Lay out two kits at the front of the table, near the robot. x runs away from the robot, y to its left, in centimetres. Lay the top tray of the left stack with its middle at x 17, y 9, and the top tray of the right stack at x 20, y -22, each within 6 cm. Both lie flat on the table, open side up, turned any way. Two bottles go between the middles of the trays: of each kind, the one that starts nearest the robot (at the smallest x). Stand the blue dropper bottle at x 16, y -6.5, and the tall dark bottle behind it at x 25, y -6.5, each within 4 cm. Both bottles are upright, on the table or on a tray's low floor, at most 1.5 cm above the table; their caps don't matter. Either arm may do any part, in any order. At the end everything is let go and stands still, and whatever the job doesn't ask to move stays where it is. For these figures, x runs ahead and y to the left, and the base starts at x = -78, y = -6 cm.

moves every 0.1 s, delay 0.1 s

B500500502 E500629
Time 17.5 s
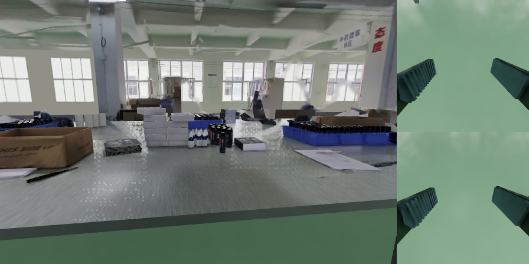C509 R601695394500569573600502499086e606660259 L400707384500566575600499501086e396662245 E500513

R498498501 E500629
R498497501 E500587
R499498501 E500525
hold
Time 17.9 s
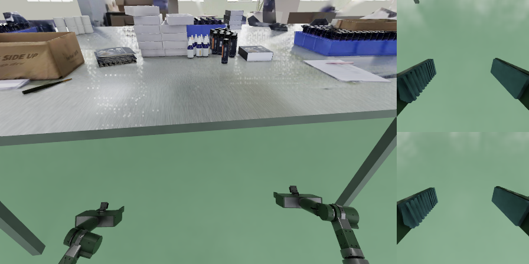C534 R601688392499569573600502500086e607653257 L399701379499566575600499502086e397655240 E500535

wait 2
L499500499e499500499
L495500498500499499500e495500498
L489499496500498497500e491499496
L484498493500498495500e486498493
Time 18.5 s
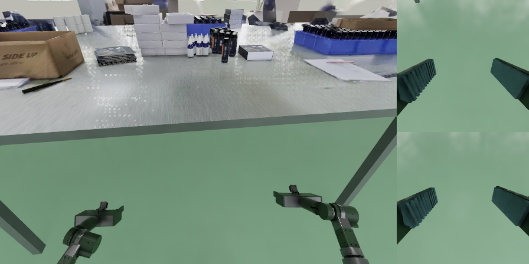C535 R601688392499569573600502500086e607653257 L398701378499566575600498503086e396655240 E500535

L479497491500498494500e481497490
L476496489500497493500e477496488
L473493488501496492500e474494487
L471489487501496492500e471492485
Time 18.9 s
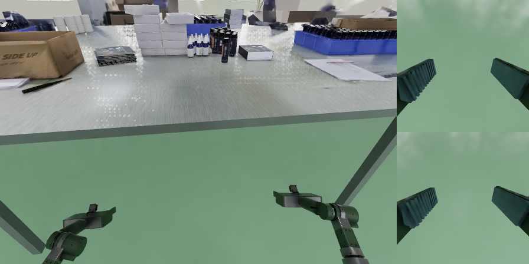C535 R601688392499569573600502500086e607653257 L390699375503566575599488506086e388654236 E500535

L469484487501497491500e468490485
L470480487502497489500e465488484
L471475487502497489500e463485483
L474470488502498489500e461482483
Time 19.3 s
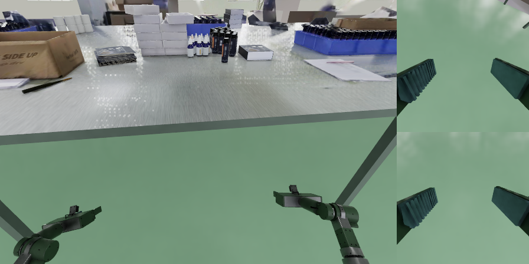C535 R601688392499569573600502500086e607653257 L378692369509563577596473511086e374649229 E500535

L478464489503499488500e460479484
L482459489503500487500e460476484
L488455489503501487500e460474485
L495451490503502487500e460471487
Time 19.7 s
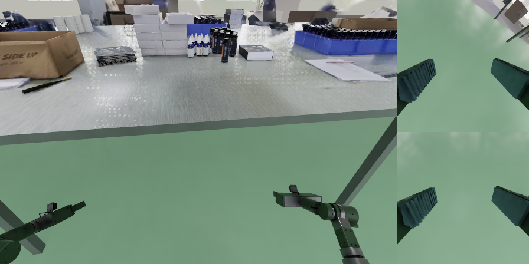C535 R601688392499569573600502500086e607653257 L370676365519557580589455510086e358640223 E500535

L501449489503503487500e461468489
L508447489502504487500e462466491
L516446488501506486500e464464494
L523445487500507486500e466463497
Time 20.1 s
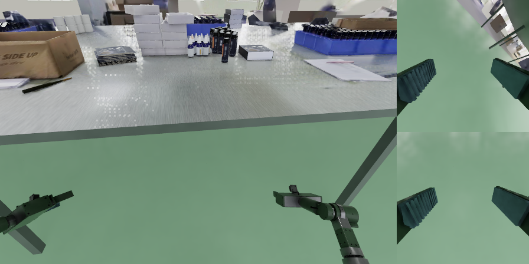C535 R601688392499569573600502500086e607653257 L372653360534548581578437504086e342627218 E500535

L529447485499508487500e468462499
L535450482499510487500e470462501
L539453479497510487500e472461503
L542456477495510487500e475462506
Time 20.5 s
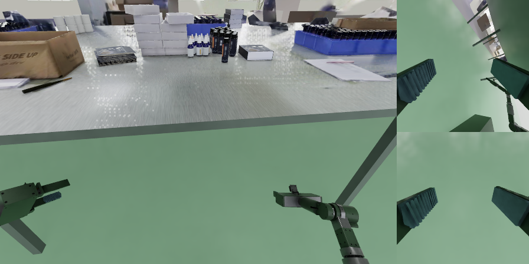C535 R601688392499569573600502500086e607653257 L385631354553540575563422496086e329612218 E500535

L544459475495511488500e478463509
L545463473494511489500e481465510
L545467471493511490500e483467512
L543471471492511490500e485469513
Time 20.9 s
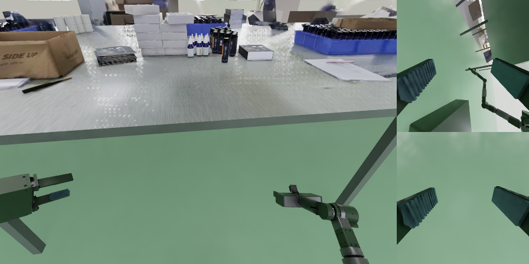C535 R601688392499569573600502500086e607653257 L404614343570534563547412494086e320597221 E500535

L540475470492510491500e488471513
L536479471492509493500e490474512
L532483472492508494500e492477512
L528485475493508494500e493480511
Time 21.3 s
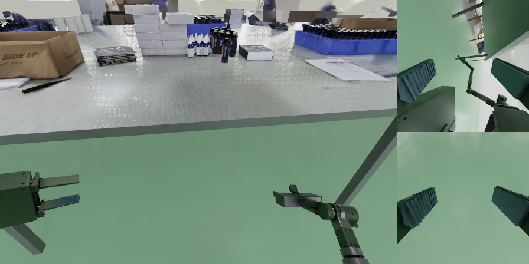C535 R601688392499569573600502500086e607653257 L420604331582530548535406499086e315586226 E500535

L523488478493507495500e495484510
L518491482495505497500e496487508
L513494487496503498500e498491505
L508497492497502499500e499495503
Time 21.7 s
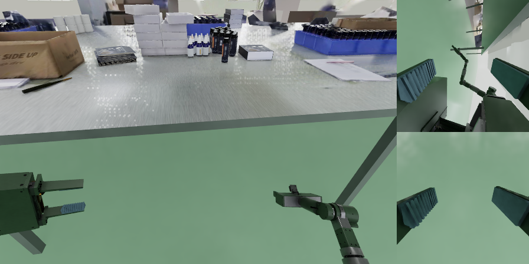C535 R601688392499569573600502500086e607653257 L429599323588529538529404504086e313580229 E500535

L503499497e499498501
hold
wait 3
R502499499e502500497
R510494496504501501500e507501490
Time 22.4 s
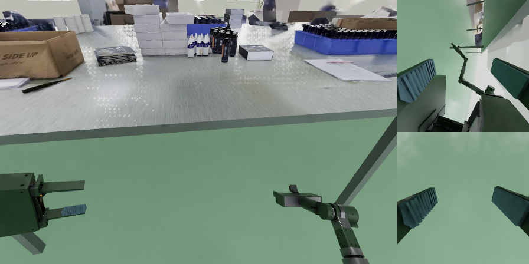C535 R601688392499569573600502500086e607653256 L430598321588529537529404506086e313578230 E500535

R520486492508502502500e514501478
R530478486511502502500e522500469
R537467481514502501500e529498460
R541456475517502501500e535494452
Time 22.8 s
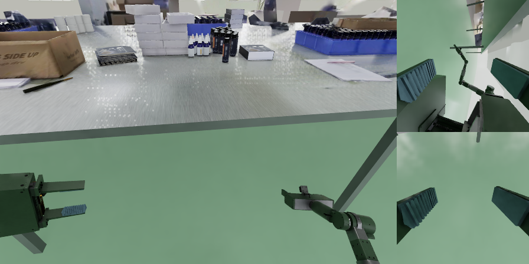C535 R610680388499558581600505498086e614653246 L430598321588529537529404506086e313578230 E500535

R541443469520501501500e539488445
R538429463522500501500e543481441
R531417457523499501500e545473439
R520407452523497501500e547465439
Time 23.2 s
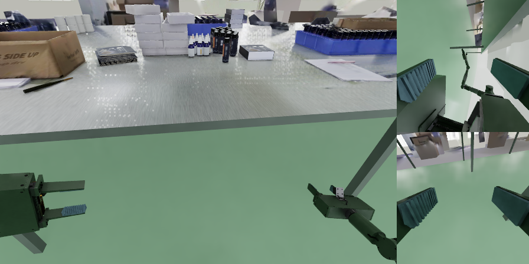C535 R626652376499530595600508499086e631647224 L430598321588529537529404506086e313578230 E500535

R507400448523495502500e548456442
R493397446522492503500e548448447
R481398445521490505500e547442454
R471402445519489508500e544437462
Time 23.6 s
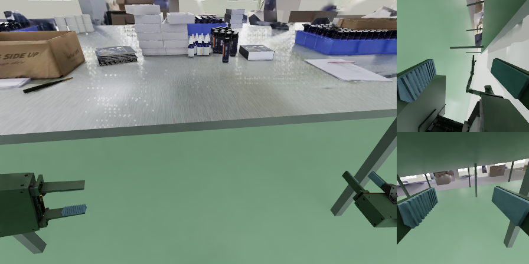C535 R627608354489495599599511511086e650628202 L430598321588529537529404506086e313578230 E500535

R465410447516488510500e542435471
R461418450513488510500e538435481
R463429455508488514500e534437490
R467440461505488516500e531440497
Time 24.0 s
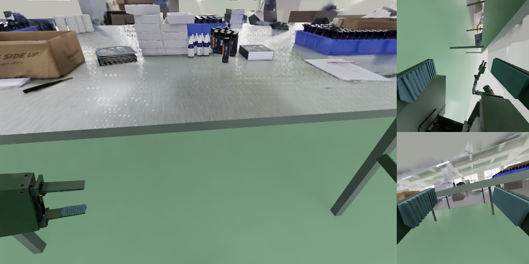C535 R613570332476470592592522531086e667602191 L430598321588529537529404506086e313578230 E500535

R472451467502489516500e526446503
R477462474500491514500e522453508
R481471480498493513500e518462511
R486480486497495511500e514470511
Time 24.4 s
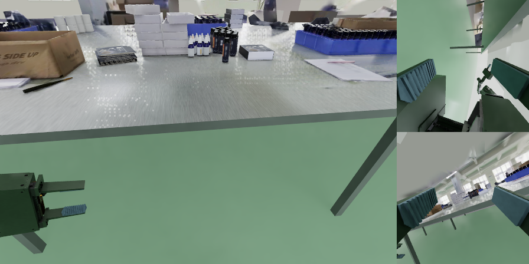C535 R602549319471461587580541545086e678581192 L430598321588529537529404506086e313578230 E500535

R491487491497496508500e510478509
R495493495498498504500e505487504
R498498498e502496502
hold
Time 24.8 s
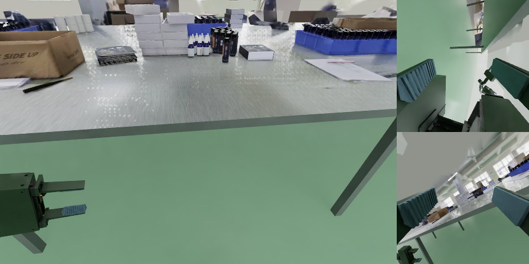C535 R598544315471461587574549547086e681573196 L430598322588529537529404506086e313578230 E500535

hold
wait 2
R501476500 L500476500
R502454501503497500500 L500452500
R500464499500501501500 L500465500
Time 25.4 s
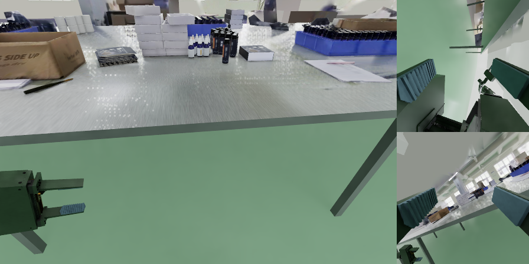C535 R598539315469460586573549548086e681573195 L430593321588529537529404506086e313577230 E500535

R501466500501499500500e493495497 L500465500
R500474500500500500500e494490496 L500474499
R500486499498503500500 L499489501
R499475500499499500500 L500475500
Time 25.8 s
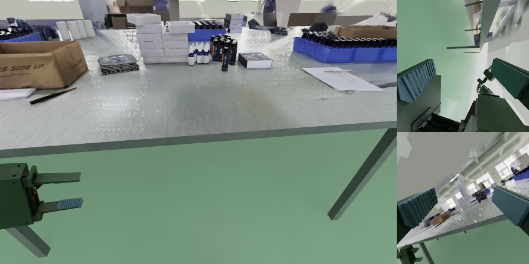C535 R597546313471459587573549547086e675586189 L429599321589529535529404505086e310584233 E500535

R499474499499501500500 L500474500
R502466500502500500500 L500465500
R500475500500500500500 L500475499
R499488499497502500500 L499489501e499469498
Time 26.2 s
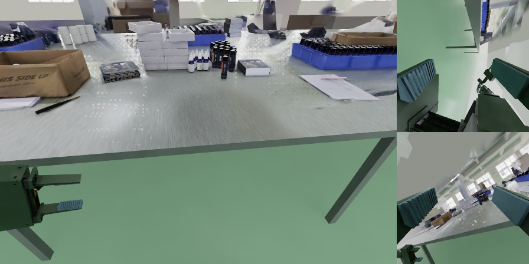C536 R598541313470459586573548548086e677582190 L430595320589529536529404506086e311580231 E500535

R500474500500499500500 L500475499e499467499
R500474500499501500500 L500475499
R501466500501500500500 L500465500
R498474499498501501500 L500475500
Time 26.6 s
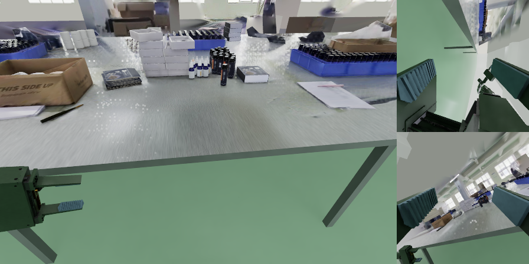C536 R599541313471459587574549547086e676581189 L430595322589529535529404505086e311578233 E500535

R501465500501499500500 L500465500
R500474500500500500500 L500475499
R499488499498503500500 L500489501
R499475500500500500500 L500475500
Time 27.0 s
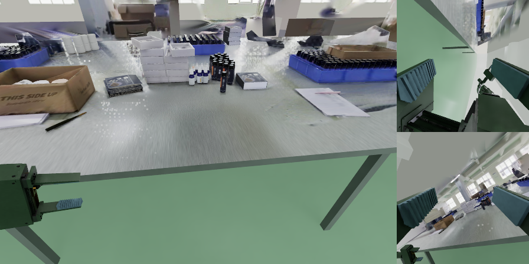C535 R599540313471459587573549547086e677580190 L430593321589529535529404505086e311576232 E500535

R499474500499501500500 L500474500
R501466500501499499500 L500465500
R500475500500499500500 L500475499e499468499
R500488499498503500500 L500489500e499468499
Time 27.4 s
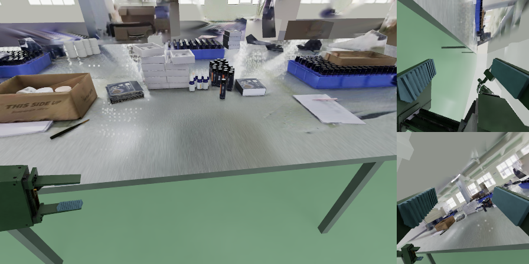C536 R598541312469459586573548549086e678582189 L430595319589529536529404505086e312578229 E500535

R498497499497502500500
R499498500
hold
hold
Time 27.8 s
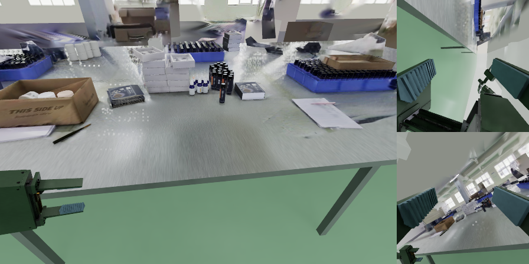C536 R599543315471461587573549547086e679580192 L431597322589529536529404505086e313575232 E500535

hold
R499501502500499499500e501498501
R496505506499498496500e505494506
R492510512498496492500e510488513
R489515518498494488500e515481521
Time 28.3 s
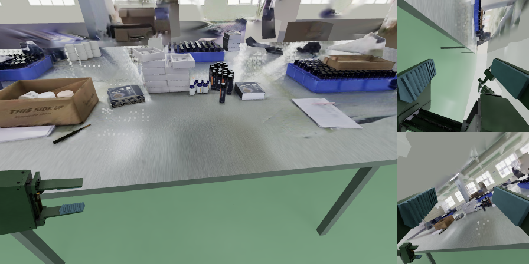C536 R598544317467463587574547548086e680578195 L431597322589529536529404505086e313575232 E500535

R487520524497493484500e518475529
R486525530495492480500e520471537
R486529536495491478500e520467545
R488532542494491477500e519464554
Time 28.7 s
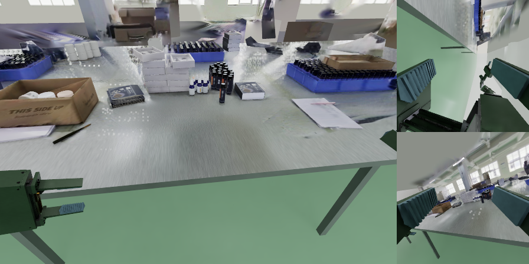C536 R593554328451478584578531554086e687567208 L431597322589529536529404505086e313575232 E500535

R490533549493491475500e515462561
R492531555493492474500e510461568
R494527562494494474500e504462575
R493524569494497475500e497465581
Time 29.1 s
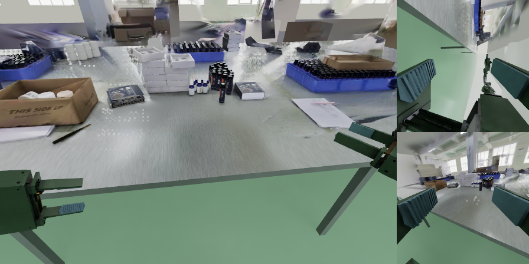C536 R590567350439507579579507561086e692552234 L431597322589529536529404505086e313575232 E500535

R490513575496499477500e488467585
R486504580497501479500e479472588
R479496581497503482500e470477588
R470489580498505486500e461483587
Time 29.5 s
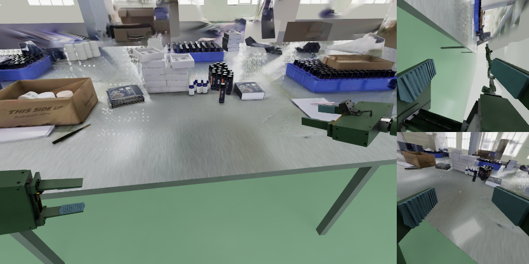C536 R586572382445531578578486561086e686540269 L431597322589529536529404505086e313575232 E500535

R462483578499507489500e453489584
R455480572499509493500e446494579
R450479564499511497500e440500572
R446482555498511501500e436505565
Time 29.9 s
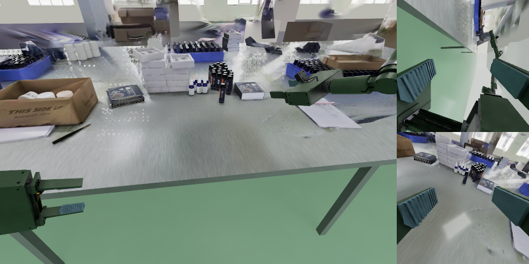C536 R571565415461539583583476550086e666536302 L431597322589529536529404505086e313575232 E500535

R445485546497511503500e433508556
R446490537495512505500e432511548
R447496527494512506500e433513540
R451502518494512507500e437514532
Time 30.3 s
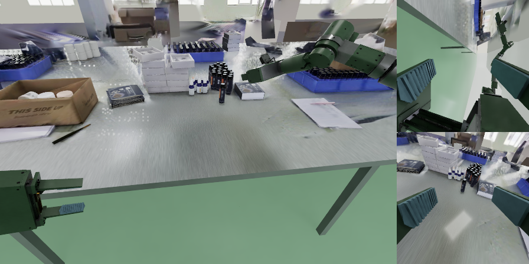C536 R550559433474542587592483535086e639539324 L431597322589529536529404505086e313575232 E500535

R455506511493511507500e442514524
R461509506493509506500e448513518
R467511502493508505500e456511513
R474511500494507504500e464509508
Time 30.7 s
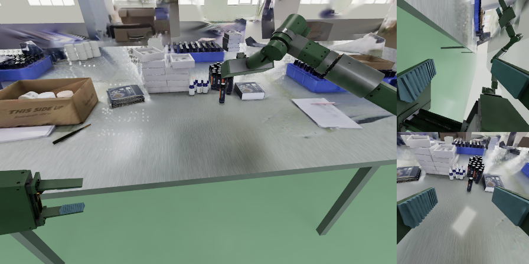C536 R533561438484549586598495521086e616544334 L431597322589529536529404505086e313575232 E500535

R480508498496505504500e474507505
R489505498497503502500e486504503
R496502499e495501501
hold
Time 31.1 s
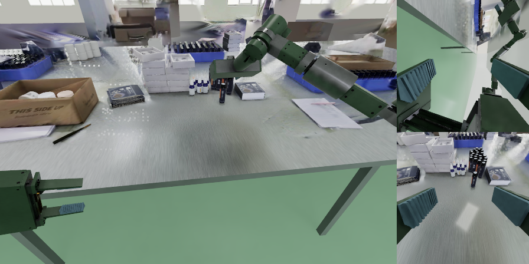C536 R527564437487553584599500515086e606547336 L431597322589529536529404505086e313575232 E500535

hold
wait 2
L498501503501500501500e500499501
L491504511503500505500e499493507
L483507522506501511500e497484515
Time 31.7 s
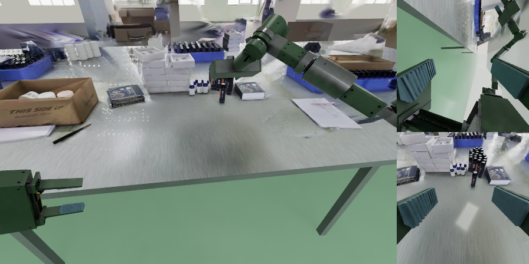C536 R527565437487554583599500515086e606547336 L430597323588530537530405505086e313574233 E500535

L476509533509503516500e497476524
L471508544512504520500e498469532
L468502553514505523500e500465539
L470495560516506525500e504463547
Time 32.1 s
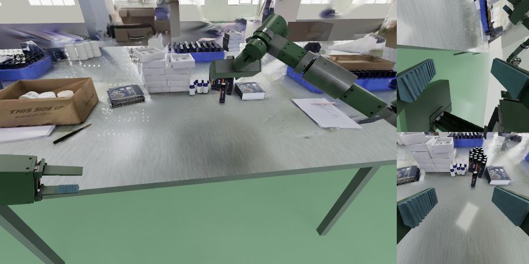C536 R527565437487554583599500515086e606547336 L419600339580545539553416489086e312564244 E500535

L475485568517508526500e509462554
L482470574519510526500e516462560
L495462576519512524500e523466564
L509455575519513522500e530470567
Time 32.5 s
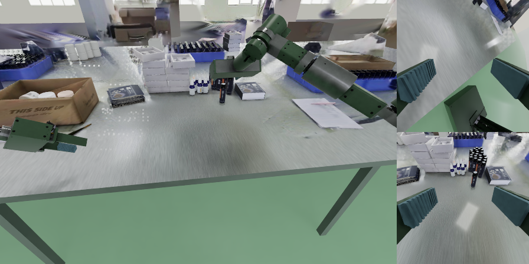C536 R527565437488554583599500515086e606547336 L409591369564562545576448462086e317549266 E500535

L525449572518513520500e537475568
L539448565517513517500e544481568
L551450558515514513500e550488565
L559455549513514510500e555495562
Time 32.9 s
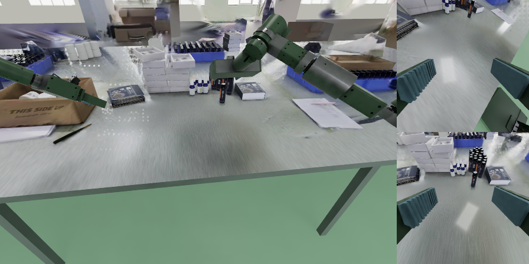C536 R527565437488554583599500515086e606547336 L419570399555566551577483438086e332540294 E500535

L564463540510513507500e558501557
L565473531507513505500e559505550
L563482523504512503500e559509543
L560490516502511501500e556512536
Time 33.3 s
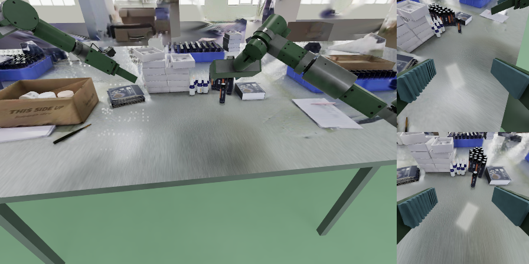C536 R527565437488554583599500515086e606547336 L444554415559564549564501423086e355540317 E500535

L555498511500510500500e551513528
L547503506499508500500e545512522
L538506503498506499500e536511516
L528506501498505499500e527509510
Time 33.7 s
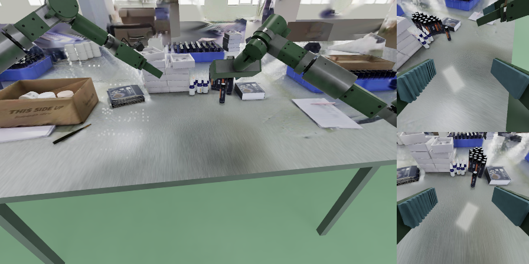C536 R527565437488554583599500515086e606547336 L465553420564564542554501416086e375545328 E500535

L516504500499503500500e516505506
L507502499e506502502
L502500500
hold
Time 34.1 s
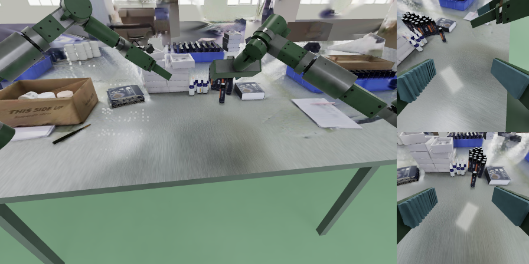C536 R527565437488554583599500515086e606547336 L471555420566564539551500414086e381547331 E500535

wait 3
B505501500
B510502501
B514503501
B518504501
B519504501
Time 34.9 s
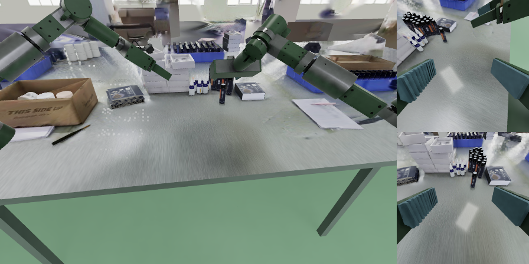C536 R527565438488554583599500515086e606547336 L471555421566564539551500414086e381547331 E500535

B519504501
B519504501
B519504501
B519504501
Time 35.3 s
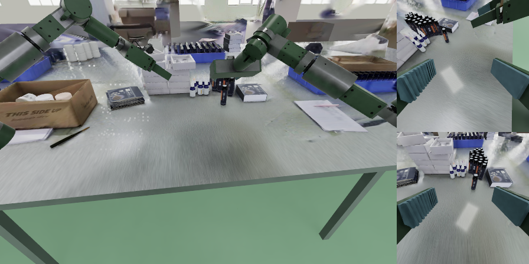C536 R527566436488554584599500514086e605548334 L471556419566564538550500413086e381548330 E500535

B519504501
B519504502
B519504502
B519504501
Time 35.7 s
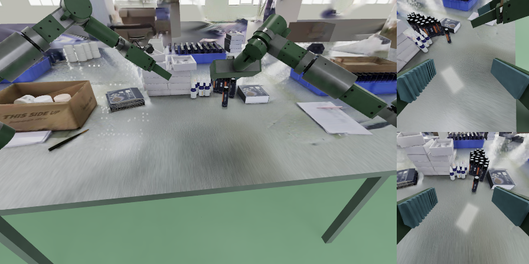C535 R526564438489554584599500514086e604546335 L470554421566564538550500413086e380546333 E500535

B519504501
B519504501
B519504501
B519504501
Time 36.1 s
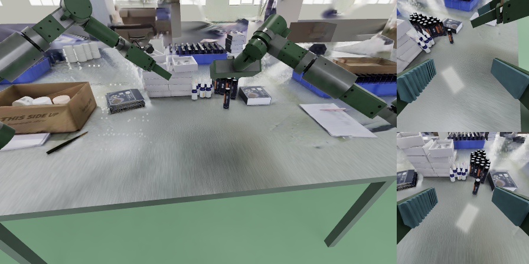C536 R529568436489554584599500513086e606550333 L473558420567564538549500413086e382550332 E500535

B519504502
B519504502
B519504501
B519504501
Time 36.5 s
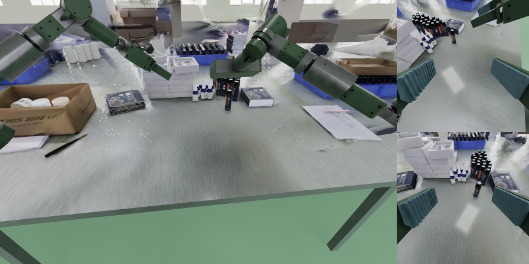C536 R531565436488554584599500514086e609547333 L475555419566564538550500413086e385547331 E500535

B519504501
B519504501
B519504501
B519505502
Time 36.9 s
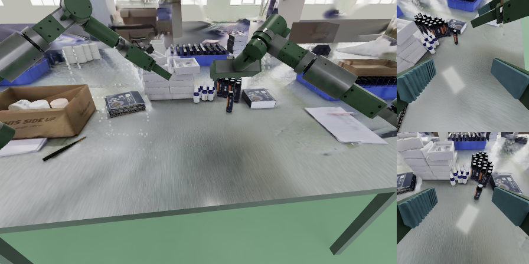C535 R530568437487554583599500515086e609550336 L474558419566564539551500414086e385550330 E500535

B519505502
B519505501
B519504501
B519504501
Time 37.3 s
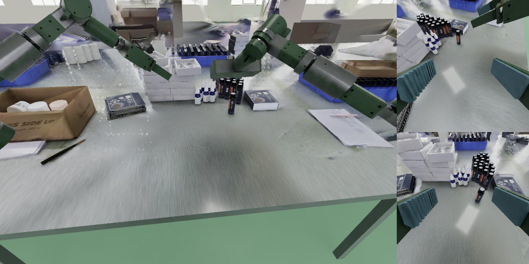C536 R525566435488554584599500514086e604549333 L469557418566564538550500413086e379549329 E500535

B519504502
B519504502
B519504501
B519504501
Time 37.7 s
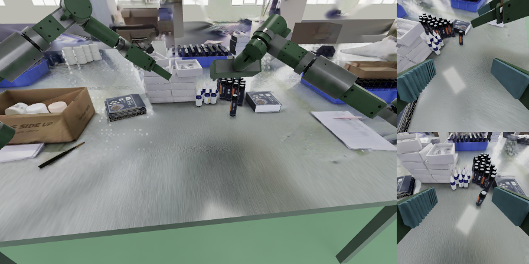C535 R525565436488554584599500514086e603548334 L469556420566564538550500413086e379548331 E500535

B519504501
B519504501
B519504502
B519504502
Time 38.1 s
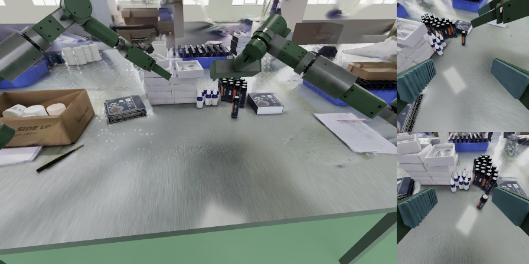C536 R527567436488554584599500514086e605549334 L471557419566564538550500414086e381549330 E500535

B519504502
B519504501
B519504501
B519504501
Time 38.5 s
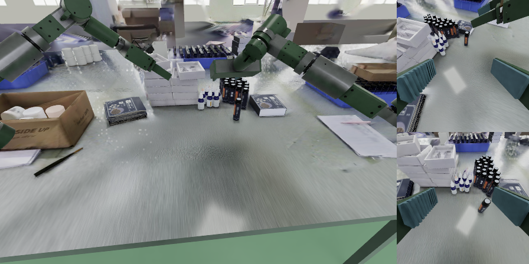C536 R527566436488554584599500514086e605549334 L470556419566564538550500414086e381548331 E500535

B519504501
B519504501
B519504502
B519504502
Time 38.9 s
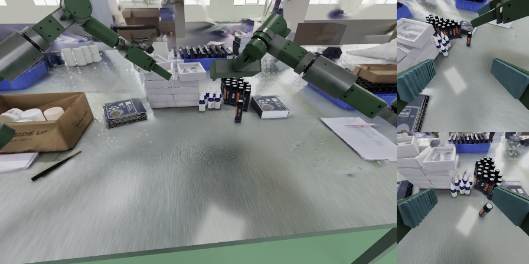C535 R527563435488554584599500514086e605546333 L471554418566564538550500413086e381546330 E500535

B519504501
B519504501
B519504501
B519504501
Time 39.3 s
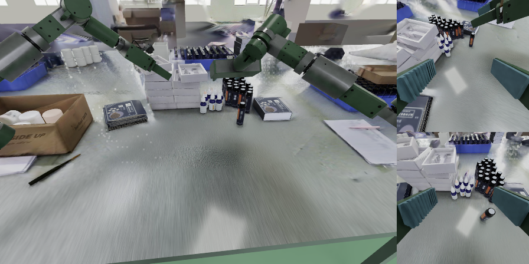C536 R525566437487554583599500515086e604549336 L469557420566564539551500414086e380549330 E500535

B519505501
B519505502
B519505502
B519504501
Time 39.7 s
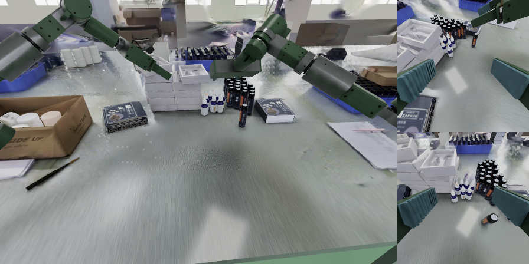C536 R527565437488554584599500514086e606548335 L471555420566564538550500413086e381547332 E500535

B519504501
B518504501
B519504501
B519504501
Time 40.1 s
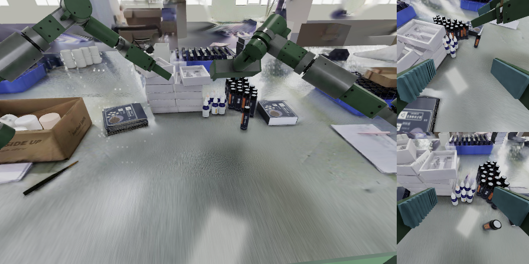C536 R527567436488554583599500515086e606550334 L471557419566564539551500414086e382549330 E500535

B519504502
B519504502
B519504501
B519504501
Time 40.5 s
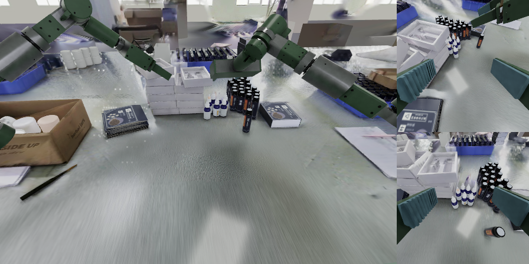C536 R524569433488554584599500514086e602551331 L467559417566564538550500413086e377551328 E500535

B519504501
B519504502
B519504502
B519504501
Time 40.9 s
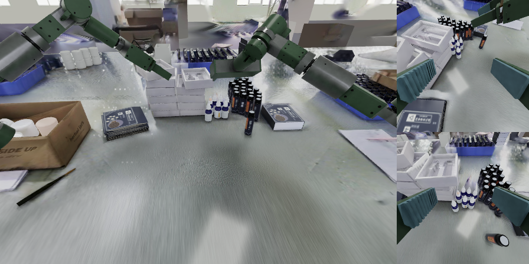C536 R522566437488554584599500514086e601549335 L466556420566564538550500413086e376548331 E500535

B519504501
B519504501
B519504501
B519504501
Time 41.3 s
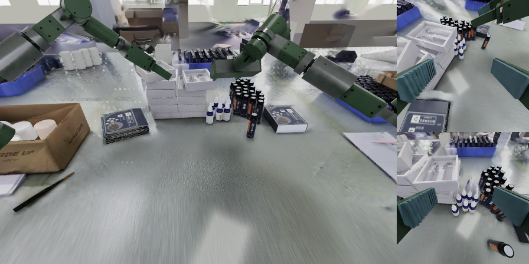C536 R526566437488554584599500514086e605548335 L470556420566564538550500414086e380548331 E500535

B519504501
B519504502
B519504502
B519504501
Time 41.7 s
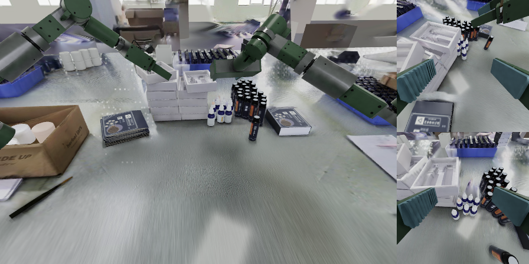C536 R525567435488554584599500514086e603549333 L468557418566564538550500413086e379549329 E500535

B519504501
B519504501
B519504501
B519504501
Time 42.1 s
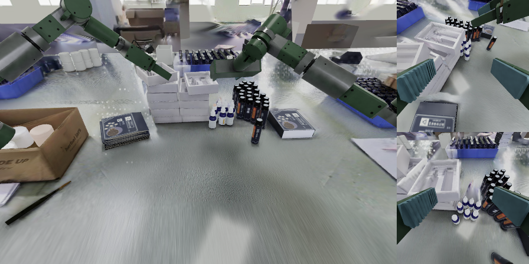C535 R526564438487554583599500515086e606547337 L470555420566564539551500414086e382547331 E500535

B519504502
B519504502
B519505501
B519505501
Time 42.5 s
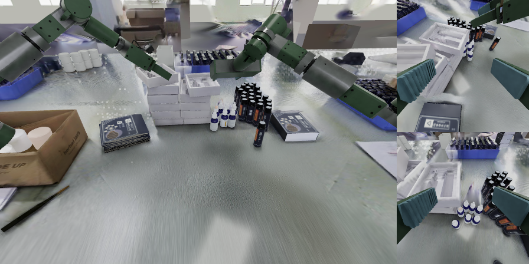C536 R526565436488554584599500514086e605548334 L470556419566564538550500413086e380548331 E500535

B519504501
B519504501
B519504502
B519504501
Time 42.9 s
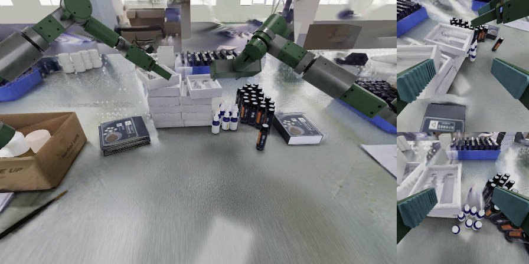C536 R527570433488554584599500514086e605553330 L471561416566564538550500413086e380553328 E500535

B519504501
B519504502
B519504502
B519504501
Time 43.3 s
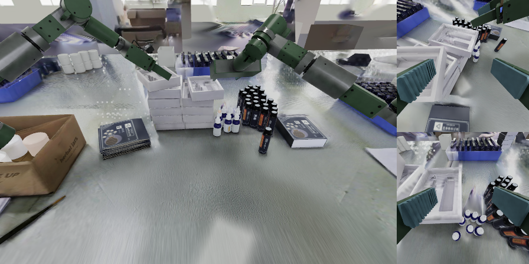C536 R531567432488554584599500514086e609549330 L474557415566564538550500413086e385549326 E500535

B519504501
B519504501
B519504501
B519504502
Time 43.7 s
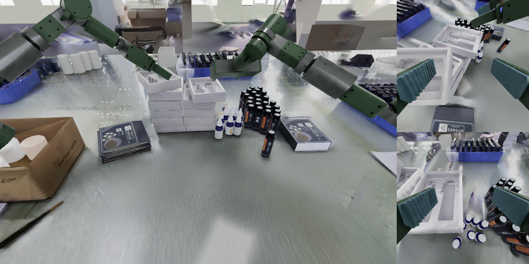C536 R528566436488554583599500514086e606548335 L472556419566564538550500414086e382548330 E500535

B519504502
B519504501
B519504501
B519504501
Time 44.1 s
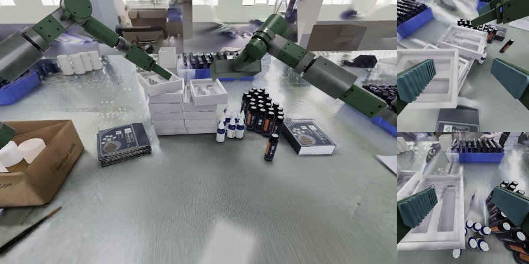C536 R528566436490554584599500512086e604549332 L472557420567564537548500412086e380549333 E500535

B514504501
B509503501
hold
hold
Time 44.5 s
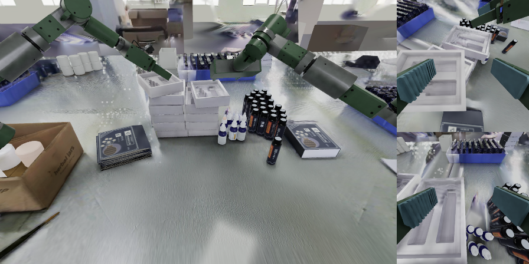C536 R522566431488554584599500514086e601548329 L466556415566564538550500413086e376548326 E500535

hold
hold
R499508502501499500460 L502508501500500500460
R498516503501499500460 L504517502500499499460
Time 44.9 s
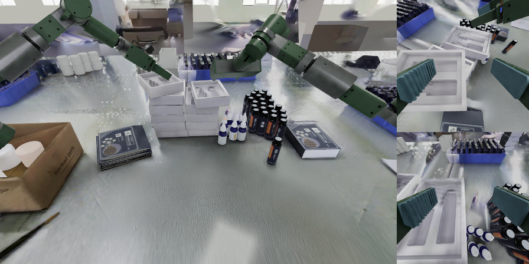C536 R522566431488553584599500514079e601549329 L467556415566564538550500413078e376549326 E500535

R499518503500499500460 L503518503500499499460
R500514503500499500478 L503515502500499500478
R499515504500500500490 L504516503500499500490
R499518505 L505519503
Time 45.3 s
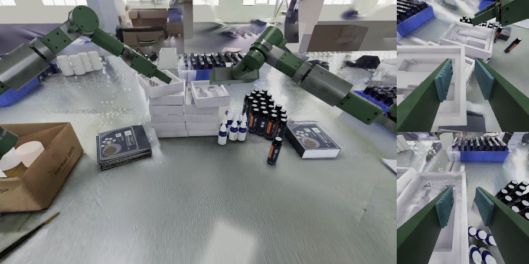C536 R522573433487553584599500515033e601552329 L469563415567564539550500414033e376553326 E500535

R500513504 L503514502
R499507501 L501507501
R500502500500500500469 L500501501500500500469
R500500500500500500469 L501500500500500500469
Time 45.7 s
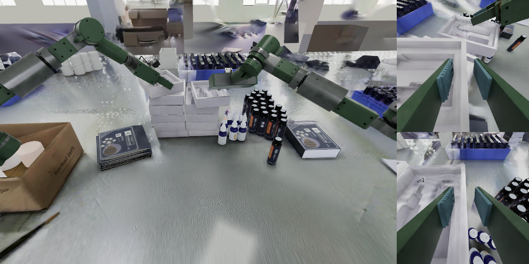C536 R522577434487553584599500515024e601555330 L470568416566564539551500414023e376555327 E500535

R500500500500500500484 L500500500500500500485
R500500500500500500493 L500500500500500500493
R500500500500500500493 L500500500500500500493
R500499500500500500493 L500500500500500500493
R500478500 L500476500
R500458500 L500452500
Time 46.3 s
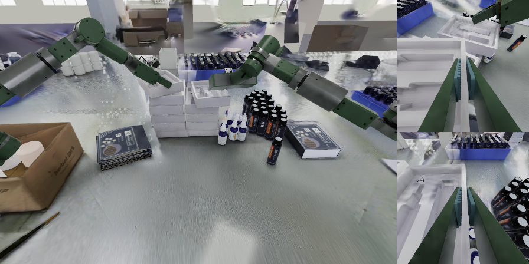C536 R522576434488554584599500515009e601554330 L469567416566564539551500414008e376554327 E500535

R499469500 L501464500
R499490500 L501489499
hold
hold
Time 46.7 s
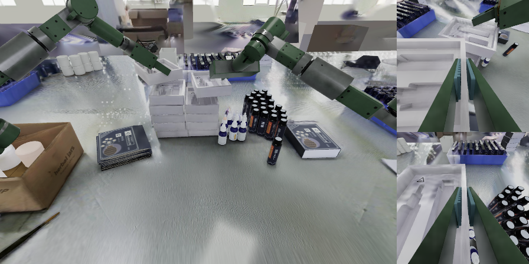C536 R522567434487553584599500515009e600549329 L469556416567564539551499414008e379548327 E500535

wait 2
R502498499500499500493e506499499
R511492496502496498493e520493497
R523485492505492496493e539487492
R535481485506489494493e556481485
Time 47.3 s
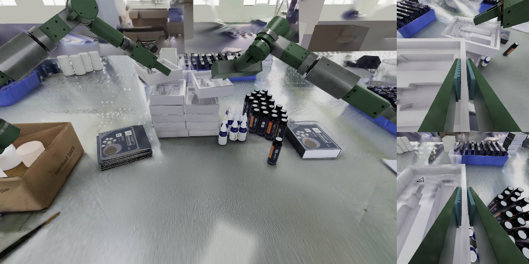C536 R524565433484552584598497520009e606547328 L469556416567564539551499414008e379548327 E500535

R545485475505486492493e568477476
R552492463504485491493e576475466
R557503450502485492493e581476454
R558513437499485493493e581480443
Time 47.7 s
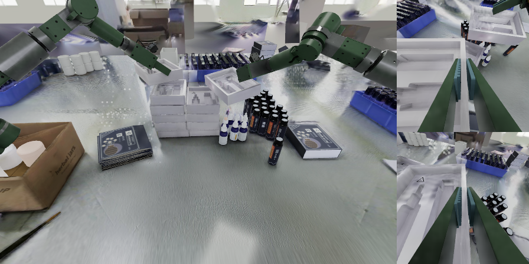C536 R542561419472549583590484540009e633539316 L469556416567564539551499414008e379548327 E500535

R557522425497486496493e578486433
R550527415495487500493e572493426
R541529411494488503493e562500423
R529526412493490507493e550506425
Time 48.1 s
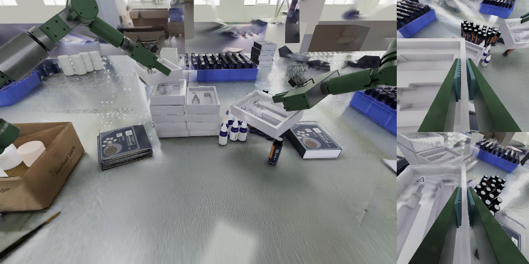C536 R562571386457554572578483560009e664534289 L469556416567564539551499414008e379548327 E500535

R519521419493493509493e539510431
R510514431495495509493e528512442
R504508448497496507493e519511456
R501504470498498505493e510507474
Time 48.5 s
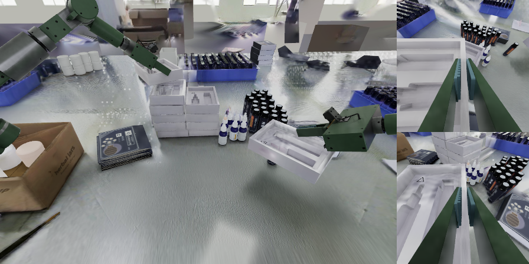C536 R569580354443554562572497569009e679537264 L470556416567564539551499414008e379548327 E500535

R501501490e504503490
hold
hold
hold
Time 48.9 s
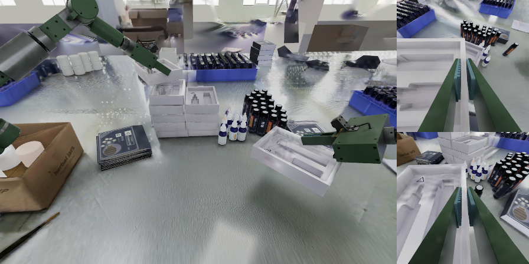C536 R569580349441553561571500570009e681539258 L469556416567564539551499414008e379548327 E500535

hold
L501498499e500498500
L504496495501501500493e498497499
L507493490503502501493e493496498
L511491485505502501493e490495496
L514491479506503501493e485494495
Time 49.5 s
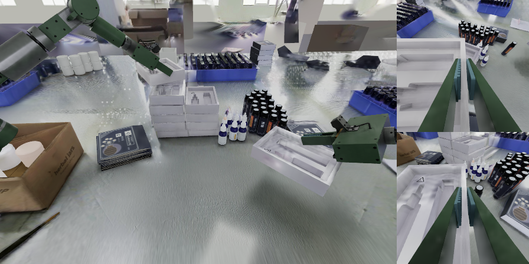C536 R569580349441553561571499570009e681539258 L472555413567563539549502413008e377547326 E500535

L516493472507505501493e483492493
L518495465507506501493e480491492
L518500458506506501493e479491491
L519506451505507501493e478491490
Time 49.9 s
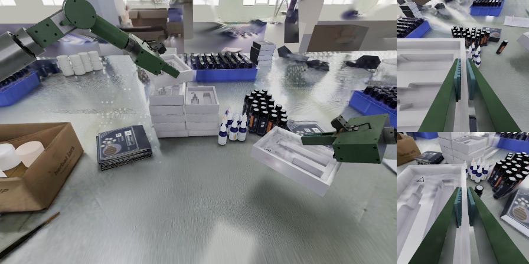C536 R569580349441553561571499570009e681539258 L480553400569561540543511410008e370544323 E500535

L518513444504508501493e477491489
L515519438502509501493e477491487
L512524433501510501493e477491487
L508528430499510501493e477492486
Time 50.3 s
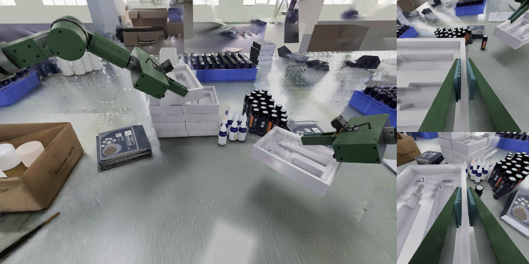C536 R569580349441553561571499570009e681539258 L487559374573560534531516406008e361540319 E500535

L504531427497510501493e478492486
L500532426496509501493e479493486
L496532427495509501493e480494486
L493530431494508500493e482496487
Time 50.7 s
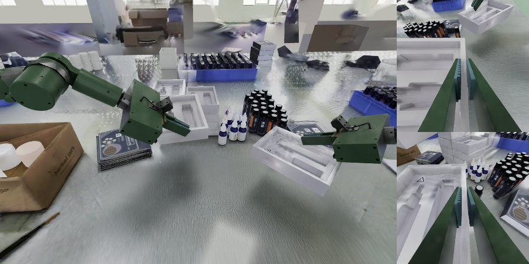C536 R569580349441553561571499570009e681539258 L489573343576562520517511402008e352537313 E500535

L491527436494507500493e484496488
L490523444494506501493e487497489
L491517454495505501493e490498492
L493512466496503500493e492498494
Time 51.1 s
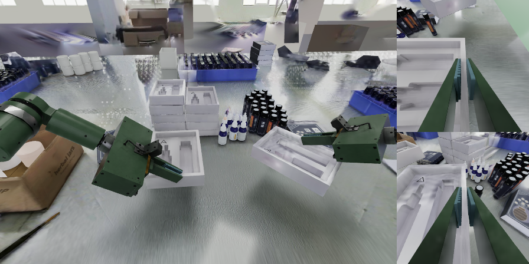C536 R569580349441553561571500570009e681539258 L485584317576564507507502400008e346536309 E500535

L496507481498502500493e495499496
L498502494e498499498
hold
hold
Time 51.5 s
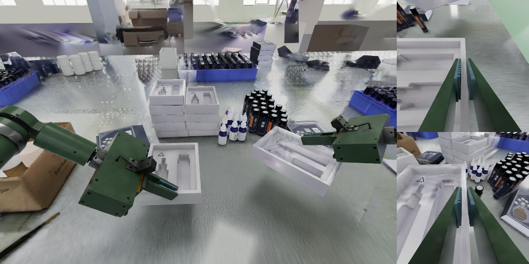C536 R569580349441553561571500570009e681539258 L484587310576565503504500400008e344536307 E500535

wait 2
R500515500 L500512500
R500530499 L501525500
R500537499 L500531499
R500523499 L500519499
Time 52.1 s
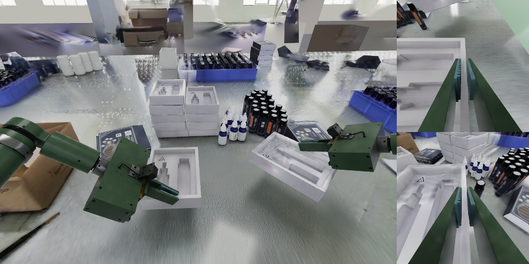C536 R569588349441553561572500570008e681540259 L484593310576564503504500400008e345539308 E500535

R500523499 L500519499
R500530500 L501526500
R500537499 L500531499e499533505
R500524499 L500520499e499525503
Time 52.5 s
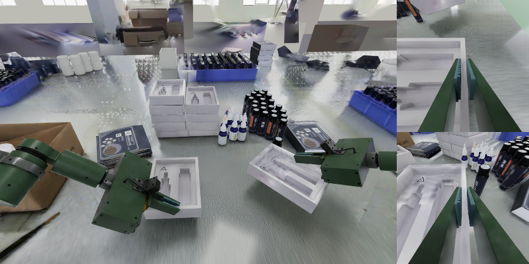C536 R569599349441553561572500570008e681543261 L484603310576565503504500400008e345546310 E500535

R500524499 L500520499
R500531500 L501526500
R500537499 L500531499
R500524499 L500520499
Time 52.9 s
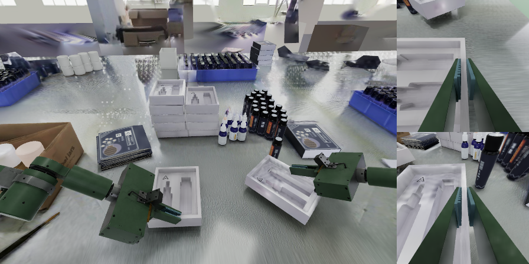C536 R569612349441553561572500570008e681546264 L484613310576564503504501400008e345557311 E500535

R499511499 L500510499
R499506500 L500505500
R500504500500500500519 L500503500499500500519
R500501499500500500519 L500501500499500500519e499506499
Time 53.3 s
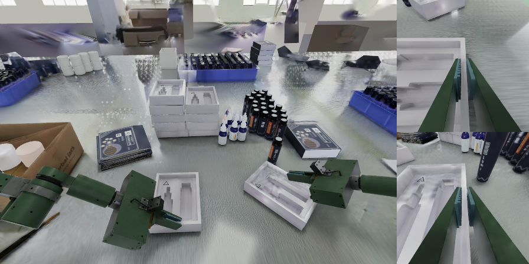C536 R569617349441553561572500570012e681549266 L484617310576564503504500400012e345562311 E500535

R500499500500500500510 L500500500500500500510e499506499
hold
hold
hold
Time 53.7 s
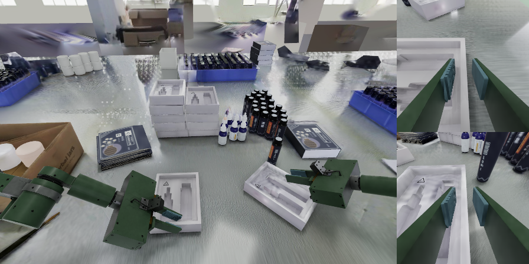C536 R569617349441553561572500570027e681549266 L484617310576564503504500400026e345563311 E500535

R500491500500500499534 L500491500500500500533
R500482500500500499534 L500482500500500500533
R500469501500500500519 L500469501500500500518
R500460500 L500460501
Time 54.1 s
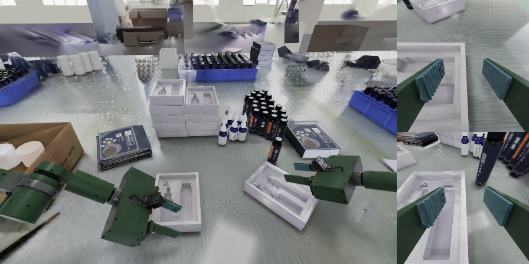C536 R569612349441553561571499570060e681547265 L484613310576565502504499400059e345559311 E500535

R500473501 L500474501
R500492501 L500492501
hold
Le499505500
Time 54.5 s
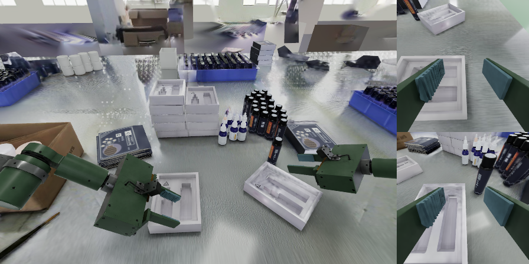C536 R569603349441553561571499570061e681543263 L484604310577564503504499400059e345551310 E500535

Le499505500
hold
hold
hold
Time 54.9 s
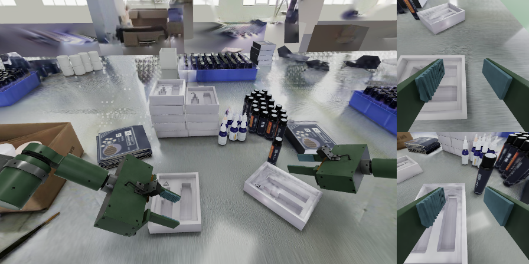C536 R569603349441553561571499570061e681543263 L484604310576564503504499400059e345551311 E500535

L503501506500498500500e502503502
L509503524499494500500e511502508
L518505547498489501500e522499515
L525507567498484502500e534497522
L531509580499481503500e544497525
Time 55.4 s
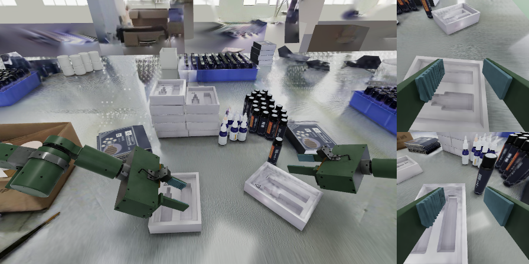C536 R569603349441553561571499570061e681543263 L489605325575565511517498401059e351551315 E500535

L534509588500479502500e551497526
L535508590500477501500e555497524
L533505588502477500500e557498520
L531501580503479499500e556499516
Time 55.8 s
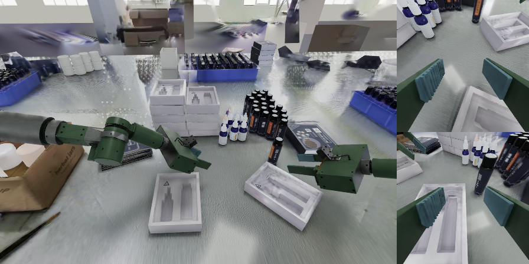C536 R569603349441553561571499570061e681543263 L502608363566567534548497413059e372550325 E500535

L528498569504481498500e552500512
L524496556504484498500e545500508
L518495540504489499500e535500505
L511496523502493499500e521501502
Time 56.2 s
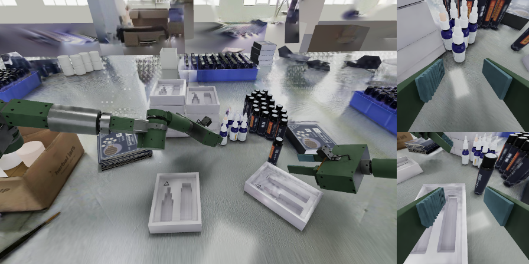C536 R569603349441553561571499570061e681543263 L513607391556563554570500428059e391550329 E500535

L505499507e508501501
hold
hold
hold
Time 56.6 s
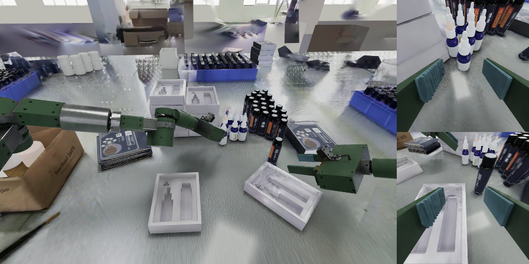C536 R569603349441553561571499570061e680542264 L514607395554562557573500432059e395550330 E500535

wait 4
R502499511498502499500e497497508
R505496534495507496500e489493527
R504491549494511494500e481489541
R500490539496510496500e482491535
R498494516498504498500e491496516
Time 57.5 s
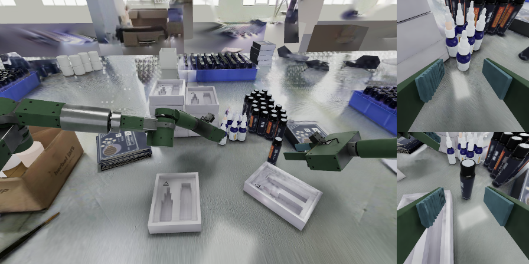C536 R571601363451560563579500561061e676540272 L514607395554562557573500432059e395550330 E500535

R499498503
hold
hold
hold
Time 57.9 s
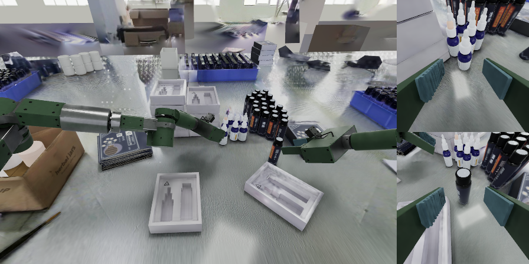C536 R570600365453562563580500560061e674539276 L514607395554562557573500432059e396550330 E500535

R496505504 L505505505
R493510508 L510510510
R491512510 L512513510
R491512510 L512513510
R492510508 L510511509
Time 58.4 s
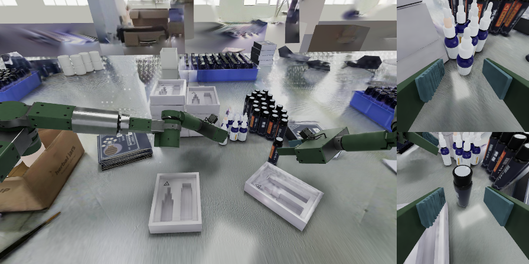C536 R568604368453562563580500559061e672540281 L518611399554562558573500432059e400552330 E500535

R493508507 L509509507500501500500
R493509508 L510510508
R492511509 L511512510
R494508507 L507509507
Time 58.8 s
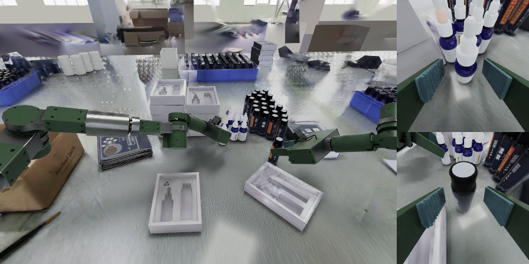C536 R565608372453562563580500559061e670542285 L522615402554562557573500431059e405555330 E500535

R496504504 L504504503
R498501501500500500460 L501501501500500500460
R499500500501500500460 L501500500501500500460
R500500500501500500474 L500500500500500500475
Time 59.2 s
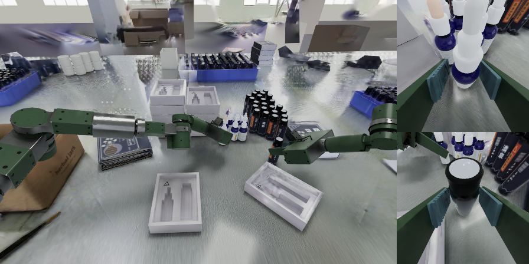C536 R564610373453562563580500559038e668543288 L524617404554561557573500431037e408556330 E500535

R500500500500500500491 L500500500500500500490
R500500500499500500491 L500500500500500500490
R500500500500500500491 L500500500500500500490
R500479500 L500479500
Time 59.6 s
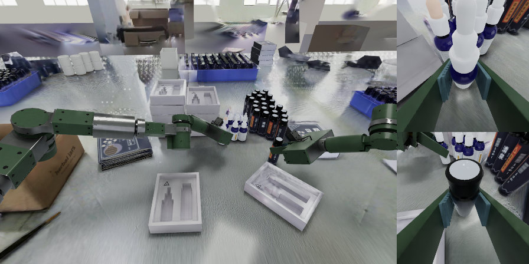C536 R564610373453562563580500559030e668542288 L524617404554561557573500431030e408556330 E500535

R500458500 L500458499
R499469501 L500469500
R500490501 L500490501
hold
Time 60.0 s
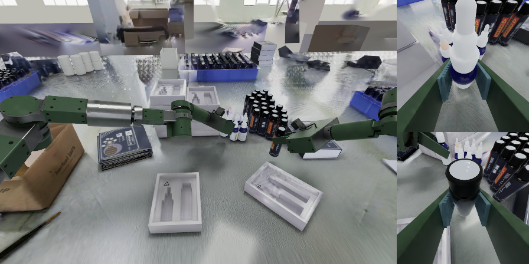C536 R563599373453561564580499560029e668538286 L524606403555561557573500431030e408549330 E500535

hold
hold
hold
L501500495500501500490e498500500
L504502481501505500490e494498500
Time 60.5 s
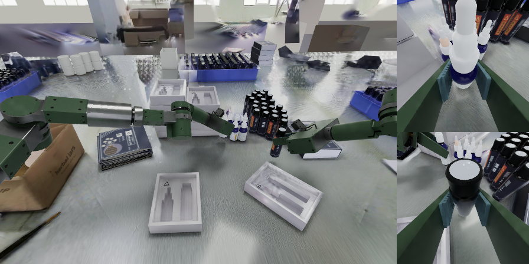C536 R563600373453562563580499560029e668538286 L524607403554562557572500431030e407549330 E500535

L507503463501509501490e488495500
L508504446501512501490e484492499
L507504431501515501490e480490499
L504504420501518501490e478489498
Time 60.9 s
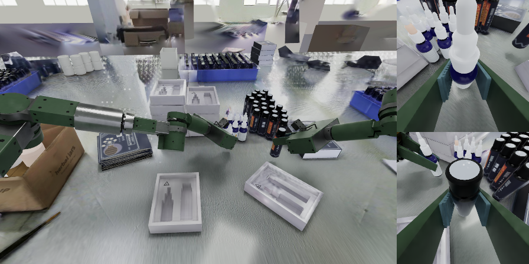C536 R563600373453562563580499560029e668538286 L527609384562562549561501421030e402547330 E500535

L499503413500518500490e477489497
L493502410500518500490e477489497
L489501414499517500490e478490496
L488499425499514499490e482492496
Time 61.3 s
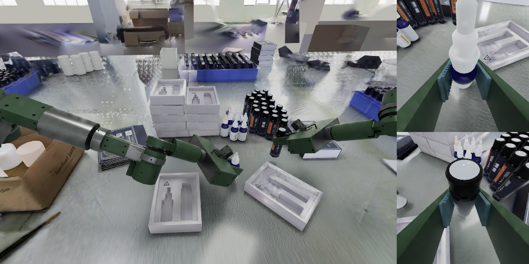C536 R563600373453562563580499560029e668538286 L526610347572562531538501408030e393543329 E500535

L488498442499511499490e486494497
L492498465499507500490e491496498
L497499488e497499499
L499500498
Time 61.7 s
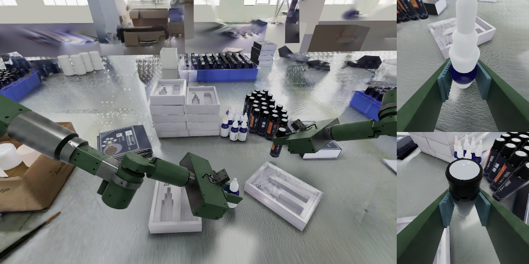C536 R563600373453562563580499560029e668538286 L522610326576562519525499403030e388541328 E500535

hold
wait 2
R496499501500499501490e499499502
R486497503502498502490e493494507
R474495506504496503490e486487514
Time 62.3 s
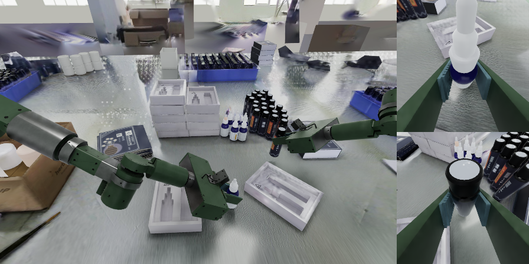C536 R562599374452561563580500560029e667537287 L522610326576562519525499403030e388541328 E500535

R460492506506492504490e478480520
R451491503507489505490e471474523
R445491497507485505490e465468524
R444494490506483503490e459464523
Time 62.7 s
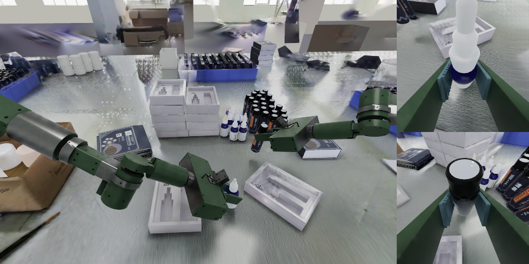C536 R545596375440552561572500570029e658528295 L522610326576562519525499403030e388541328 E500535

R446497483505481502490e453460521
R450502476503478500490e449458517
R460507470501478497490e448458512
R472510467500478494490e449461506
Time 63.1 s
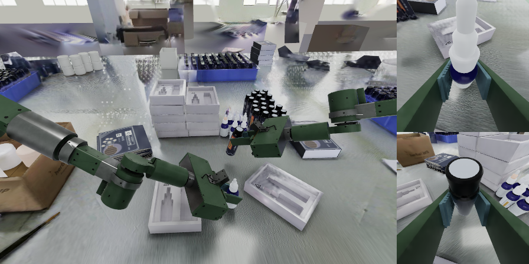C536 R523596367423547544549498587029e639513303 L522610326576562519526499403030e388541328 E500535

R483512469497481493490e451464501
R493513471497483491490e455468498
R499511475496487491490e462474496
R503508482497490492490e471481495
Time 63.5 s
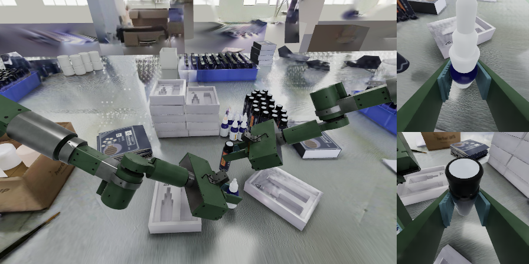C536 R517601354420556521524499597029e620499304 L522610326576562519526499403030e388541328 E500535

R503504490498494495490e483489497
R501502496e493496499
R500500499
hold
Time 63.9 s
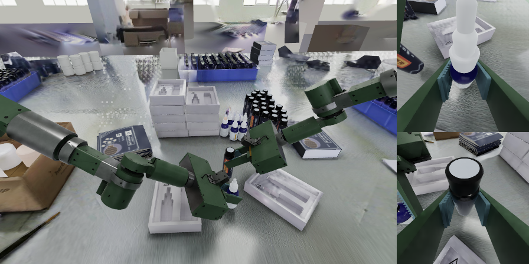C536 R518603351422562513517500599029e613495303 L522610326576562519525499403030e388541328 E500535

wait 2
R500511500 L500512500
R501522501 L501524500
R501519500 L501520499
R500510500 L500510500
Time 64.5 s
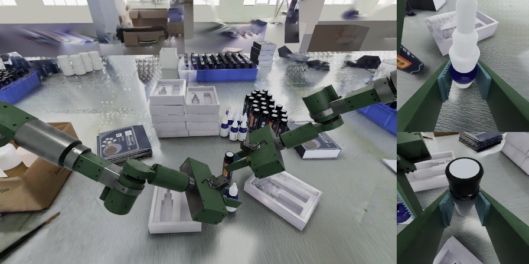C536 R518608350423562513517500599029e614498305 L522616326576562520525499403030e388546329 E500535

R500503500500500501522 L500503500501500499521
R500500500500500501522 L500501500501500500521
R500500500500500500511 L500501500500500500510
hold
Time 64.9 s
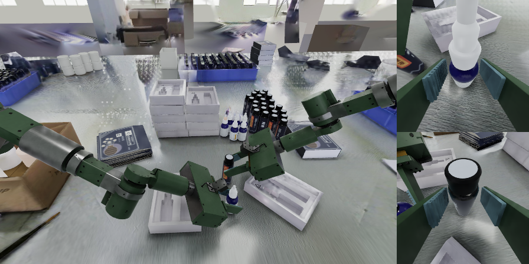C536 R518610351422561513517500599051e615500306 L522617326576562520525500403050e388550329 E500535

hold
hold
R512491499 L488491497
R523482497 L477482494
R525471497 L476471495
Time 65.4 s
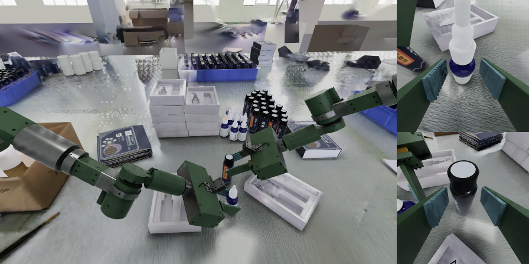C536 R521607350422561513517500599051e616498304 L519615325576562520525500403050e385547328 E500535

R522465496 L478465496
R512478499 L488478498
R504493500 L497493501
hold
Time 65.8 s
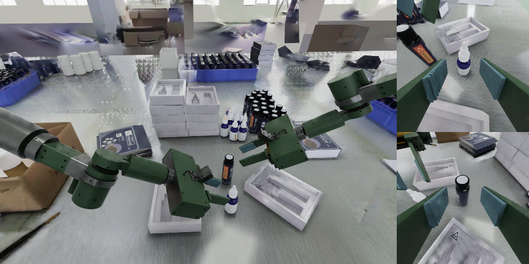C536 R528597349422561514517500599051e619490296 L512604324577561521526500403050e377537324 E500535

hold
hold
hold
hold
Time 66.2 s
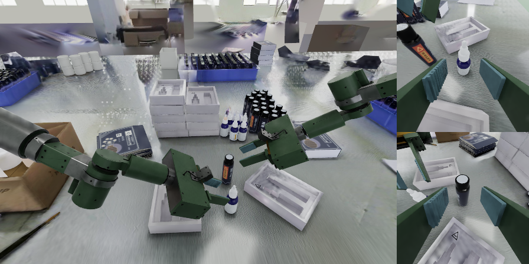C536 R528597349422561514517500599051e619490296 L512604324577561520526500403050e377537324 E500535

hold
hold
hold
hold
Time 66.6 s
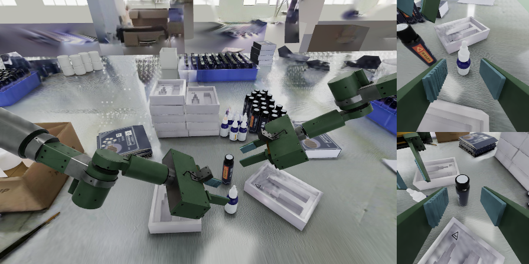C536 R528597349422561514517500599051e619490296 L512604324577561520526500403050e377537324 E500535

hold
hold
hold
hold
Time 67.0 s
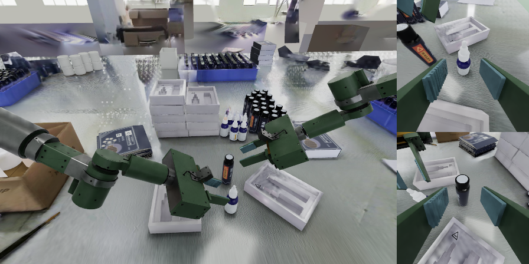C536 R528597349422561514517500599051e619490296 L512604324577561520526500403050e377537324 E500535

done
